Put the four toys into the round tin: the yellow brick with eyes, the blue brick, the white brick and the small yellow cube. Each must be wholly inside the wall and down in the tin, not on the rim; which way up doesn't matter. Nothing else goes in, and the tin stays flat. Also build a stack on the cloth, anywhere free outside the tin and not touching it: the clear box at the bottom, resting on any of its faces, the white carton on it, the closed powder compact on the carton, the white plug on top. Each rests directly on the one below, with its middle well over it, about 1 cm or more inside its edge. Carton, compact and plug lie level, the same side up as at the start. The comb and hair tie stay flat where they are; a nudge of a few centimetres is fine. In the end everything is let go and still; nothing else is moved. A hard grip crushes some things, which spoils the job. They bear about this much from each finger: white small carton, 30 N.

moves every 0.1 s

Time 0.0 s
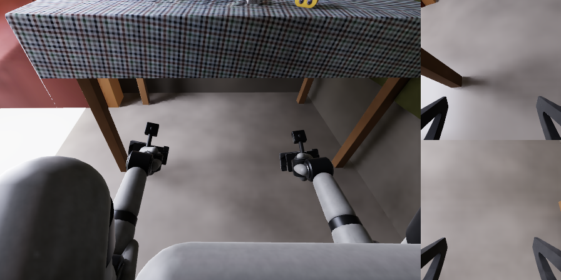C545 R587659383512567573598480502089e577604266 L445653385486563577597523499089e456604265

R498487494499499501500 L497488494499501499500 B500500501
R495479484497499501500 L492474488498503499500
R494466478497498501500 L488460482497504499500
R494464471496498501500 L482456477496504499500
R493464467495498502500 L485453476497505498500
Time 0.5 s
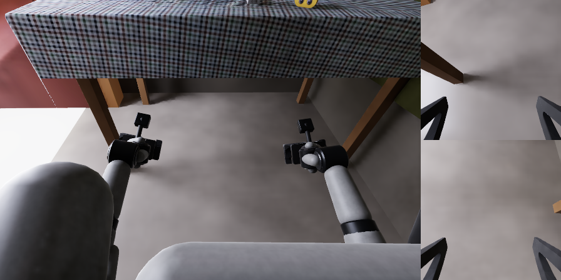C545 R584639376509568573598483504089e581605260 L443637378494567574598518492089e448603260

R492462469495497502500 L485453475496505498500
R492457473495497502500 L486451476496505498500
R491456475495498502500 L486448479496505499500
R490454480496498502500 L487448482496504499500
R489452484497497502500 L487446484497504499500
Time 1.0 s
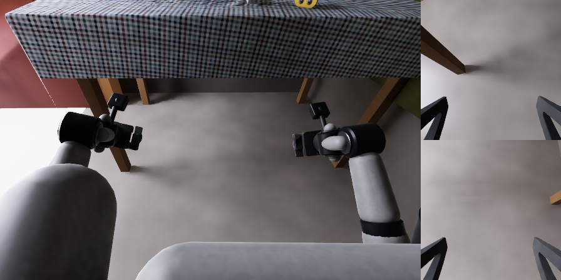C545 R581615364505573568599486508089e584604259 L436613366504573568598510483089e437596256

R490446489498498502500 L487442488499504500500
R490447492501496502500 L487443489498503500500
R498466493497500499500 L492463493
R501464496500499498500 L491456496500502501500
R496476496498499500500 L495470496e489461493
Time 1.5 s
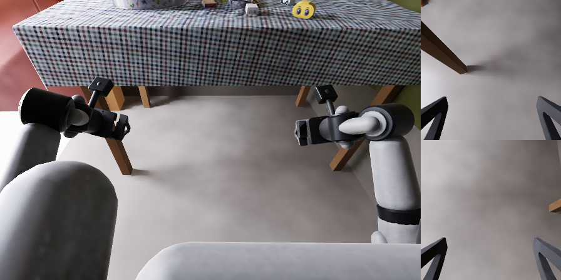C546 R576607362500572569599489511089e586605263 L432606364511574566597507476089e427594258

R499487496496502500500 L494482498e493465490
R498476496498500500500 L491472496499500501500
R497480495496501500500 L493476494
R497468498500498500500 L489456498500500501500
R498477497498500500500 L493469498
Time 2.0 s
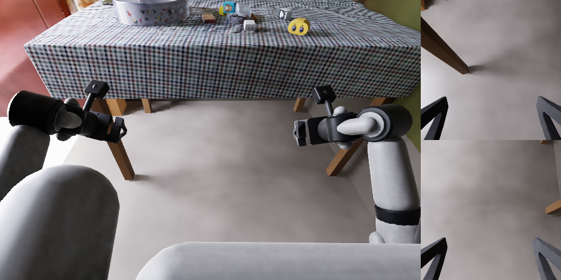C545 R575602361500572569599489512089e586600263 L429602362511575565597506476089e424587255

R496488497495501500500 L494481499e494464493
R496476498498499500500 L492470498499501501500e489457495
R497478497496501499500 L492475496
R497466499500499500500 L489456499500500501500
R496476498498500500500 L493468499
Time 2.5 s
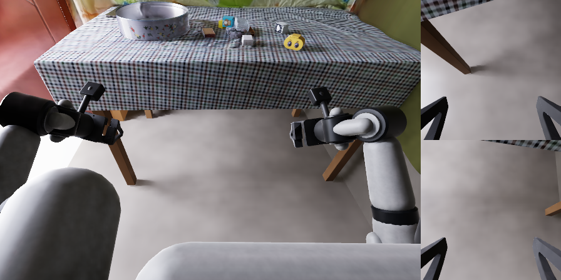C545 R572604363498573568599491513089e585600265 L425603362512575564597505476089e421584254

R498487497495502499500 L494481499e496465494
R497475498498500500500 L493470498499501501500e491458496
R497477498496501500500 L494475496
R497467499500499500500 L489457499500501502500
R497475498498500500500 L492468499
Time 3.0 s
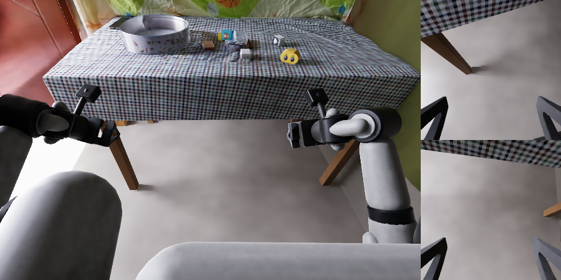C545 R570605364498573568599491513089e582601265 L422604364514576564596504473089e417581254

R497486497495502499500 L494481499
R496474499499500500500 L494471498499500500500
R496478498496501500500 L494475497
R497466499500499500500 L489457499499501501500e491454499
R496475498498499500500 L493468499e493458497
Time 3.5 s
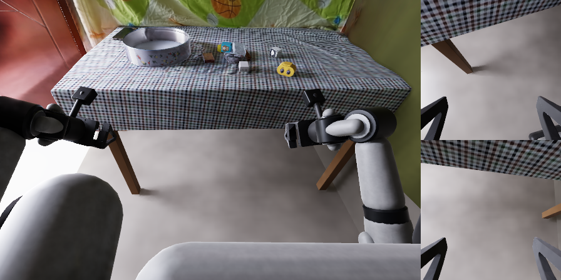C544 R569604367496574568599492514089e583600268 L421605364515577562596502473089e418578254

R497487497495502499500 L495480500
R497474499498500500500 L493470498
R496477498496501500500 L494475496
R497467499500499500500 L489458499500501500500
R497475498498500500500 L494469499
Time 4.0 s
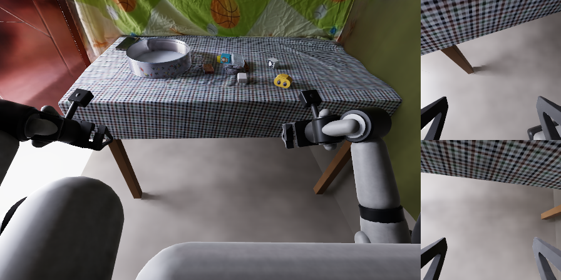C544 R570605364496574567599493514089e584600265 L421606361517577561596501472089e419576250

R497486497495502499500 L494481500
R497474499498500499500 L494470499
R496477497495501500500 L493475497
R497467499500499500500 L489457499499500501500
R497475498498500499500 L493468499
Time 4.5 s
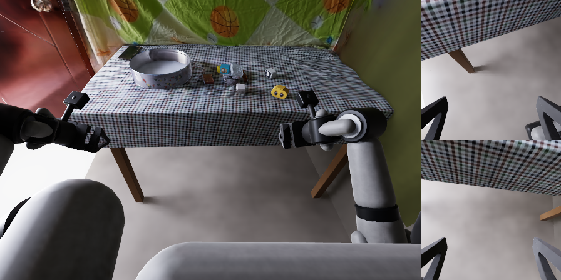C546 R565607365495574567599493515089e581602267 L415609359518578560596500472089e416576249

R498486497495502499500 L495480500
R496474498498499500500 L494468499500501501500
R497477497496501499500 L495474497
R496467499500499500500 L489458499500501501500
R497475498498500500500 L493469499
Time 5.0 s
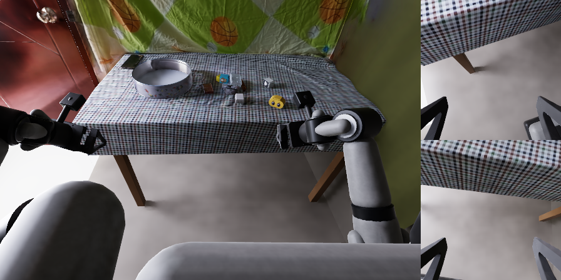C545 R567604367494575566599494515089e582598268 L416606361519578560595499470089e418571250

R497485497495502499500 L495481500
R497474499498500499500 L495471498499501500500
R496477497495501499500 L494474497
R498488496495501499500 L494479501
R500497497496502499500 L499490501
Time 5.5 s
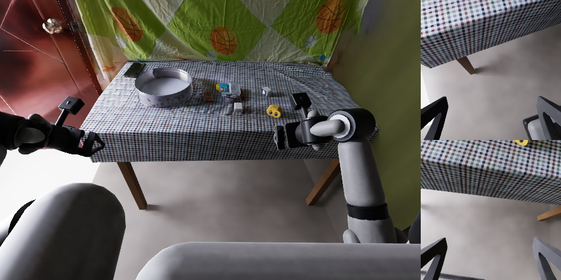C546 R562612364496576565599494514089e577605266 L411616358522578559595498468089e413577247

R500501497497501499500e500499499 L498495499e499496501
R500504497e502505499 L497496500e498502501
R500505497e502507499 L498498500e498504501
R500506497e502507499 Le498504501
R500505497e502507499 Le498504501
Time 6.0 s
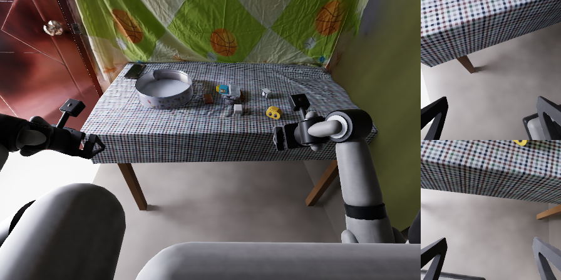C545 R561615367496577564599493514089e576605269 L410618360521578558595498469089e413578249

R500504498e502507499 Le498504501
R501502499e503507500 Le498504501
Re503507500 Le499505501
Re503507500 Le499505501
Re503507500
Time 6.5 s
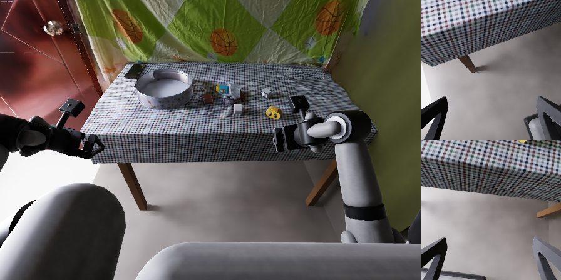C545 R561616367496577563599493514089e576606269 L410618360520579558595499469089e413578250

Re503507500 Le498504501
Re503507500 Le498504501
B505501500
B509503501
B514505500
B517506500
B518507500
B518507500
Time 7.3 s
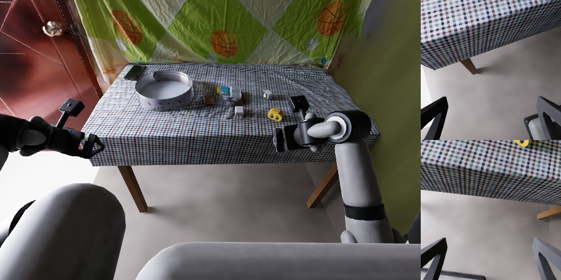C546 R564617365497577563599493514089e578606267 L412619359520579558595499469089e415579248

B518508500
B518508500
B518508500
B518507500
B518507500
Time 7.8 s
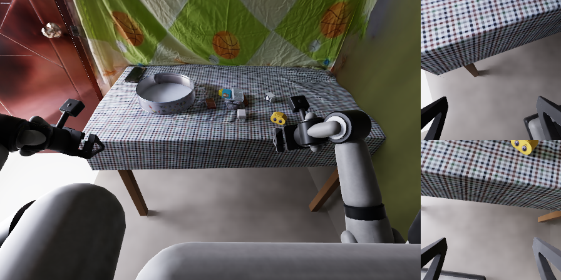C545 R565614366496577563599493514089e579603268 L413616360520579558595499469089e416576249

B517507500
B517507500
B517507500
B518507500
B518508500
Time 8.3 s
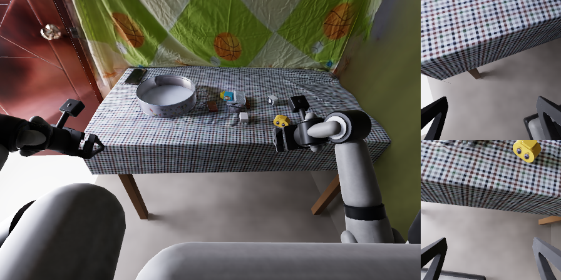C545 R563613367497577563599493513089e577602269 L411615362521579558595499468089e414575251

B518508500
B518508500
B518507500
B518507500
B518507500
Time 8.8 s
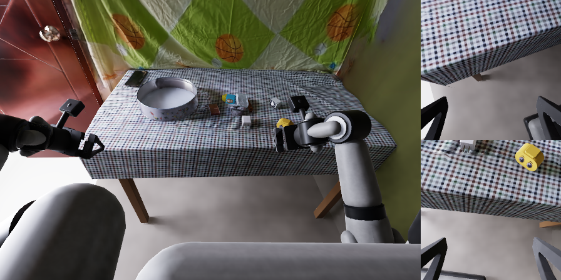C544 R561610371497577563599493513089e575600273 L410612366521579558595499468089e412572255

B518507500
B518508500
B518508500
B518508500
B518507500
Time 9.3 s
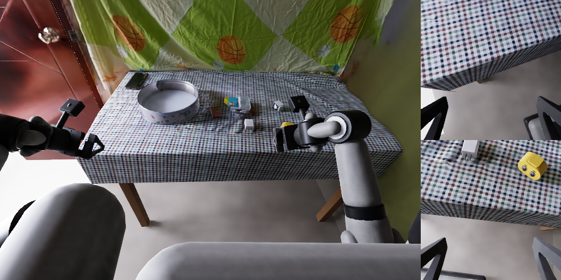C544 R565613367496577563599493514089e580603269 L414615361520579558595499469089e417575250

B518507500
B517507500
B517507500
B517507500
B518507500
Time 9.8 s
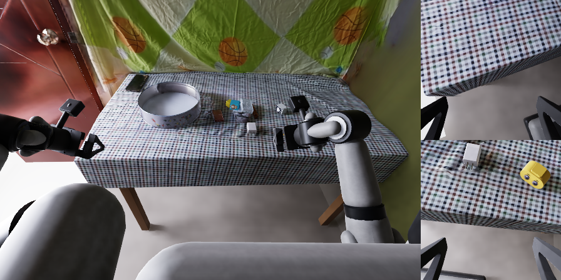C544 R561612366497577563599493514089e575602268 L409615360520579558595499469089e412574249

B518508500
B518508500
B518508500
B518507500
B518507500
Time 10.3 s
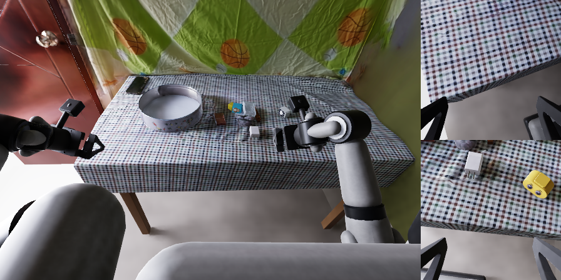C545 R566614364497577563599493513089e580603266 L414616358520579558595499468089e417576247

B518507500
B518507500
B518508500
B518508500
B518508500
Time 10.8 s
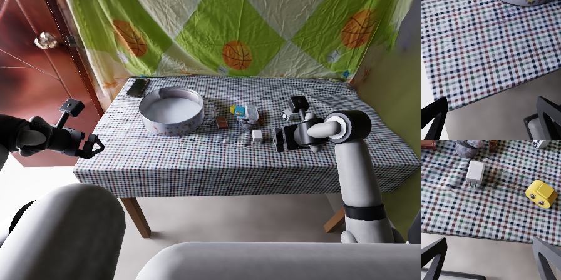C545 R561612366496577563599493515089e577602269 L410614358519579559595499470089e414574248

B518507500
B518507500
B518507500
B518507500
B518507500
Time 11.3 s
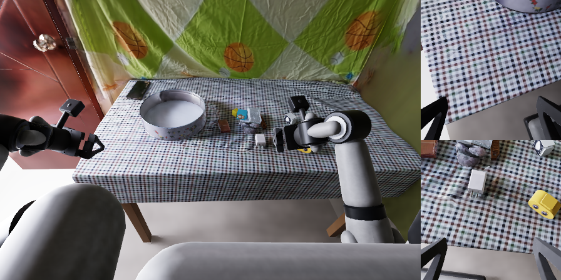C546 R561616364497577563599493513089e575606266 L409618359521579558595499468089e412578248

B517507500
B517508500
B517508500
B518508500
B518507500
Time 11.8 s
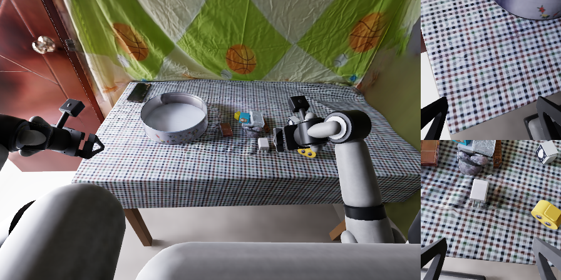C545 R561614364497577563599493514089e575604266 L409616358520579558595499469089e412576247

B518507500
B518507500
B518507500
B518508500
B518508500
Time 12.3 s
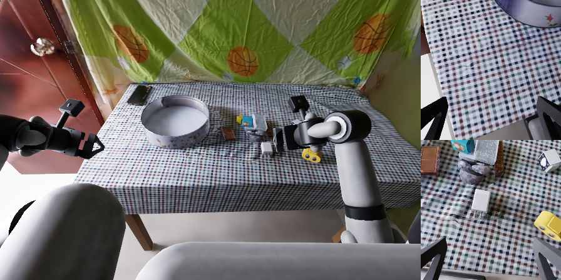C545 R559618362497577563599493512089e572607264 L408620358521579558595499467089e409580247

B518508500
B518507500
B518507500
B518507500
B518507500
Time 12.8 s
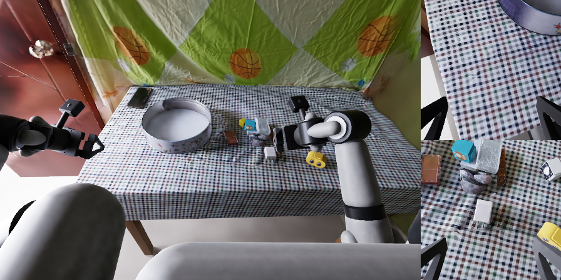C545 R561612363496577563599493514089e576602265 L410614357520579559595499469089e413574246

B518507500
B518507500
B517508500
B517508500
B517508500
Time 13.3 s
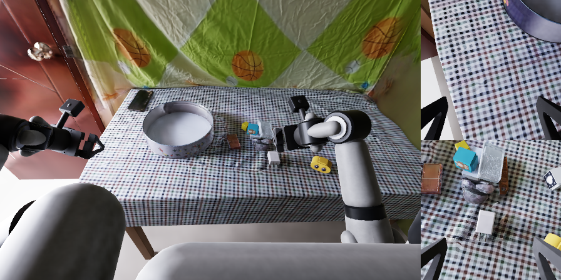C546 R558615361496577563599493514089e573604263 L407617355520579558595499469089e410577245

B518507500
B518507500
B518507500
B518507500
B518507500
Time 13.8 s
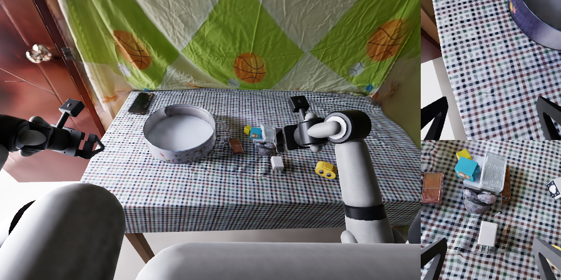C545 R562612366497577563599493514089e576602268 L410614360520579558595499469089e413574250

B518508500
B518508500
B518508500
B518507500
B518507500
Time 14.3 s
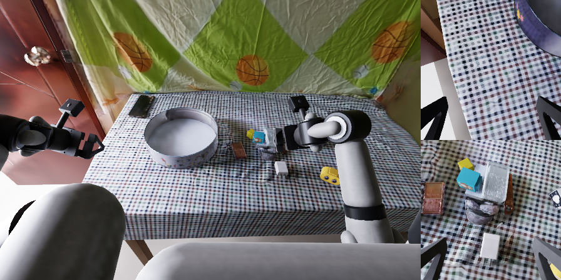C544 R565616366497577563599493513089e579606268 L413618361520579558595499468089e416578250

B518507500
B518507500
B518507500
B518508500
B517508500
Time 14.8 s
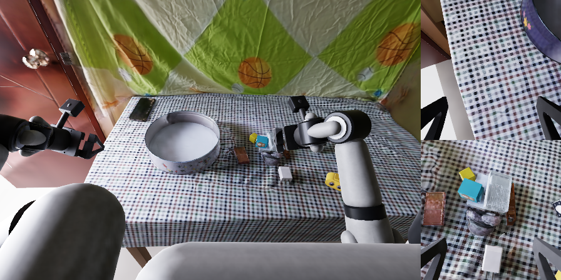C545 R563614366496577563599493514089e578604268 L412617360520579559595499469089e415577249

B517508500
B517507500
B518507500
B518507500
B518507500
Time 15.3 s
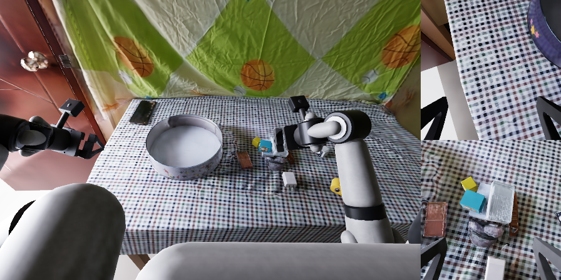C545 R563614365497577563599493514089e578603267 L412616360520579558595499469089e415576249

B518507500
B518507500
B513506500
B509504500
B504503500
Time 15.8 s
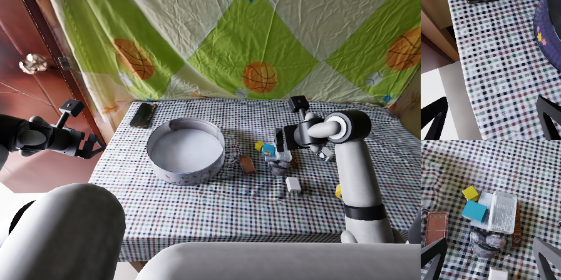C545 R563612365496577563599493514089e578601267 L411614360520579558595499469089e415574249

hold
hold
hold
R512505503500498501473
R525511507499495501473
R535516509498494501486
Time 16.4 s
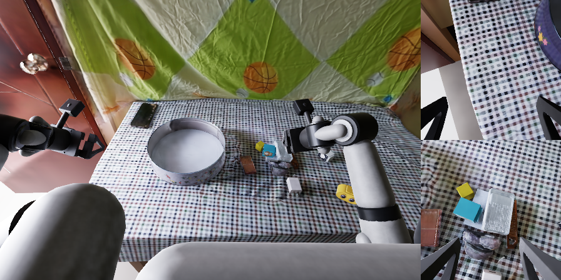C545 R569616366493579562598495518061e585598266 L411614359520579558595499469089e415574249

R534513509499494501500
R532511510500494500500e532479495
R531512509499494500500e530478496
R533512510499494500500
R534511510500494501500
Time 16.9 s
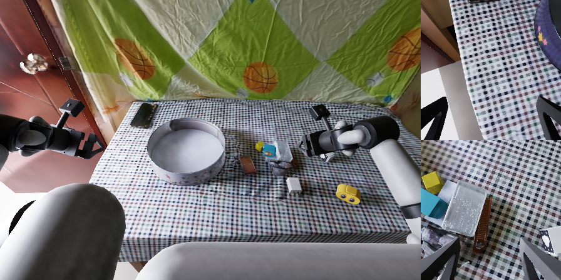C545 R585624371485579559596498528062e601588264 L411614359520579558595499469089e415574249

R522505507500496500500
R522507506499496500500
R526508510500494501500
R534511509499495500500
R522507506499496500500
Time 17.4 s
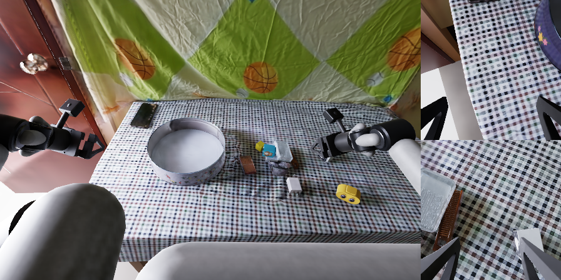C545 R598630375480580556594500535062e608579265 L411614359520579558595499469089e415574249

R515504506500496500500
R514503507501496501500
R517504505500497500500
R513503504500497500500
R508501505500497500500
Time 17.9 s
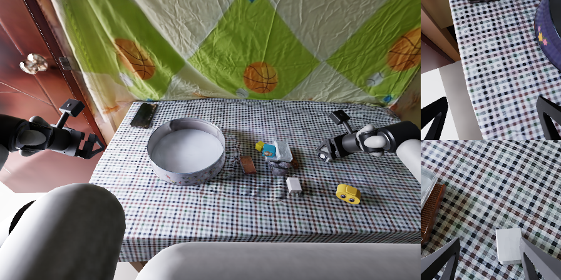C545 R605633377476580555592500539062e610576267 L411614359520579558595499469089e415574249

R507501504
R506500504500498500500
R505500503500497501500
R505500503
R505500503
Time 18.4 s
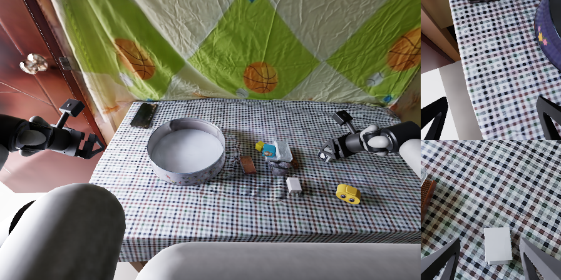C545 R608634378475580554591501541062e610574268 L411614359520579558595499469089e415574249

R503499502
R500498502
R498498502
R498498502
R498498501
R498498501
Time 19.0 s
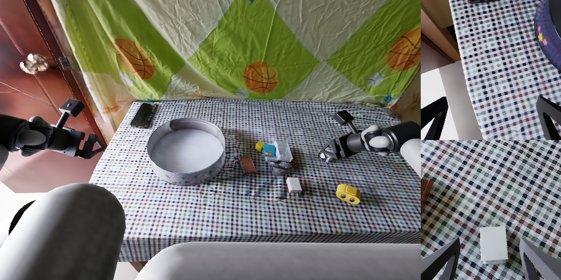C545 R609634378475580554591501541062e610574269 L411614359520579558595499469089e415574249

R498498501
R499499501
hold
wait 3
R501506501500498500495
R502513502500496500495
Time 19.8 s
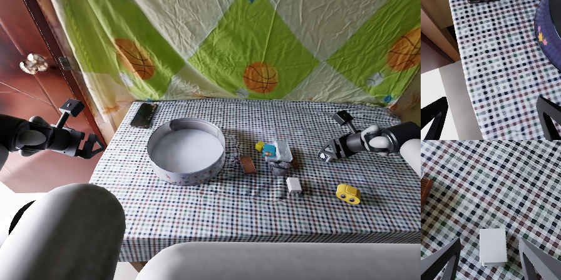C545 R610636379474580554590500544059e610574269 L411614359520579558595499469089e415574249

R502519502500497500493
R499520503500498501493
R497516502500499501493
R498511502500500501493
R497504502501500501493
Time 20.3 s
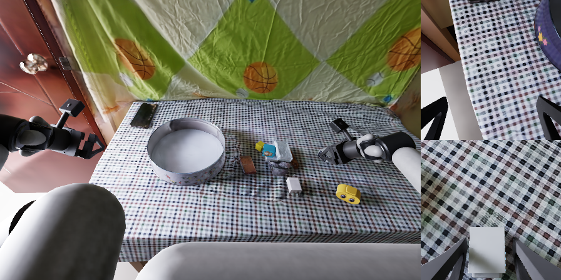C545 R610644379472580553589500546045e607575272 L411614359520579558595499469089e415574249

R498500501500500500493
R498499501500500500493
R499500500500500500493
R498499501500500500493
R498499501500500500493
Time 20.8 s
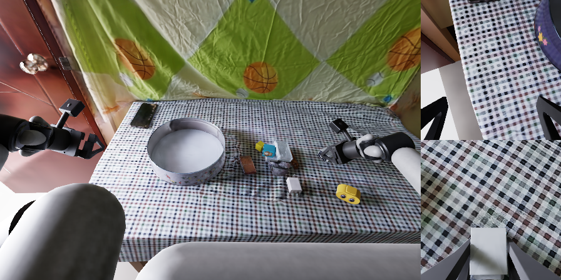C545 R610644379472580553589500546033e607575272 L411614359520579558595499469089e415574249

R499497500500500500493
R499495500500500500493
R497480500500500500495
R496468499500500500495
R484459501501498500507
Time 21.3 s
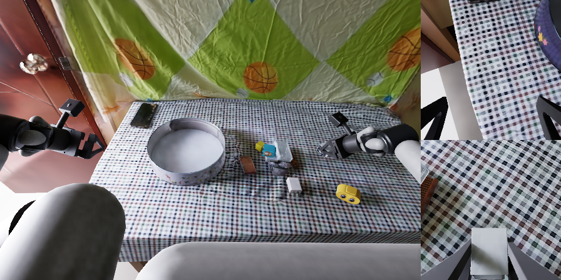C545 R606635380470580552588501548031e609574271 L411614359520579558595499469089e415574249

R474460500500497499500
R466473500500496499500
R466486501500497499500
R467492500500497499500
R475493501
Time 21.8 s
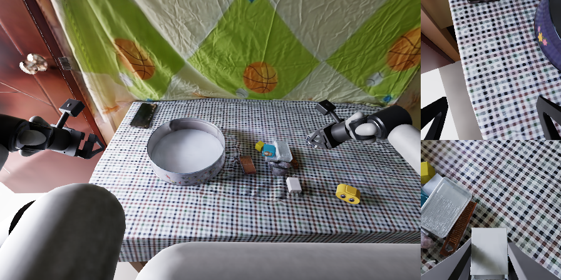C545 R590625379468581550584500554031e610572271 L411614359520579558595499469089e415574249

R473494502501497501500
R470496502500497500500
R461495502500496500500
R472495503
R475495503501498500500
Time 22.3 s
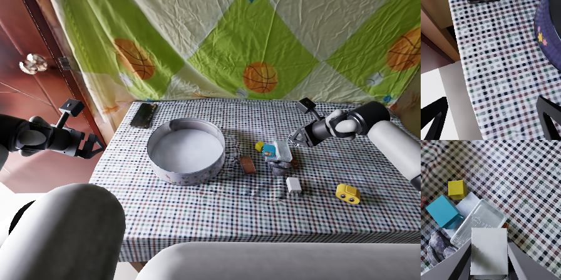C545 R575624380464580548581502558031e607574274 L411614359520579558595499469089e415574249

R471497502501497499500
R462495502501496500500
R473495503
R475494504501498499500
R470496502501497498500
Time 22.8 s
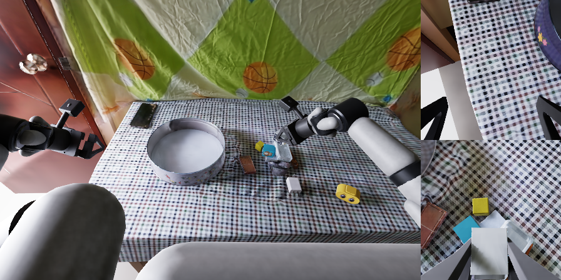C545 R563623380462580546579501562031e603576278 L411614359520579558595499469089e415574249

R462495502501495500500
R474496502
R476495504500498500500
R472497503500498499500
R463496503501496499500
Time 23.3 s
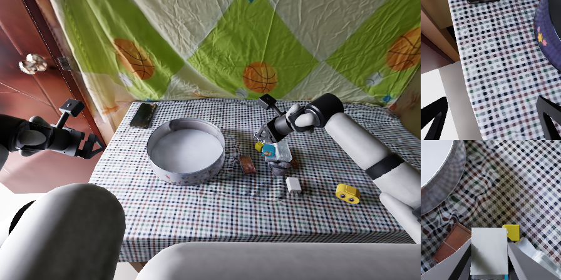C545 R544622381458580543573501569031e596577284 L411614359520579558595499469089e415574249

R475498502
R477498503500499500500
R473498503500498499500
R464497502500496499500
R474496502
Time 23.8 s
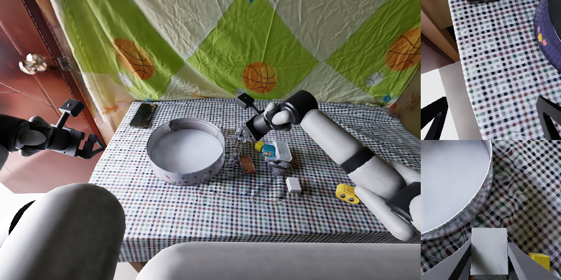C545 R527621381455580540568502573031e588578289 L411614359520579558595499469089e415574249

R478496504501499500500
R473499503500498499500
R465499502500496499500
R473496502
R476495504501498500500
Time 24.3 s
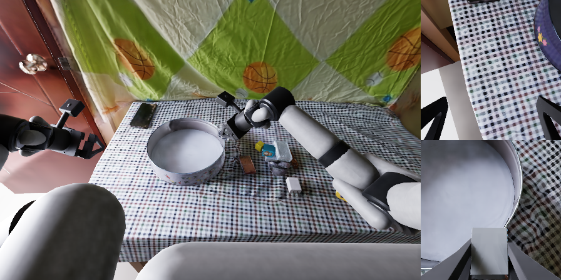C545 R514620381453580538564501577031e580577294 L411614359520579558595499469089e415574249

R472498503500498499500
R464498502500497499500
R472496501
R475496503501498500500
R471499503500497499500
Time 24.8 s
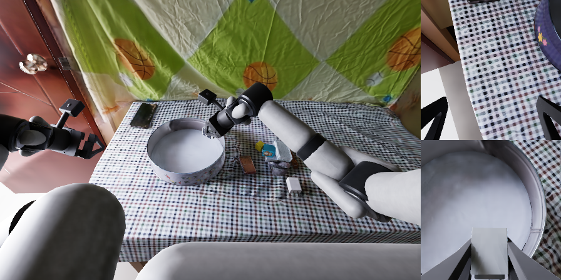C545 R500620382452580535560501580031e571576299 L411614359520579558595499469089e415574249

R464499502500496499500
R470494502501496501500
R471496503501497501500
R469503502500497500500
R462506499500495500500
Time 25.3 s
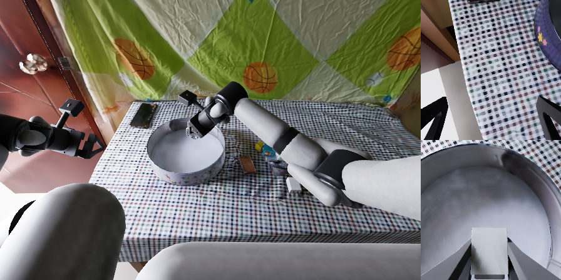C545 R484622383451581532556501583031e560573303 L411614359520579558595499469089e415574249

R469500500501496502500
R476507502501497502500
R477521501500497500500
R477527499
R479516497499498501500
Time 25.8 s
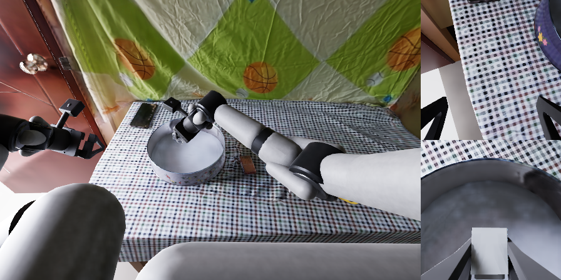C545 R473628384450581531552499586031e549570304 L411614359520579558595499469089e415574249

R485513498
R494518499
R499522498
R498518498
R496512498
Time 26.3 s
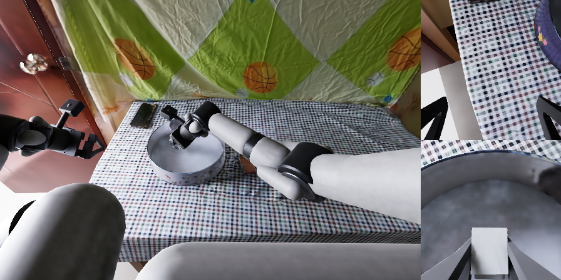C545 R470636384449580531551499586031e544570304 L411614359520579558595499469089e415574249

R495509498499499501500
R496509498
R498509498
R497508499
R497509498
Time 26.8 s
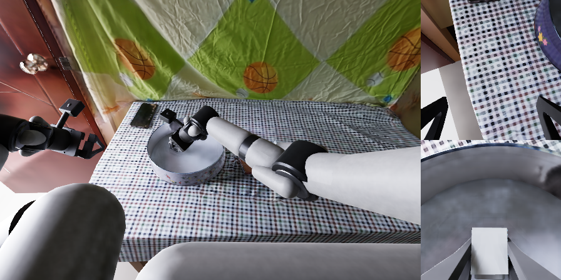C545 R469640384449580530550499586031e541570304 L411614359520579558595499469089e415574249

R498507497
R498503497
R499501499
R499501499
R499501499
R499501499
R499502499
hold
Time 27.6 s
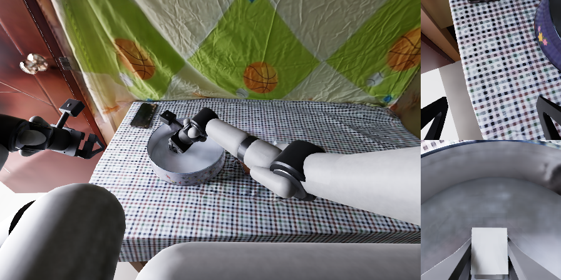C545 R469641384448580530550500586031e540569304 L411614359520579558595499469089e415574249

hold
hold
hold
R500499500500500500531
R500498500500500500531
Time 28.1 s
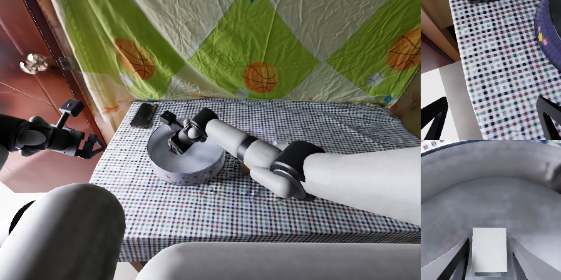C545 R469641384448580530550500586050e541570304 L411614359520579558595499469089e415574249

R500485500500500500520
R501472500
R503457501
R510451503
R527457503501498497500
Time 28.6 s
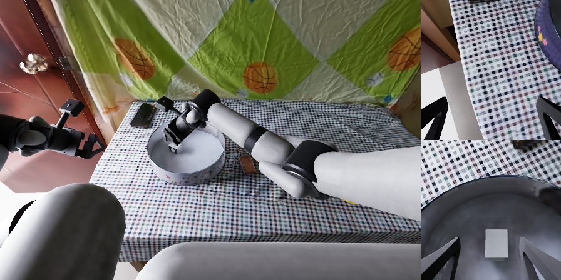C545 R468624382446580528549502587061e548569304 L411614359520579558595499469089e415574249

R542467501500496496500
R551488500499497495500
R550502500499498495500
R544505497498497496500
R541503497498497496500
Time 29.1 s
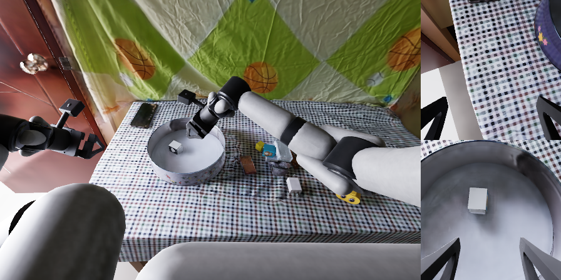C545 R489620381450583523543502590061e565567305 L411614359520579558595499469089e415574249

R541500500500497497500
R538498500500496498500
R540501498499496497500
R541502498499497496500
R540500498500497497500
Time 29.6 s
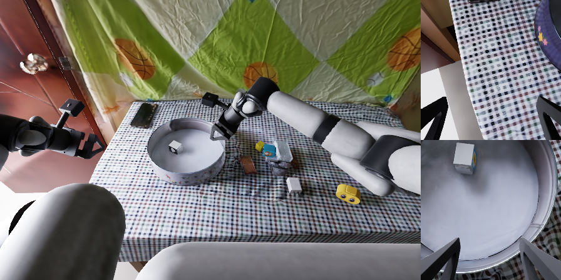C545 R508621381452586519538501593061e579563302 L411614359520579558595499469089e415574249

R524498499
R525499498500498498500
R530499496499496498500
R539499498499496497500
R544500500500497496500
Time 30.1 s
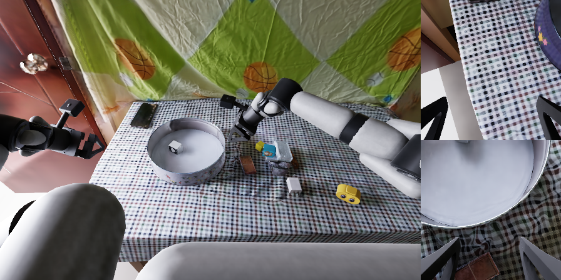C545 R522622380453587515532501595061e588559299 L411614359520579558595499469089e415574249

R540500498500497496500
R539500497500497496500
R525499499500498498500
R526499499500498498500
R530499499500496498500
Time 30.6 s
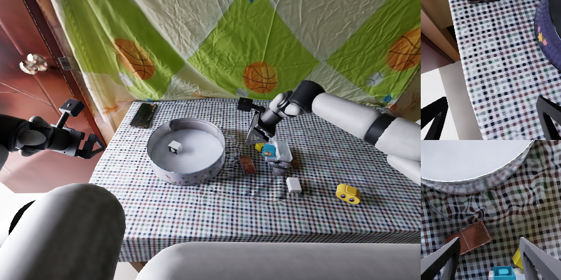C545 R536623378455589511527502596061e595556296 L411614359520579558595499469089e415574249

R537501499500497496500
R530501500500499496500
R522504500
R517506501
R517509500500499498500
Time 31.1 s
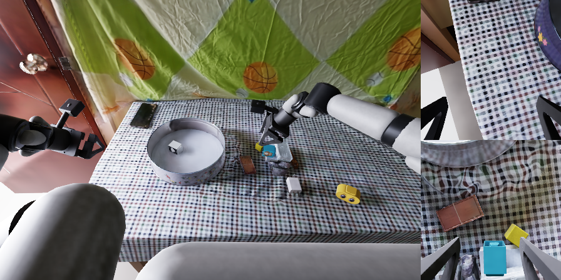C545 R547624378458590510523500597061e599553293 L411614359520579558595499469089e415574249

R516509499
R512508498
R511507498
R511505499
R511505500500500499500
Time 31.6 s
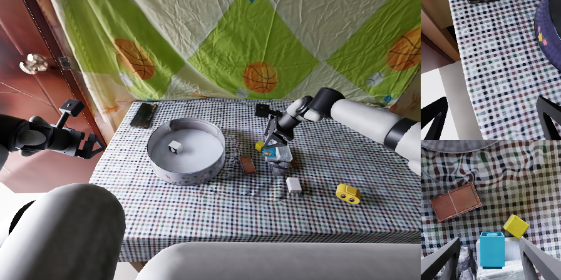C545 R550627378458590510522500597061e599554293 L411614359520579558595499469089e415574249

R511505500
R509505499
R507503499
R505501499
R505500500
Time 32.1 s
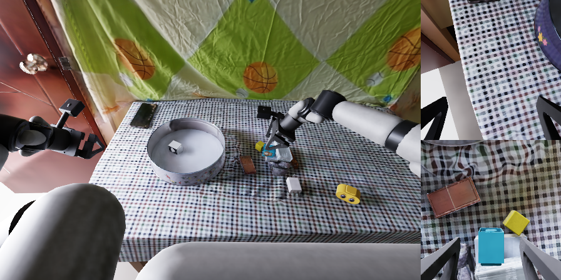C545 R552629378458590510522500598061e599555292 L411614359520579558595499469089e415574249

R505500500
R504499500
R504500500
R503500500
hold
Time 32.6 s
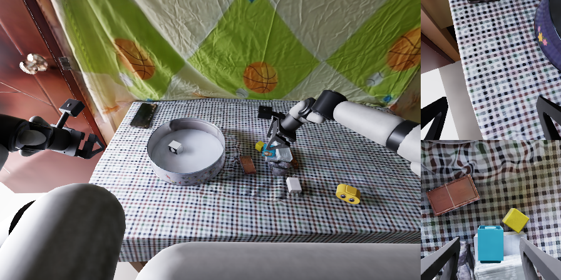C545 R553629378459591510522500597061e600555292 L411614359520579558595499469089e415574249

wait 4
R501506500500499499495
R503513500500499499495
R502520499499500500493
R497523498499499501493
R494518499500499501493
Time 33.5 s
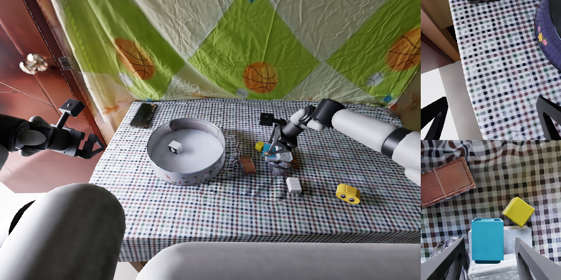C545 R556637378461591509522500598051e598558292 L411614359520579558595499469089e415574249

R495513500500500501493
R496505502501500501493
R496500502501500501493
R496499503501500501493
R496498503501500501493
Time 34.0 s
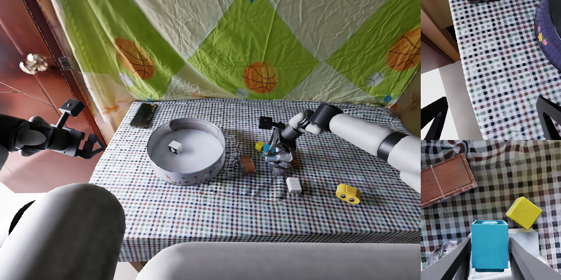C545 R556639377460591508522501598037e597559292 L411614359520579558595499469089e415574249

R496499502501499500493
R496500501501499500493
R497496502501500501493
R498494502501500500493
R497482501500500500495
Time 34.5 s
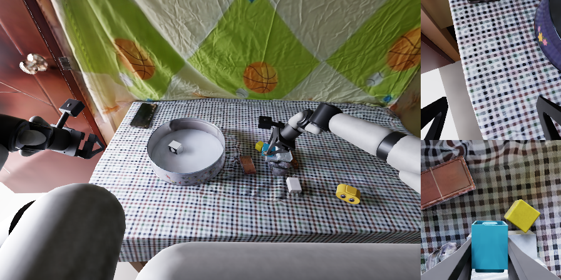C545 R555638378459591509522500598032e597559292 L411614359520579558595499469089e415574249

R494468501500501501495
R485459505501504501507
R476456508501506501500
R467468509501506502500
R463480510502506503500
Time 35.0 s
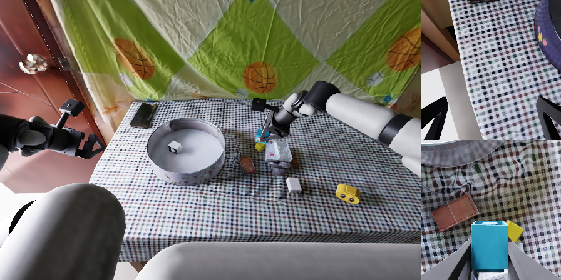C545 R545623381459590514530500595032e597555294 L411614359520579558595499469089e415574249

R460485509501507504500
R474491503500504503500
R474494504501504502500
R470496507501506502500
R460497507501507504500
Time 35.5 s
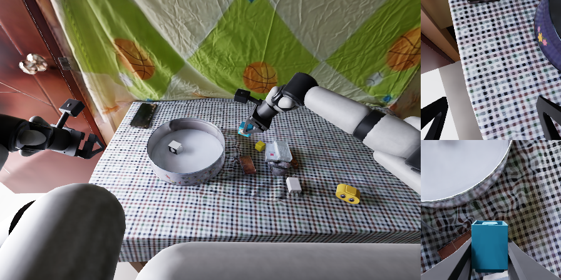C545 R530619384456588520540499592032e590558298 L412614359520579558595499469089e415574249

R472498503500504503500
R476500503499505502500
R473501506500508502500
R462499507501507503500
R471499501500503503500
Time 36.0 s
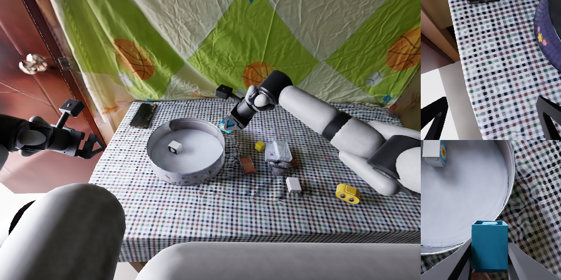C545 R515618387454585526548499588032e579563302 L411614359520579558595499469089e415574249

R475499504500505502500
R474499508501508502500
R461499506501507503500
R472499501500503502500
R476504503500504502500
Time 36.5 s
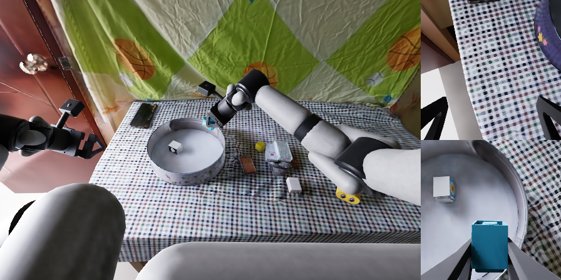C545 R501617391453582532557500582032e567567304 L411614359520579558595499469089e415574248

R475508508501508501500
R465512505500508502500
R472505499500503502500
R479511502501502502500
R483522507501505500500
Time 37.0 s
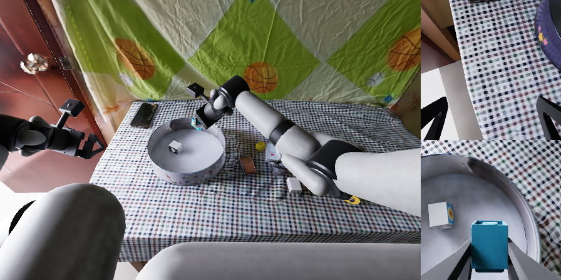C545 R491623395456581539565500576032e556570305 L412614359520579558595499469089e415574249

R478529502500505501500
R481517498
R489512500
R497514503
R498515502
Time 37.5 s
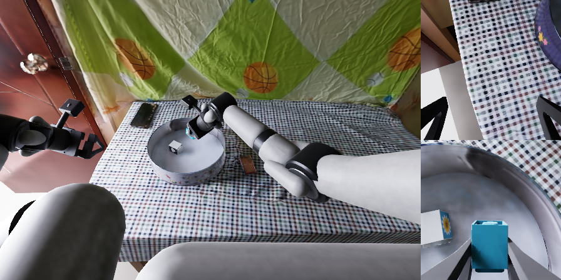C545 R486634395456581540568501574032e547571304 L411614359520579558595499469089e415574249

R497511501
R496508501
R496507500
R497506499500501501500
R497506500
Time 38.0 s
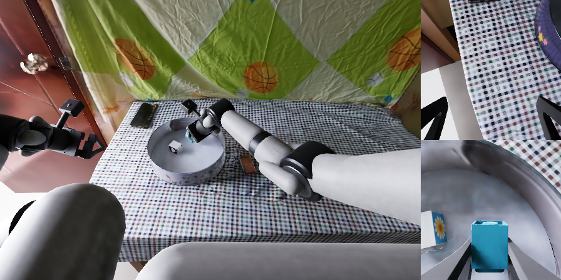C545 R485638395456580540568501573032e545571304 L411614359520579558595499469089e415574249

R498507500
R498507500
R498503500
R498500499
R498498500
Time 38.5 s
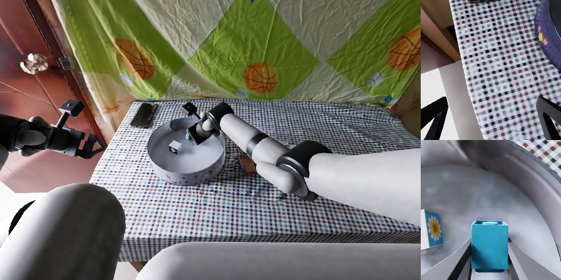C545 R485641395456580541569501573032e543570305 L411614359520579558595499469089e415574249

hold
hold
R498498500
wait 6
R500499500500500500531
R500498500500500500531
R502483500500500500520
R503469499
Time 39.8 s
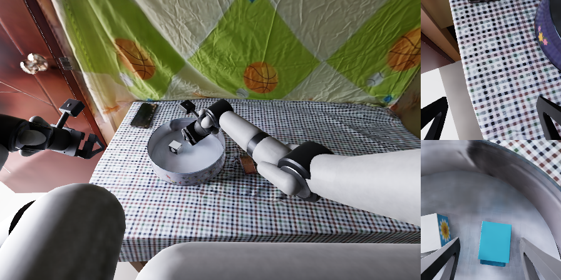C545 R483636394455580540568502573062e545571304 L411614359520579558595499469089e415574249

R515458497499500498500
R529457493498500495500
R537469492497500494500
R539484489497499494500
R539493485495499494500
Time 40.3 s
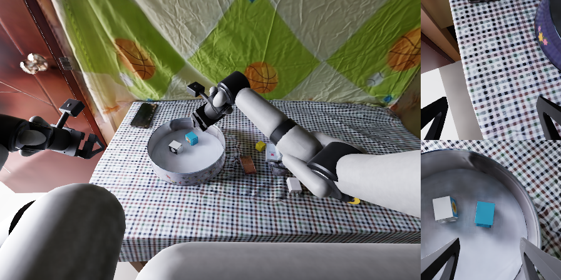C545 R495619390459584536567500574062e559571304 L411614359520579558595499469089e415574249

R529498489496500496500
R528502489496499496500
R530502485496498496500
R538503484495499494500
R531505489496500495500
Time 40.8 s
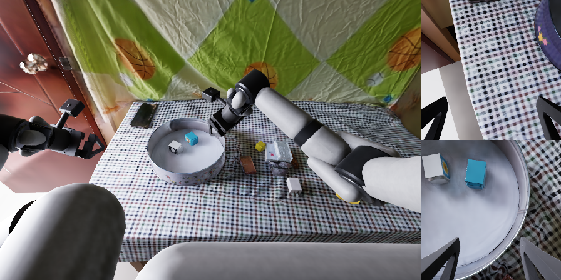C545 R509620383465589530566500575062e570570302 L411614359520579558595499469089e415574249

R529504489497499496500
R531503485496498496500
R538504484495499495500
R531504489496500495500
R528504488496499495500e521485497
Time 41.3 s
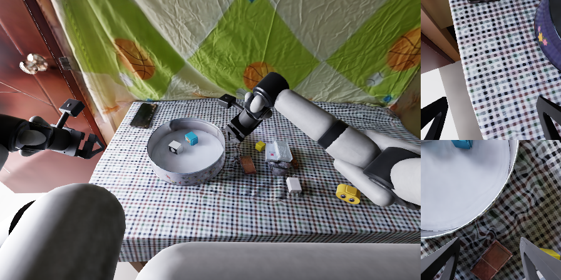C545 R523622377470593523564501577062e581567300 L412614359520579558595499469089e415574249

R531503485496499496500e524482495
R540501488497499494500
R533500494499500495500
R528500491498499496500
R528502485496498496500
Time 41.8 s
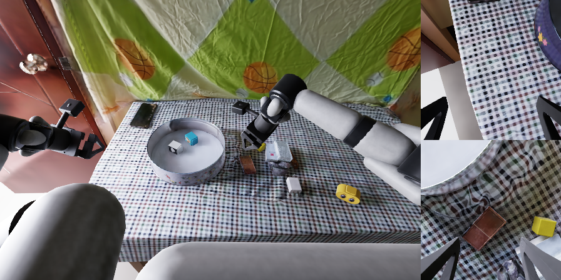C545 R536623370477596518562500579062e591561297 L411614359520579558595499469089e415574249

R536503484496499495500
R529501490498500496500
R527501489497499497500
R529502486496498496500e516477493
R536502485496499495500e517474491
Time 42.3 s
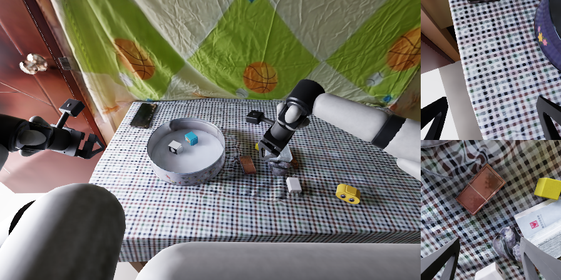C545 R549626362483598510559502581062e599554293 L411614359520579558595499469089e415574249

R531499493498500496500
R532500492498500496500
R533502487497499495500
R539504484496500494500
R528500491498500496500
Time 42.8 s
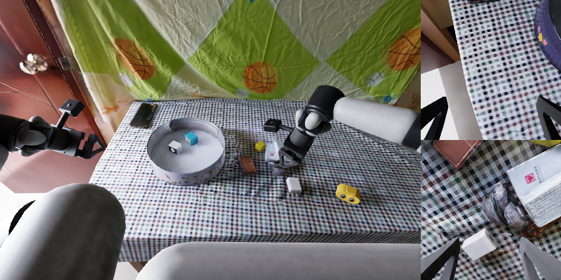C545 R565628357491599505559501581062e604546288 L411614359520579558595499469089e415574249

R527498491498499496500
R530500487497498496500
R538502485497499495500
R530500490498499495500
R527500490498499496500
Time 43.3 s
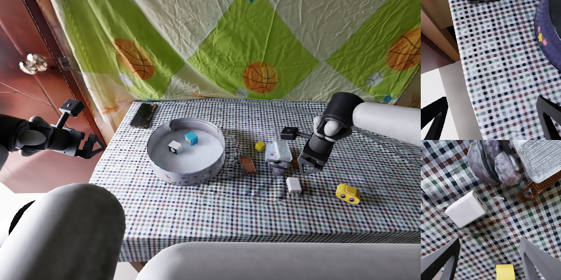C545 R579629351498600500557501582062e609541284 L412614359520579558595499469089e415574249

R530500488497499496500
R538501484496499494500
R530500489498500495500
R529500491498500496500
R534501488497499495500
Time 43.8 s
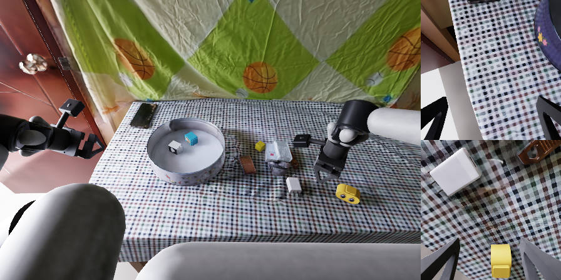C545 R591631345505600496554501584062e611536280 L411614359520579558595499469089e415574249

R540502484496500494500
R531500489498500496500
R525499491499500497500
R523499492498500497500
R522500491498500496500
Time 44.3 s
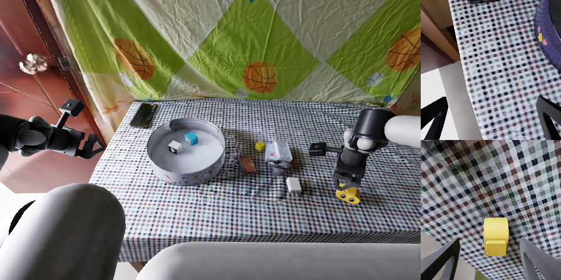C545 R603632339512599492553501585062e613533277 L411614359520579558595499469089e415574249

R519500493499500497500
R516499495499500498500
R515499495
R513499495499500498500
R513499495
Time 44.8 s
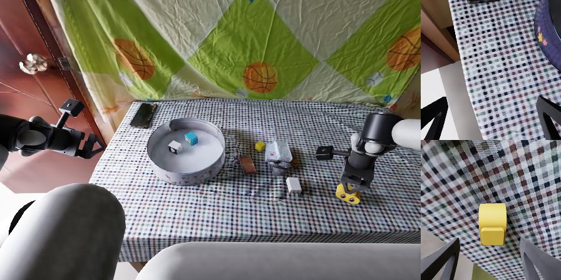C545 R608632337514599491552500585062e614532275 L411614359520579558595499469089e415574249

R512499496499500498500
R513499496
R510499496
R508499498
R506499498
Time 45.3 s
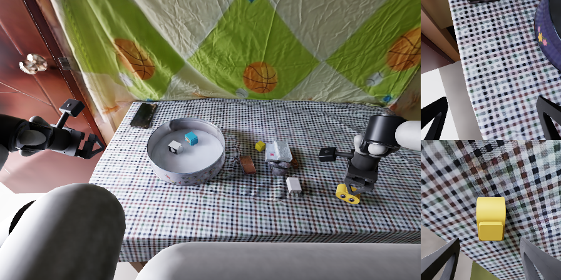C545 R610633337516598491552500585062e614532274 L411614359520579558595499469089e415574249

R505499498
R505499498
R505499498
R504499498
R503499499
hold
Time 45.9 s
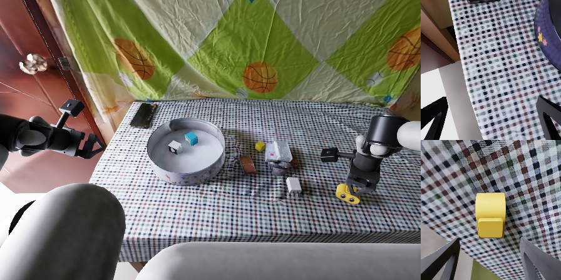C545 R611632336516598490553500585062e614532274 L411614359520579558595499469089e415574249

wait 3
R500505501499500500495
R500510501499499500495
R499516501500499500494
R494521501500498501494
R495523500500499500494
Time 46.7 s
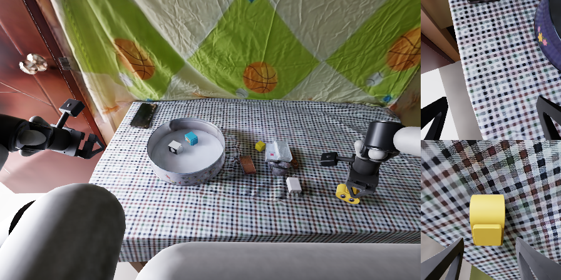C545 R613638336517598489552501585053e613535275 L411614359520579558595499469089e415574249

R496520502501499500494
R496516503501499500494
R497513502501500500494
R496507502501500500494
R496503503501499501494
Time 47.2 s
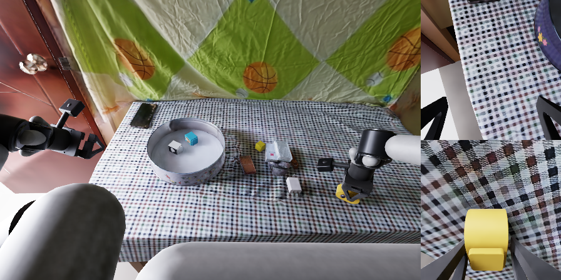C545 R613643336517598489552501585041e613539277 L411614359520579558595499469089e415574249

R496502503501499501494
R497502502501500500494
R498502501500500500494
R498501501500500500494
R498498501500500500494
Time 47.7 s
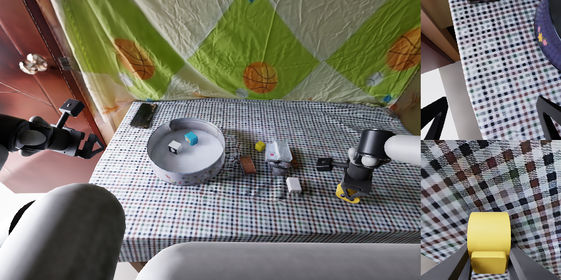C545 R613644336517598489552501586032e613538277 L411614359520579558595499469089e415574249

R498496500500500500494
R496481501500499500495
R493467501500498500495
R482456506501493501507
R473454509502489501500
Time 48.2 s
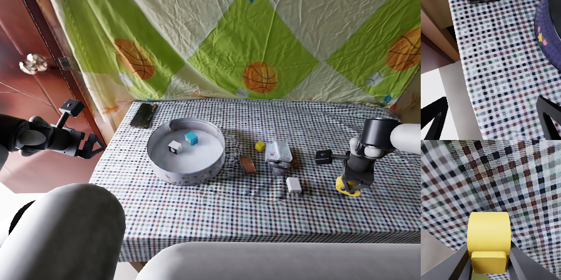C545 R607632337516598491545501589031e613532275 L411614359520579558595499469089e415574249

R465467509501486501500
R465481508501486501500
R467488507500487501500
R461492507499485503500
R459493510500484503500
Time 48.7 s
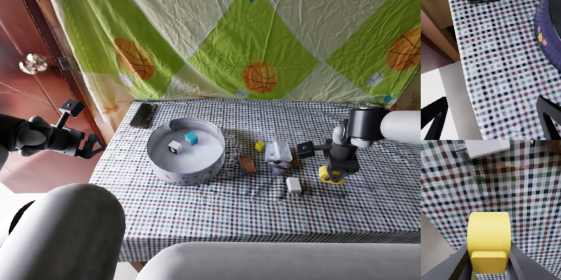C545 R591624341516599496523500597031e611527277 L411614359520579558595499469089e415574249

R463495509501486502500
R462496506500486502500
R461496506499485502500
R462495508500485502500
R461495508500485502500
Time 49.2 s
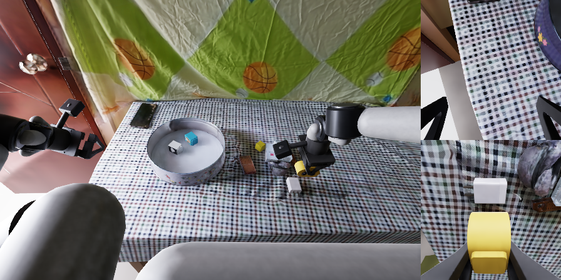C545 R576623345514599500501499600031e608528282 L411614359520579558595499469089e415574249

R461496506499485502500
R462496506499486502500
R464496507499486502500
R464496507499486501500
R467496507500487501500
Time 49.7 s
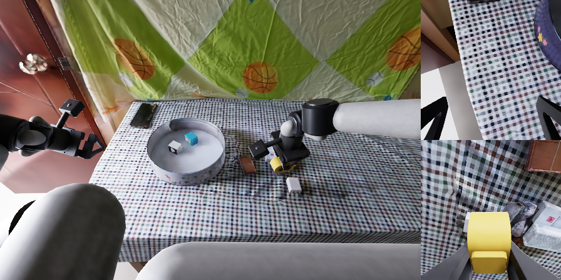C545 R556622349510599503475500597031e602530289 L411614359520579558595499469089e415574249

R465496507499486501500e490507512
R466496507499485501500e489508512
R466496508499487502500
R466499504498487501500
R465499505498486501500
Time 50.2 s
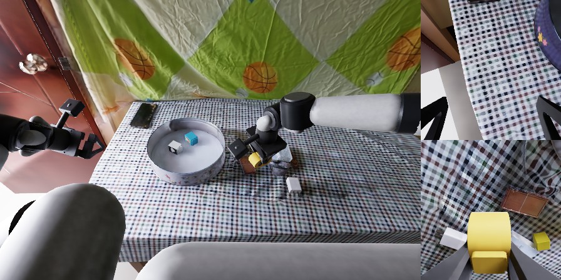C545 R539620352507600504452500588031e596533295 L411614359520579558595499469089e415574249

R465497506499486501500
R465496507499486501500
R464497506499486501500
R465496507499487501500
R465497505498486501500
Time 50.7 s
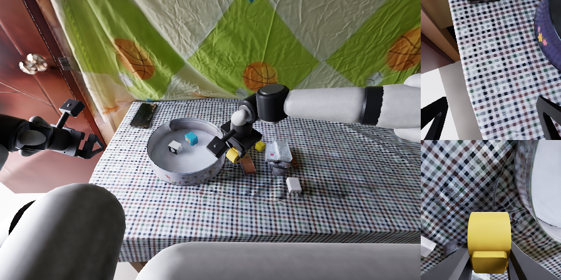C545 R522619356504600505432499574031e587536301 L411614359520579558595499469089e415574249

R465498506498485501500
R466498505498486500500
R465498504498487500500
R463498505498486501500
R465498505499486501500
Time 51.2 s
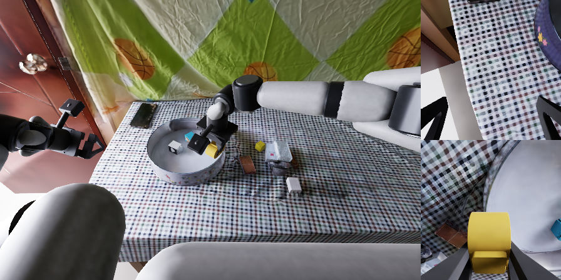C545 R505618360501600503417499555031e575539307 L411614359520579558595499469089e415574249

R465502504499486500500
R464505504498486500500
R465506504498487500500
R468514502498488500500
R471523502498489500500
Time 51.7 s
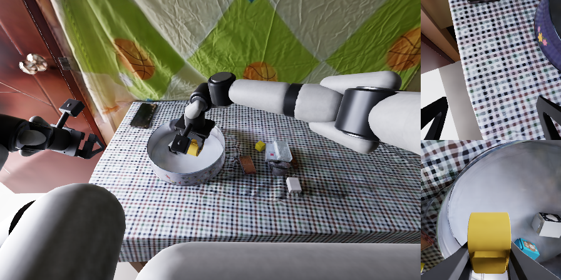C545 R490622364501600502406500535031e559544310 L411614359520579558595499469089e415574249

R473527500498490500500
R479518499498493501500
R484514497499496502500
R490516499
R495518499
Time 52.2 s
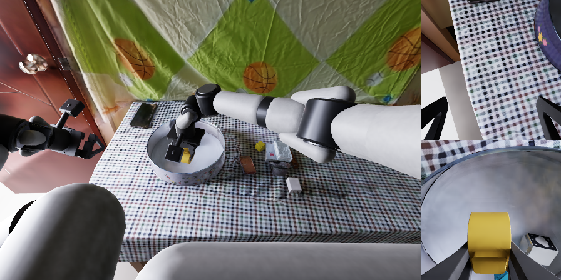C545 R484632365501600501404501528031e547549310 L411614359520579558595499469089e415574249

R496516498499499500500
R494510499
R493507498
R495506498500498501500
R496507499
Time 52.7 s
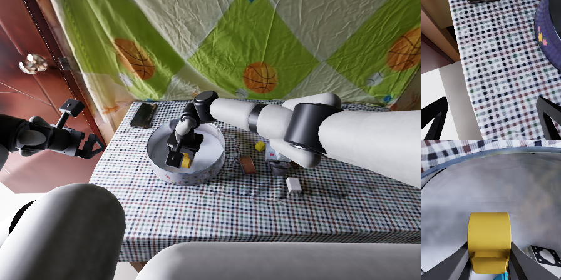C545 R483638365501600500404501527031e542551309 L411614359520579558595499469089e415574249

R497507500
R496507498
R495504498
R496501499
R497499499
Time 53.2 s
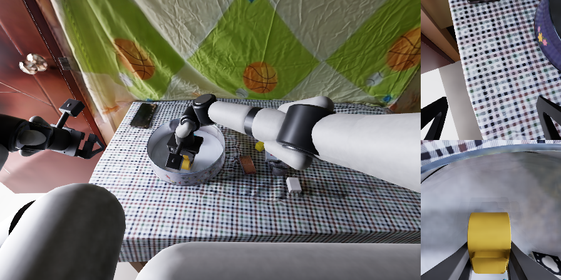C545 R483640365501600500404501527031e540552308 L411614359520579558595499469089e415574249

R498499499
R498499500
R499499500500499501540
R498498499500499501540
R499484500500500500539
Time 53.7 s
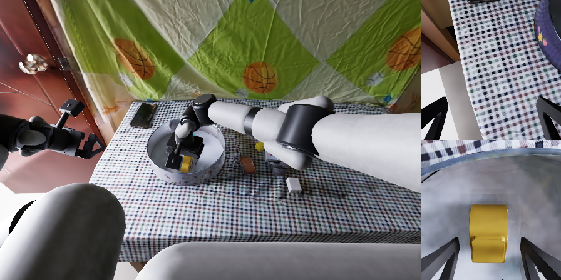C545 R482640365500600500403500526063e540552308 L411614359520579558595499469089e415574249

R499469501500500500520
R515457507502500500508
R529455510504500500500
R544474512504500499500
R548490513504500499500
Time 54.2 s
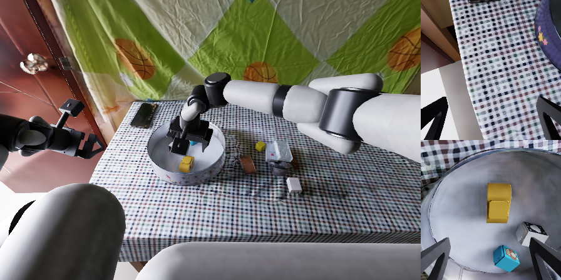C545 R489623366497600503403496523082e556544310 L411614359520579558595499469089e415574249

R546497510503500501500
R528498504
R526497505502499501500
R529496506503497502500
R539497507503497502500
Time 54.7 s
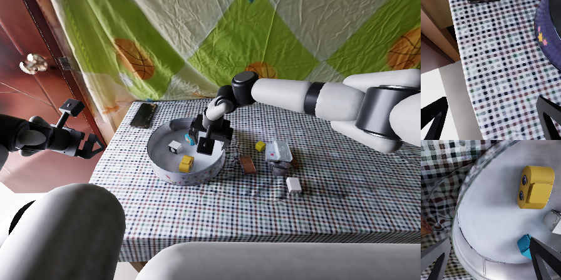C545 R503623367492600506402491520082e568542309 L411614359520579558595499469089e415574249

R532500507
R530500506502499500500
R529498505503497502500
R538497507504497502500
R532499507
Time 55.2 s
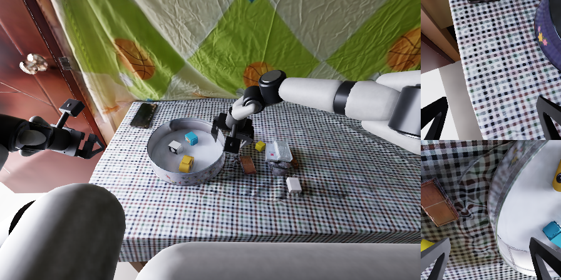C545 R519623371489599510402488517082e578540306 L412614359520579558595499469089e415574249

R530499505502499500500
R530498505503497502500
R539498507503498502500
R531498506
R527497506502499501500
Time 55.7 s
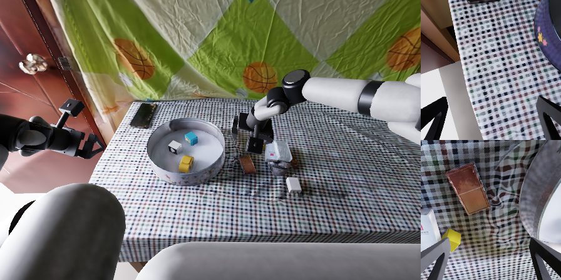C545 R532623372486598513402484513082e585538303 L412614360520579558595499469089e415574249

R532498506503498502500e515501493
R542499507503499502500e518501491
R533502503
R527504500500498501500
R531502504502497503500
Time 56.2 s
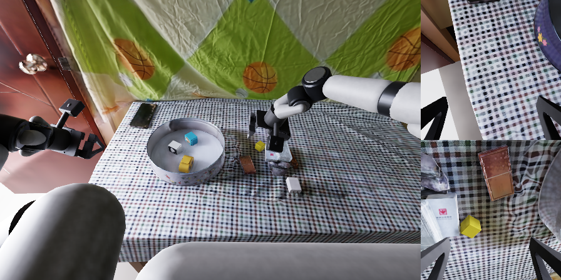C545 R545622375481597517402479507082e590538300 L411614359520579558595499469089e415574249

R541501507503499503500
R533502503
R530505501500500500500
R530504503502497502500
R536505505502498502500
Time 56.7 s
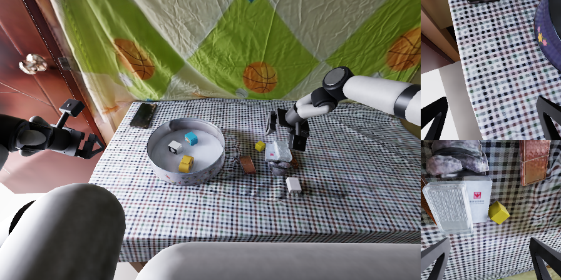C545 R561623379476595521403475503082e593539299 L411614359520579558595499469089e415574249

R527506501
R518512500500500500500
R510515500
R508517499
R505515499500500501500
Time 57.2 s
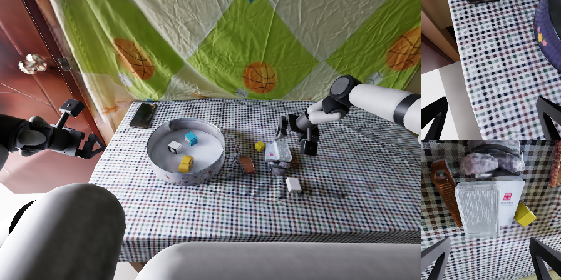C545 R569629379476595521403475502082e593543299 L411614359520579558595499469089e415574249

R503510501
R504508501
R504507502
R503507502
R503507502
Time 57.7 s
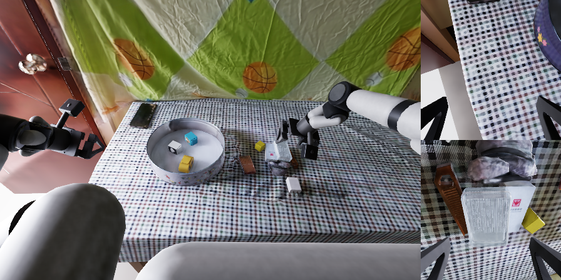C545 R571632379475595521403474502082e591546300 L411614359520579558595499469089e415574249

R503506502501500501500
R502503501
R502502501
R502500501
R502500501
R502500501
hold
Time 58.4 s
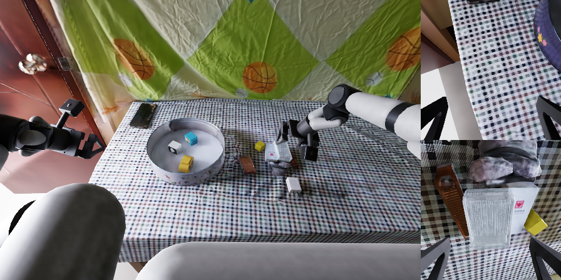C545 R571634379474594522404474501082e591547300 L411614359520579558595499469089e415574249

hold
hold
R499505499500500500495
R498510496500501500495
R497515495499501500493
R495517495499500500493
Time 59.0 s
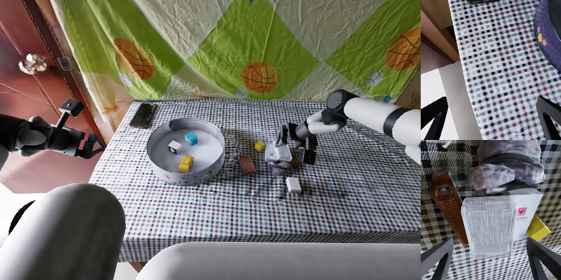C545 R571638378474594522404473503074e591548300 L411614359520579558595499469089e415574249

R497514497500500499493
R495510499500500500493
R497504500500499500493
R498502501500499500493
R499500501500500500493
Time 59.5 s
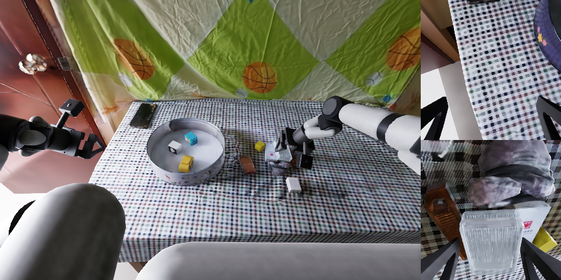C545 R570641378474594522404473502061e590551300 L411614359520579558595499469089e415574249

R499500500500500500493
R499500499500500500493
R500500500500500499493
R500497500500500500493
R501494500500500499493
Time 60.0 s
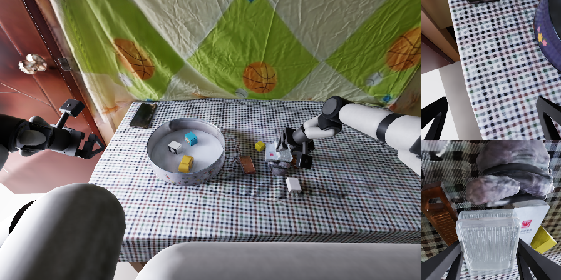C545 R569641378474594522404473503052e591550299 L411614359520579558595499469089e415574249

R506484494500501498495
R513477487499503496495
R525478483500506494507
R533484480501509492500
R532491475500508492500
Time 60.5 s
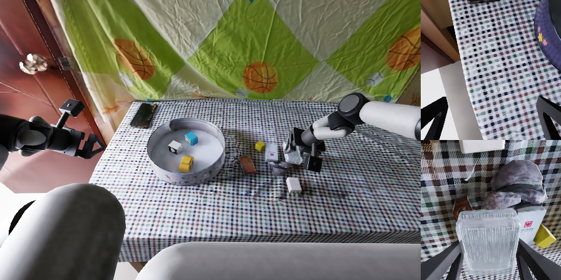C545 R576635369482596522403479511052e601542291 L411614359520579558595499469089e415574249

R531495473499508493500
R530494474500508493500
R529493475500508492500
R521494484500506495500
R519496484500506495500
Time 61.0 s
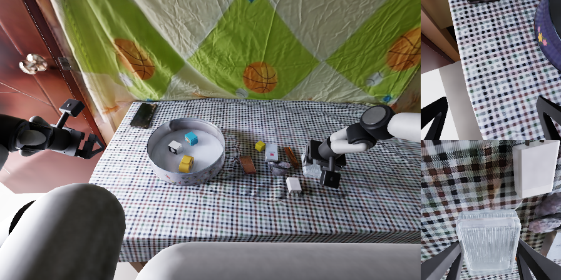C545 R587635356495597522403490523052e610535281 L411614359520579558595499469089e415574249

R522499479499507494500
R524501474498507494500
R521500483499506495500
R512504491500504497500
R506509494
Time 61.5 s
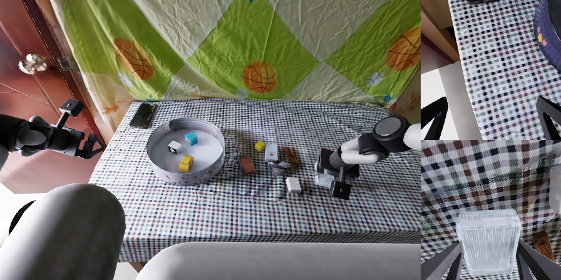C545 R595637349503598521405497531052e613532276 L411614359520579558595499469089e415574249

R505512494500501498500
R505513492
R504511493499501499500
R504507496
R505506497500502499500
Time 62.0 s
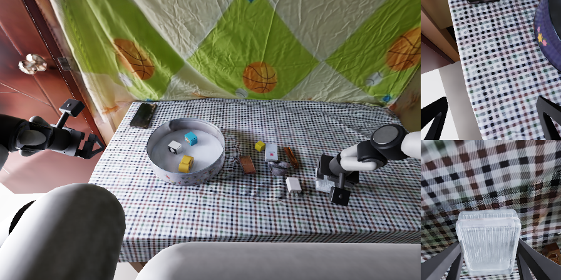C545 R596641347505598521406498533052e613534276 L411614359520579558595499469089e415574249

R505507497
R504507496
R504507496499501499500
R502504499
hold
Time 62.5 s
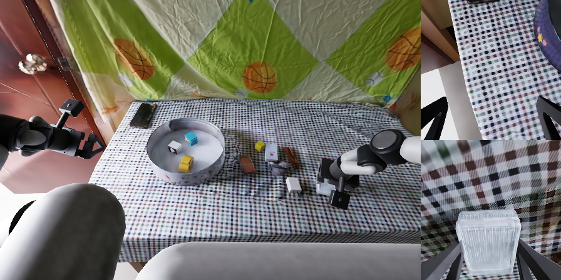C545 R598644345506598520406499534052e613535276 L411614359520579558595499469089e415574249

hold
hold
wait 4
R500499500500500500521
R500499500500500500521
R500496500500500500513
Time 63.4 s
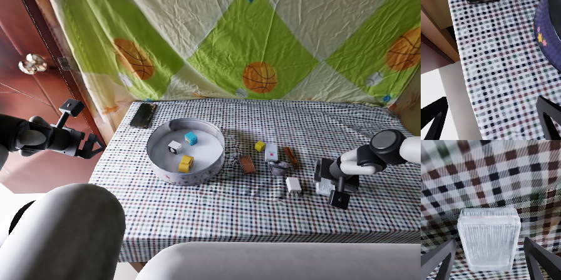C545 R598644345506598520406499535071e613535276 L411614359520579558595499469089e415574249

R500495499
R498483501
R495471504
R485466516501497499500
R477469526501496499500
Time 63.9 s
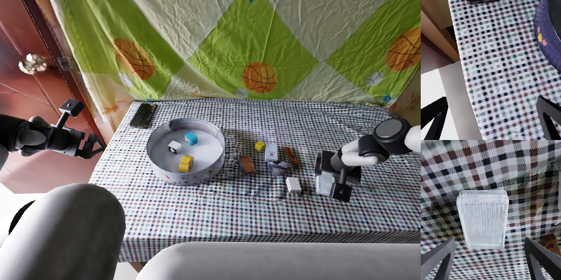C545 R595636348508598520406501534072e612531276 L411614359520579558595499469089e415574249

R469481528500496501500
R466492528500496501500
R473498523499496500500
R472499522499496500500
R471498525499497500500
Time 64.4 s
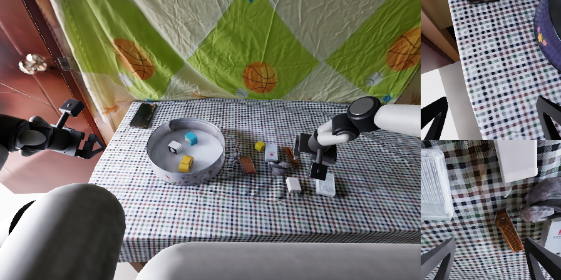C545 R581632362506598521404500528072e606535286 L411614359520579558595499469089e415574249

R470498524499496500500
R470499523499496501500
R472500522499496500500
R475499521500496500500
R481500513500497500500
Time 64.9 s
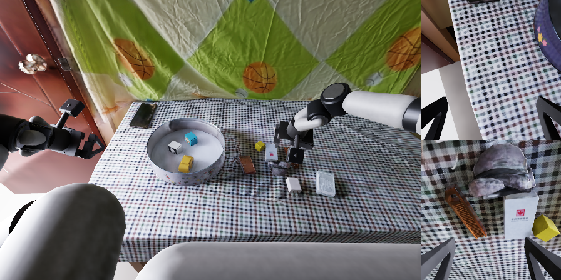C545 R568631374504598522403499523072e597540295 L411614359520579558595499469089e415574249

R487506508
R492510506499498499500
R492511505
R490508504
R490506504
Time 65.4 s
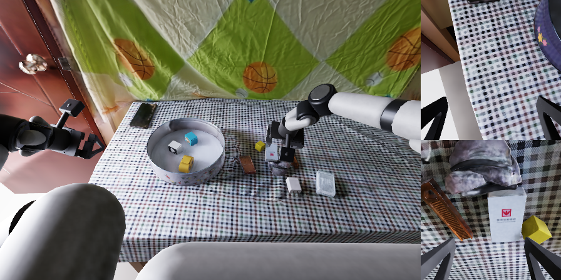C545 R564634378505598521403500522072e592544299 L411614359520579558595499469089e415574249

R493505503
R494505502499498501500
R494504502
R493504503
R493504502
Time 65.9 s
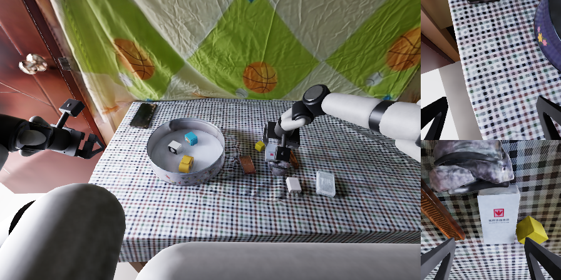C545 R563636380505598521402500522072e589546301 L411614359520579558595499469089e415574249

R495502500
R497501498
R499500498
hold
hold
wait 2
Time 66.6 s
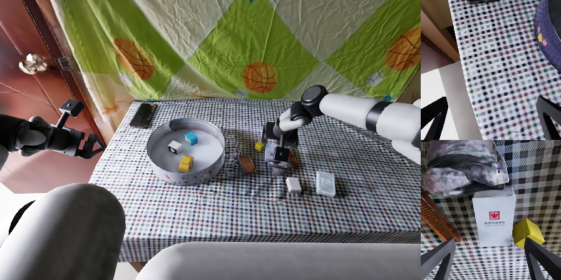C545 R561637380504598521402500521072e588547301 L411614359520579558595499469089e415574249

hold
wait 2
R497504499500497500495
R496510497500494500495
R495516495500495500493
R496518495499496500493
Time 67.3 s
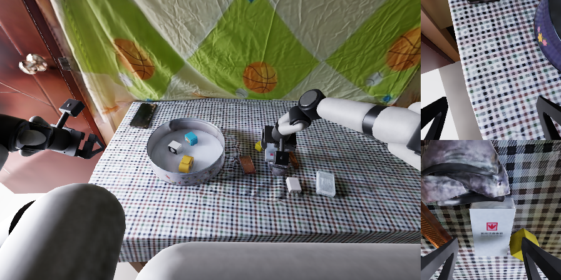C545 R560641379503598521401500514064e587548302 L411614359520579558595499469089e415574249

R498515498500498500493
R499511499500500500493
R499504501500500500493
R500501502500501500493
R500499503501501500493
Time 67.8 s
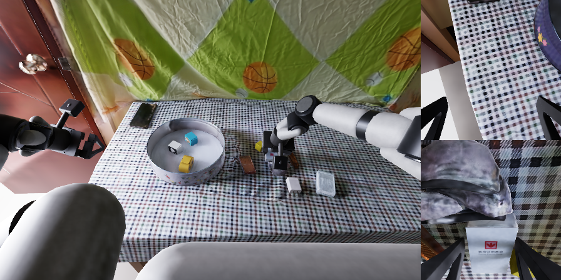C545 R560645378502598521401500513050e585551302 L411614359520579558595499469089e415574249

R500499502500500500493
R500500501500500500493
R500499501500500499493
R500497501500500499493
R499494501501500500493
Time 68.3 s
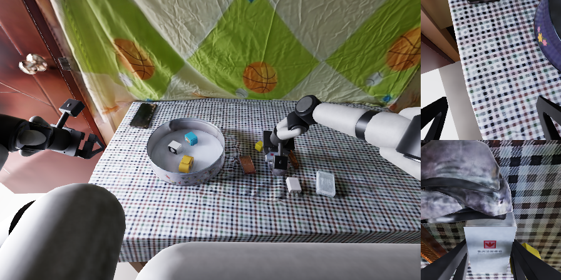C545 R560645378502598521401499513041e586550302 L411614359520579558595499469089e415574249

R503484498501501500493
R507474495500501499495
R524471493501504498495
R532475487501505498507
R530485485500504498500
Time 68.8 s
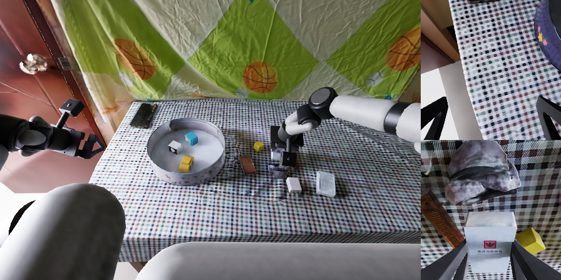C545 R564635373501598520401498515040e595543297 L411614359520579558595499469089e415574249

R531491484500505498500
R531494480501505499500
R532494480501505498500
R534495481501506498500
R531496481501506500500
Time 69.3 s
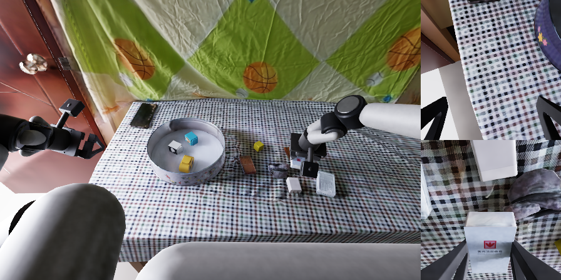C545 R577634364505598520403501522040e604538289 L411614359520579558595499469089e415574249

R528497481500505501500
R531498480500505500500
R529500480501505500500
R526500481501504500500
R518500489501503500500
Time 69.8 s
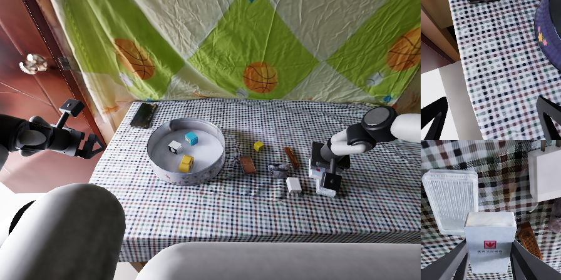C545 R591635353506598520405500530040e610533280 L411614359520579558595499469089e415574249

R513503492500502500500
R510506493500502500500
R511508491
R511508491
R509506494501502499500
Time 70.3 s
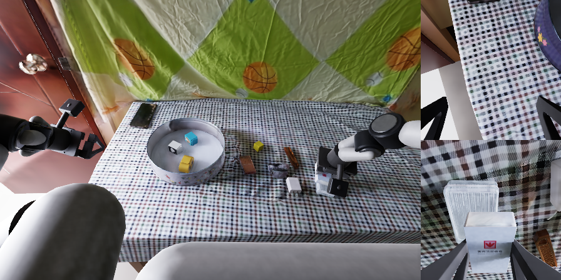C545 R595637350506598520405500532040e612532278 L411614359520579558595499469089e415574249

R508504496
R507504494
R506504494
R506504495500501500500
R504503497
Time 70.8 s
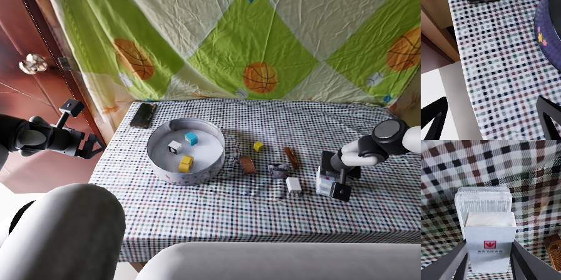C545 R597639348507598520406500534040e612533277 L411614359520579558595499469089e415574249

R503502498
R503500499
R503500499
R503500499
R503500500
R502500500
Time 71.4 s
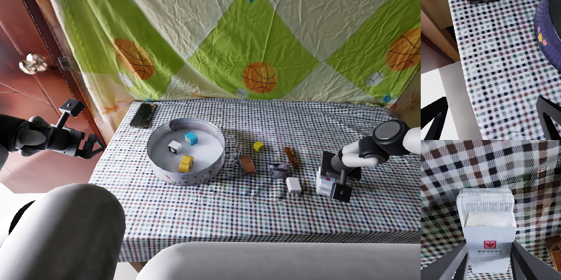C545 R598639348507598520406500534040e612533276 L411614359520579558595499469089e415574249

hold
hold
R501499500500500500519
R501499500500500500519
R500497500500500500511
R500495500
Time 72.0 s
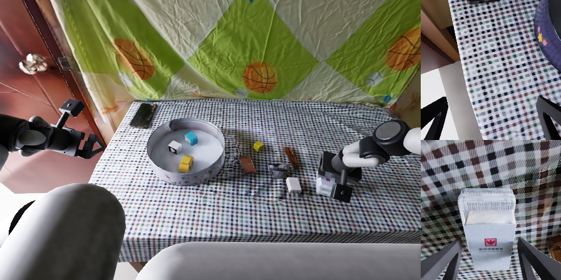C545 R598639348507598520406500534057e613532276 L411614359520579558595499469089e415574249

R497483503500501500500
R492473506500502500500
R483472516500505500500
R477478522500507500500
R476485521500505500500
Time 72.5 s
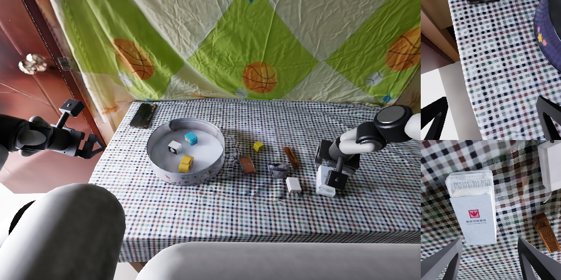C545 R593631352508598519409500542057e612530277 L411614359520579558595499469089e415574249

R472491522500505500500
R472494525500508500500
R470496527500508500500
R470498526500507500500
R470500524499508500500
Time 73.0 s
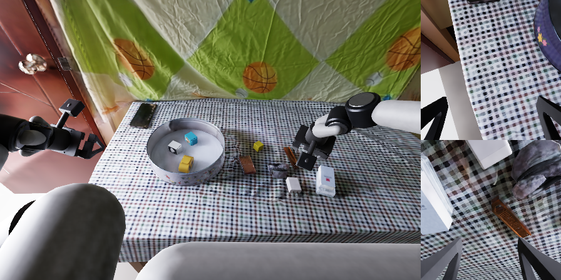C545 R580628365511598518415500553057e606534286 L411614359520579558595499469089e415574249

R470500524499508500500
R469502523499508500500
R468504522499508500500
R469503522499508501500
R468503522499508501500
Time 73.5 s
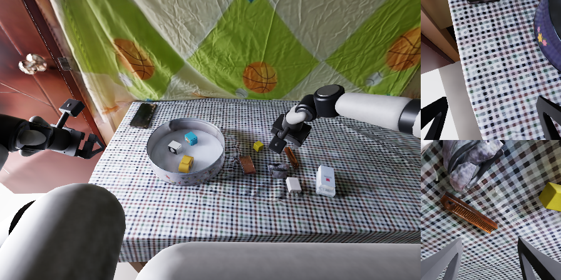C545 R568628376514598517423499564057e598540295 L411614359520579558595499469089e415574249

R470505521499508501500
R470506518499506501500
R478504511498504500500
R485506508499503499500
R489508509499503499500
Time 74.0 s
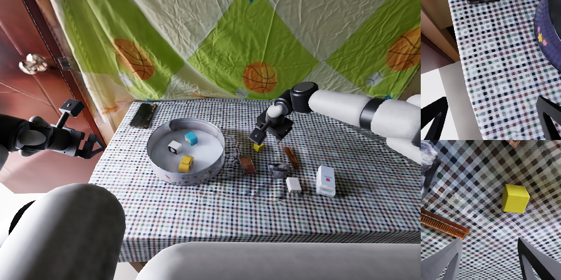C545 R558631386515598516431499573057e587546302 L411614359520579558595499469089e415574249

R489510507499503500500
R488508504498502500500
R489506503499502500500
R491504503
R493504503
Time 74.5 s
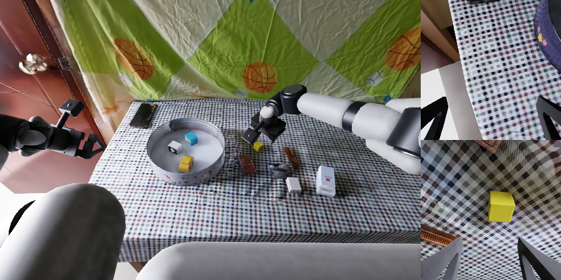C545 R554634388515598515434499575057e581549304 L411614359520579558595499469089e415574249

R493504503499502500500
R493504503
R492504502
R495502500
R496500499
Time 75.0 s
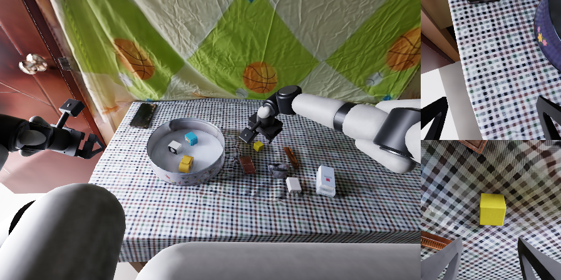C545 R553636390516598515436499577057e578551306 L411614359520579558595499469089e415574249

R497500498
R497500498
R497500498
R497500499
R497500498
R498500499
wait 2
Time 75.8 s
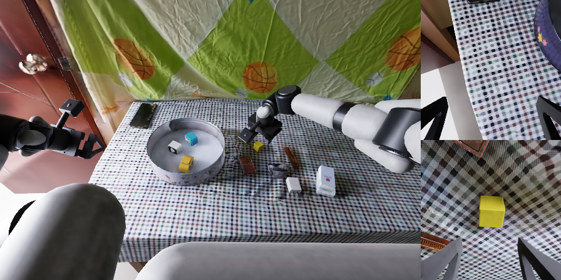C545 R552636390516598514435499576057e577551306 L411614359520579558595499469089e415574249

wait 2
R496505497500503500495
R492511494500506500495
R491517494500506500493
R488519494500504501493
R492515498500502501493
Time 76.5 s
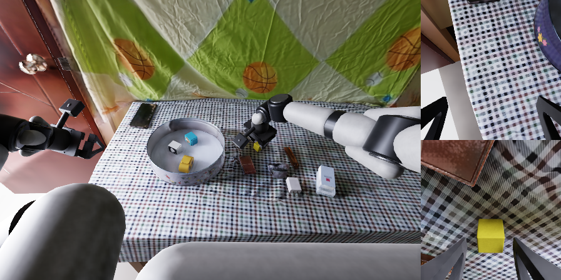C545 R549642387516598511441500581046e575554306 L411614359520579558595499469089e415574249

R500511501501501500493
R501505502502501500493
R498500502501500500493
R498498503501500501493
R498498503501500500493
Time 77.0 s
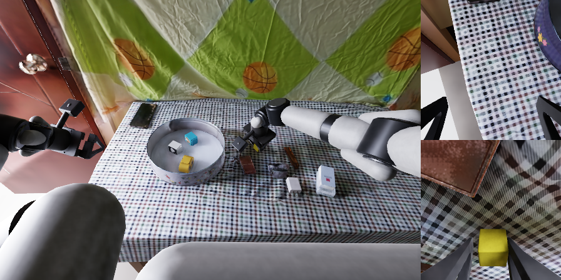C545 R549645387517598511442501581033e574556306 L411614359520579558595499469089e415574249

R500498503502500500493
R500498503502500500493
R500495503501500500493
R499493502501500500493
R499482501501500500495
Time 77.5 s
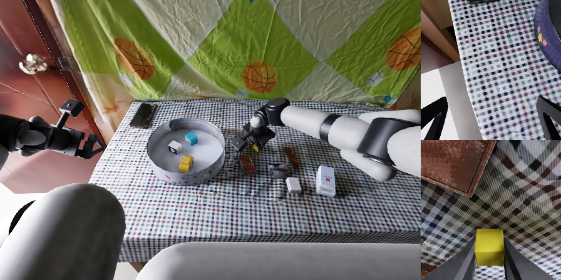C545 R548644387516598512441500581026e574555306 L411614359520579558595499469089e415574249

R500470500500500500495
R497456501500500499507
R492450500
R476455496501498500500
R465463493501496500500
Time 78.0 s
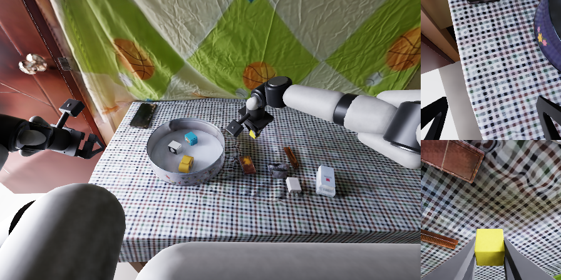C545 R542626386515598513440499580026e579547305 L411614359520579558595499469089e415574249

R463479491500496499500
R465489491499497499500
R463494490499497500500
R462495491500497500500
R461496492500496500500
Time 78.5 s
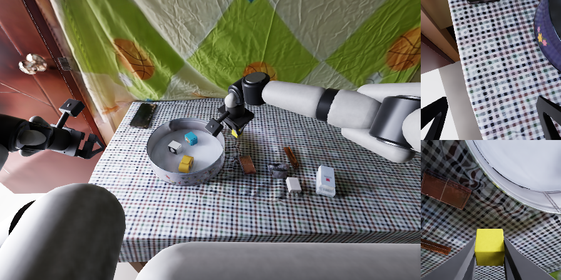C545 R523620381515598513435500576026e573546307 L411614359520579558595499469089e415574249

R462497492500496500500
R464503492500497500500
R468510492500498499500
R469511492499498499500e474501504
R471521490499497499500e473505502
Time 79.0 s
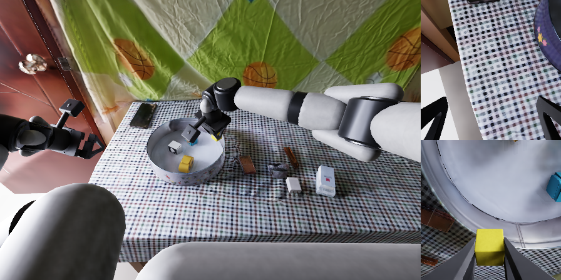C545 R506623378515598514431500572027e562548309 L411614359520579558595499469089e415574249

R475526494
R479525496500499501500
R487518496
R493516498
R495516500
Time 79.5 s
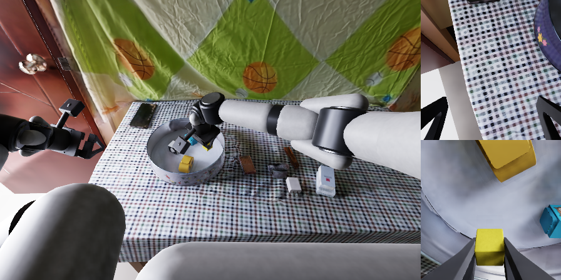C545 R499633377515598515430500572027e554552309 L411614359520579558595499469089e415574249

R496517499
R496515497
R496511499
R496508499
R497508499
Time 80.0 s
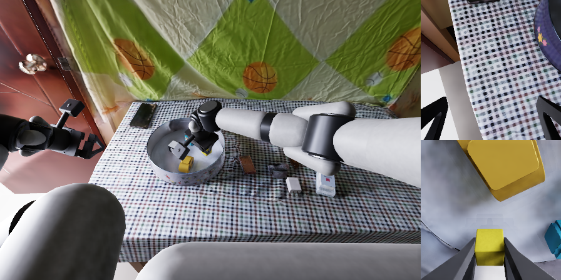C545 R498639376515598514430500572027e550555308 L411614359520579558595499469089e415574249

R498508499
R498508499
R498507500
R497504500
R498502499
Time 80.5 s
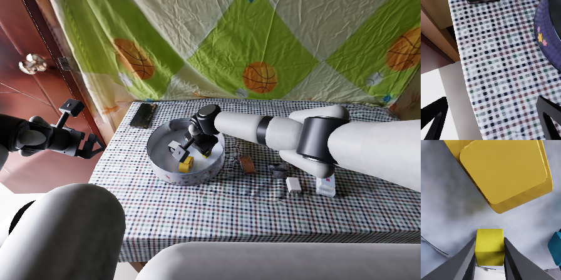C545 R498642376515598514430500572027e548556308 L411614359520579558595499469089e415574249

R498501499
hold
hold
R499500500500499500540
R499499500500499500540
R499484500500499500533
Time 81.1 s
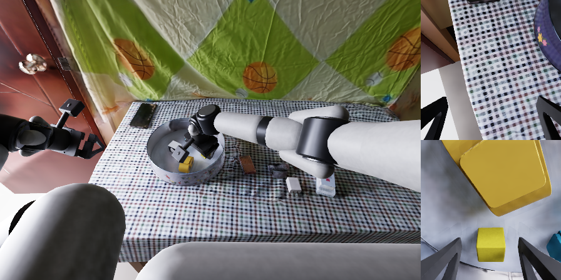C545 R498642376515598514430500571059e548556308 L411614359520579558595499469089e415574249

R500468500500500500514
R505451501501498500505
R514443503501496499500
R528457501501490498500
R536474499500484497500
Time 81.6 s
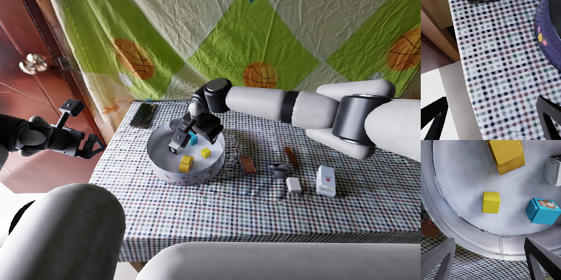C545 R499620375511598517420498560072e562546309 L411614359520579558595499469089e415574249

R540490496500482498500
R538497496500482499500
R536500495500481499500
R533498497500481499500
R533499496501481499500
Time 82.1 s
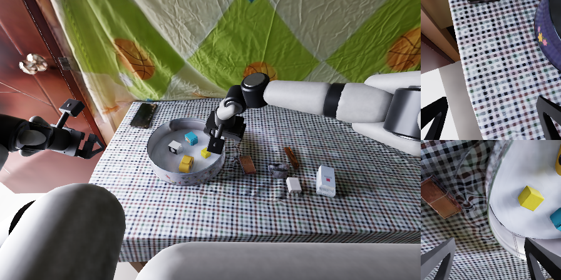C545 R515621371505598519404499529072e577540306 L411614359520579558595499469089e415574249

R534499496501481499500
R534500496500480499500
R533501497501481499500
R533510497501482499500
R533518497500484499500
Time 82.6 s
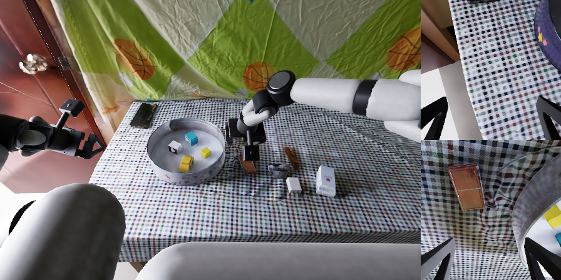C545 R529623369497598522400499492072e584537303 L411614359520579558595499469089e415574249

R524516497500490499500
R513518498499496499500
R506519498
R504519498499499500500
R500515499
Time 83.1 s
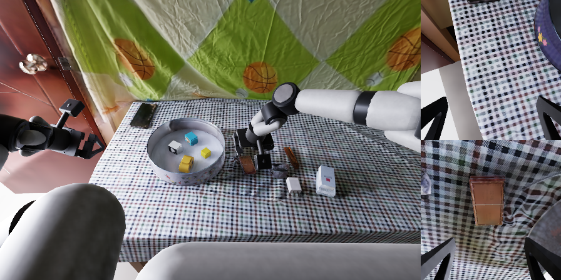C545 R535632368497598521401500485072e585541303 L411614359520579558595499469089e415574249

R501512500500499500500
R501510500
R501508500
R501507500
R501507500500499500500
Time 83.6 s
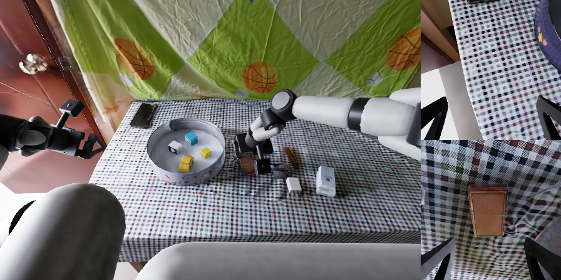C545 R535636368497598520401500484072e584543303 L411614359520579558595499469089e415574249

R502507501
R501505501
R501503500
hold
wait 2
R502504499501503500495
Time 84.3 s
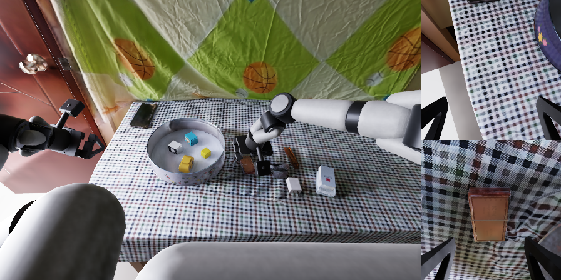C545 R535638368496598520401500483072e583544303 L411614359520579558595499469089e415574249

R502509497500505500495
R503513495500505499493
R504516494500505499493
R503513497500503499493
R503509498499501499493
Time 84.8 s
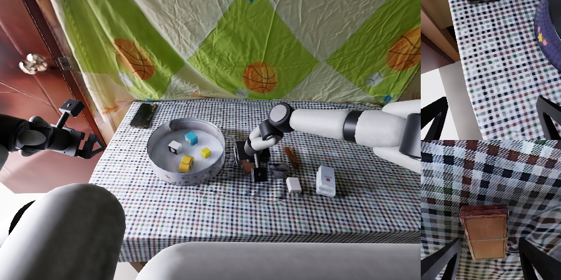C545 R535644367497598521401499490058e584548302 L411614359520579558595499469089e415574249

R503504500500501499493
R502501501500501499493
R500500500500500500493
R500500500500500500493
R501500500500500499493
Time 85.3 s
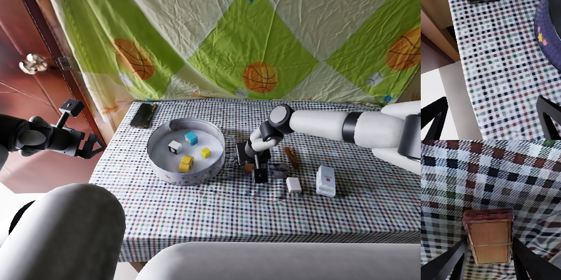C545 R536645367497598521400500490046e583548302 L411614359520579558595499469089e415574249

R501500500500500499493
R500497501500500500493
R501494501500500500493
R506483499500501500495
R510472497500502500495
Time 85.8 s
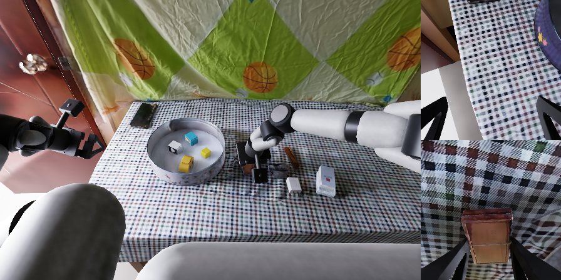C545 R536643365496598519400498491042e585547301 L411614359520579558595499469089e415574249

R523470497501504499507
R535475496501506498500
R537482494501507498500
R537488493501508498500
R536490493501508499500
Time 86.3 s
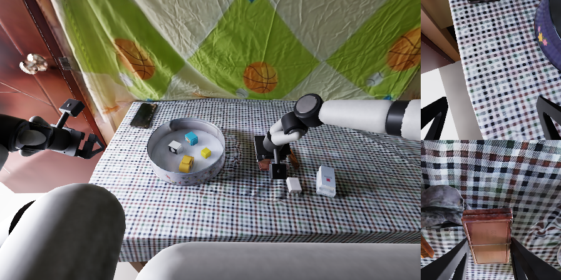C545 R550634362499598520400499500042e595538295 L411614359520579558595499469089e415574249

R538491491500508499500
R540492491500508499500
R538493492501508500500
R536493491501507501500
R536494490501507501500
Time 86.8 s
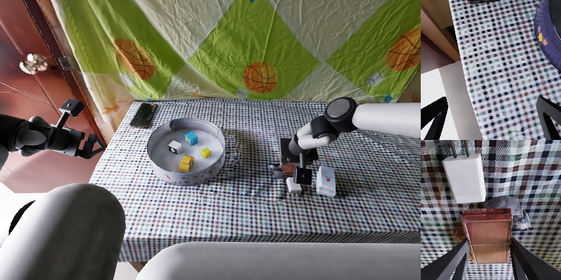C545 R568632357503598520401500512042e604533288 L411614359520579558595499469089e415574249

R537494491501508500500
R536494491501508500500
R535495490501508501500
R535495491501508501500
R532496492500507500500
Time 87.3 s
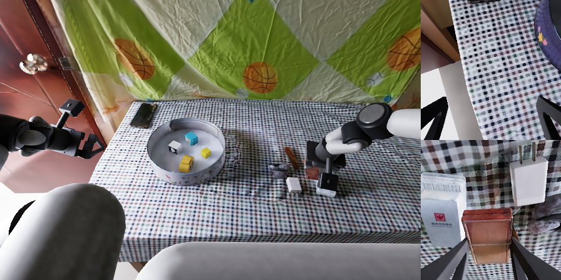C545 R586632352506598520403500525042e609529280 L411614359520579558595499469089e415574249

R522497494500505500500
R517501495500504501500e506501492
R517505496500504501500
R516507494500503500500
R512508493500502500500
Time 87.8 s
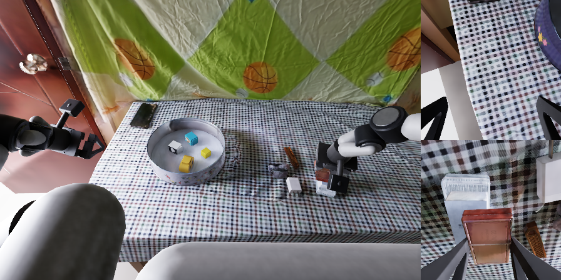C545 R593633350506598520405499530042e611529277 L411614359520579558595499469089e415574249

R512505496
R511503498500503500500
R510502498
R510502498
R510502498501502500500
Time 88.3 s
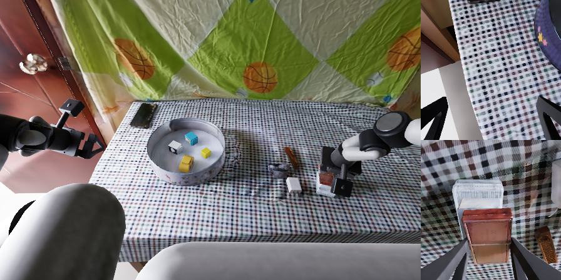C545 R596635349506598519405499532042e612529277 L411614359520579558595499469089e415574249

R509502497
R506501499
R503499500
R503499500
R503499500
R503499500
R503499500
R503499500
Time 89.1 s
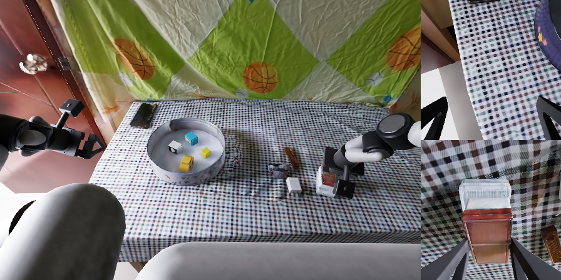C545 R598635349506598520406499533042e612529276 L411614359520579558595499469089e415574249

hold
hold
hold
R500499500500501500524
R500499500500501500524
R500497500500500500514
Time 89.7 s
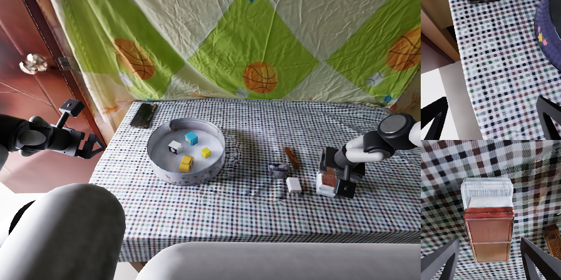C545 R599635349507598521406499534064e612529276 L411614359520579558595499469089e415574249

R500495500
R496482500499499500500
R491471500499498500500
R477471501500493500500
R468479501500489500500
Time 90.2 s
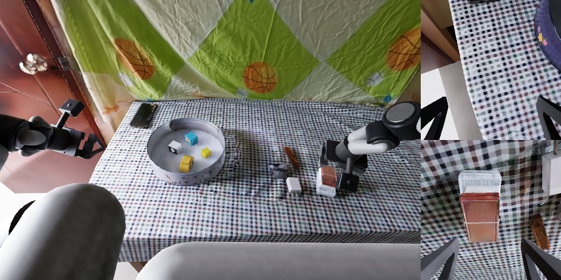C545 R594627349505598521404499529064e612525274 L411614359520579558595499469089e415574249

R466488497499488500500
R466498497499488499500
R462504499500487499500
R461507499499487500500
R472505498499491500500
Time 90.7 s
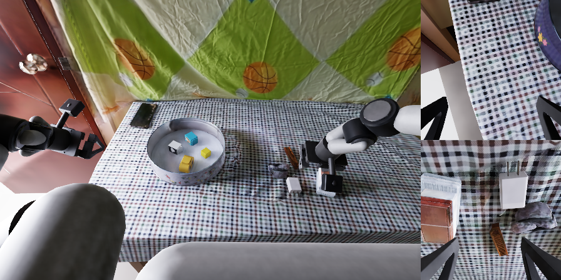C545 R579626348501598522401499511064e610526277 L411614359520579558595499469089e415574249

R483510498499495499500
R488515498499496499500
R489517497499496500500
R492515498
R493510500
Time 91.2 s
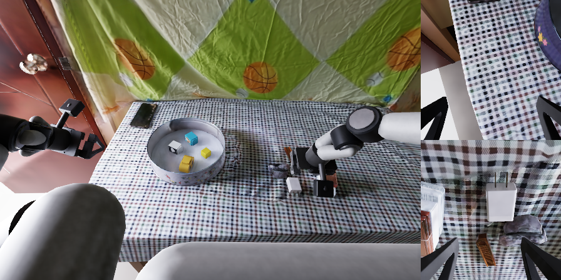C545 R575632348501598521400500506064e609529280 L411614359520579558595499469089e415574249

R492508500500498500500
R493508500
R494508499
R493508499500498501500
R493507499
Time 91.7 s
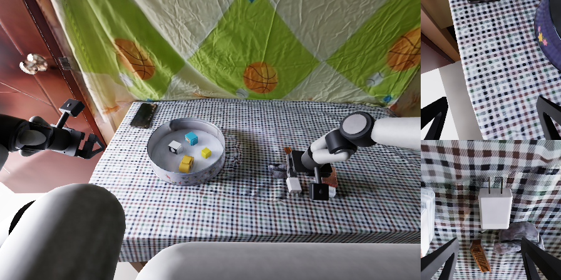C545 R573636348501598522400500503064e608532281 L411614359520579558595499469089e415574249

R495505500
R496502500
R497501500
R497500500
R497500500
R497500500
R497500500
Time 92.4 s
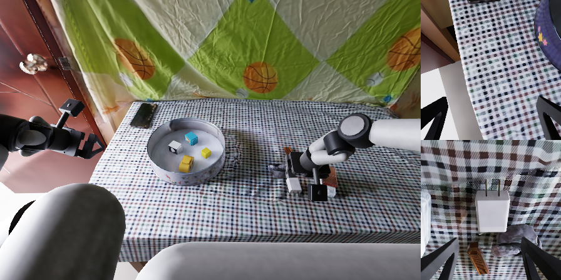C545 R572636348500598522400500503064e608532282 L411614359520579558595499469089e415574249

hold
hold
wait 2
R499506495500501500495
R498512491500501500495
R499518487499500499493
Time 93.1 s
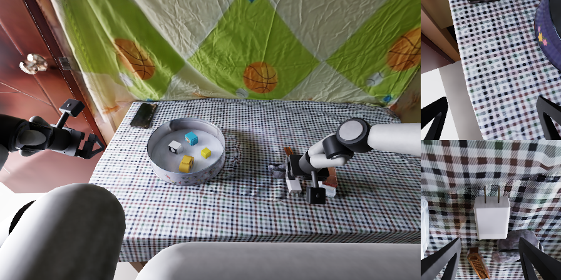C545 R572640346501598522400500504059e608534282 L411614359520579558595499469089e415574249

R498519488499500500493
R497514494499500500493
R497511498499500500493
R499506500500500500493
R501502500500500500493
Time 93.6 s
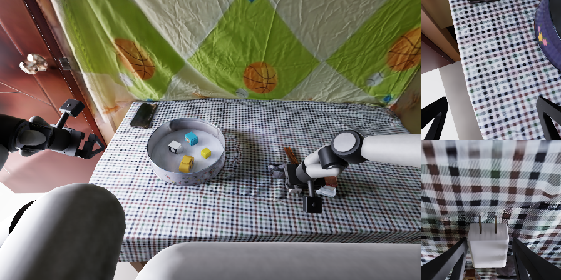C545 R571645344501598521400500504045e608537283 L411614359520579558595499469089e415574249

R500499500500500500493
R501499500500500500493
R501499500500500500493
R501499500500500500493
R501497500500500500493
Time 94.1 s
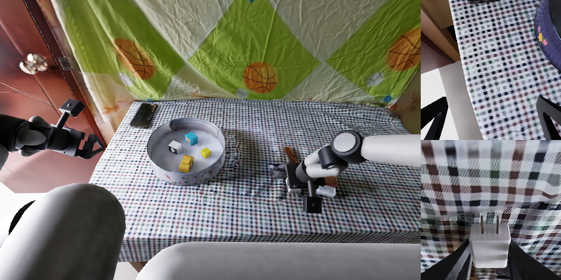C545 R571645344501598521400500504034e608536282 L411614359520579558595499469089e415574249

R500495500500500500493
R500483500500500500495
R502472499500501500495
R510460502500503499507
R519456504500505498500
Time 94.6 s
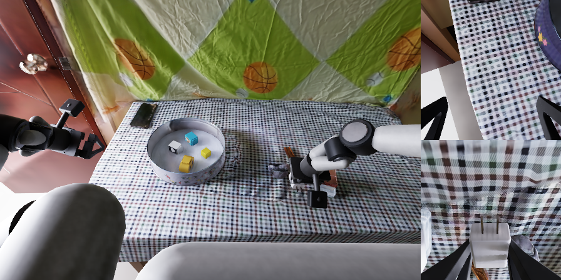C545 R572635343500598520400499507034e610531279 L411614359520579558595499469089e415574249

R532460506501509498500
R540465508501512499500
R544480505500512499500
R541491505500512498500
R534497503499510499500
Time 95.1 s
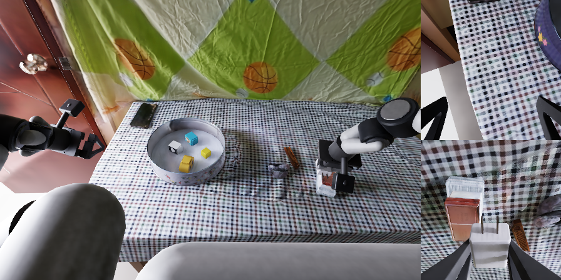C545 R590624347505598521403500525034e612523273 L411614359520579558595499469089e415574249

R519497502499506500500
R512504501500504500500
R508512498499503501500
R508514499499503501500
R507510501
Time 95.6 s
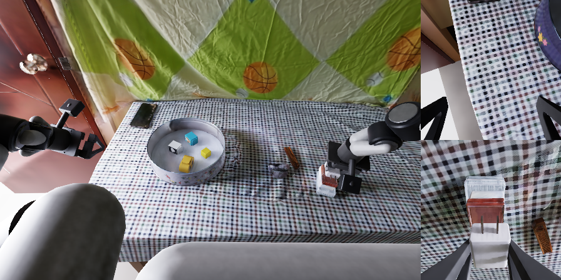C545 R597628347506598519405500532034e613525273 L411614359520579558595499469089e415574249

R502506503501501500500
R502506503
R504506503500502500500
R503506502
R502506502
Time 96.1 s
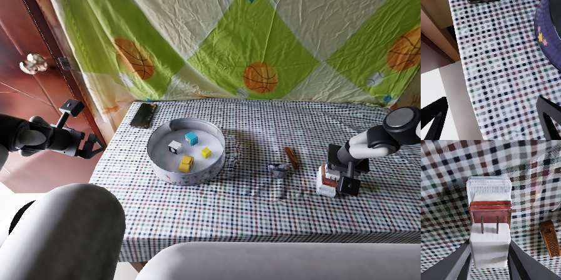C545 R598631347507598519406500533034e612527275 L411614359520579558595499469089e415574249

R500504502
R501501502
R500499503
R500499503
hold
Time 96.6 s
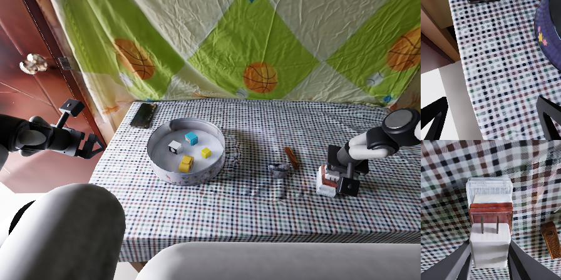C545 R599632348507598519406500534034e612527275 L411614359520579558595499469089e415574249

hold
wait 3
R500499500501501500532
R500499500501501500532
R500497498500500500520
R498495498
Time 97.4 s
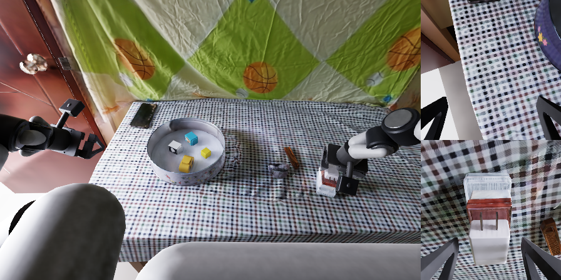C545 R599632349507598520406500534065e612527275 L411614359520579558595499469089e415574249

R500482498
R502470497
R508455497
R512448494
R520447488
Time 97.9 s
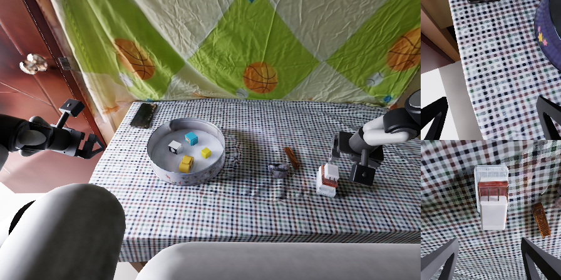C545 R600615346506598520406499533065e613518269 L411614359520579558595499469089e415574249

R527449484
R520470489
R507488496
R496499499
R496500497
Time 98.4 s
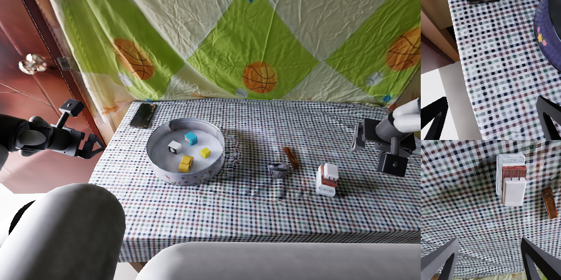C545 R608604344508597521406500534065e614512262 L411614359520579558595499469089e415574249

R496500497
R496500497
R498500498
hold
hold
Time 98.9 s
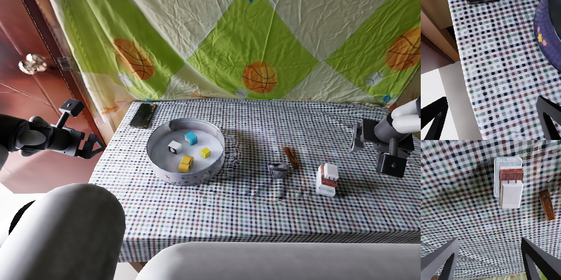C545 R606604343507598521406500534065e614512262 L411614359520579558595499469089e415574249

hold
hold
hold
hold
hold
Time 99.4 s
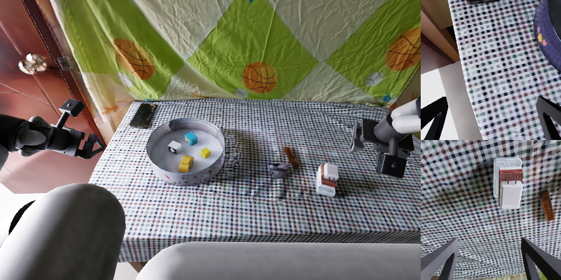C545 R606604343507598521406500534065e614512262 L411614359520579558595499469089e415574249

hold
hold
hold
hold
hold
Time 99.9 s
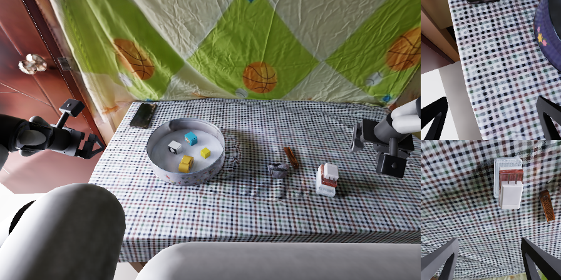C545 R606604343507598521406500534065e614512262 L411614359520579558595499469089e415574249

done
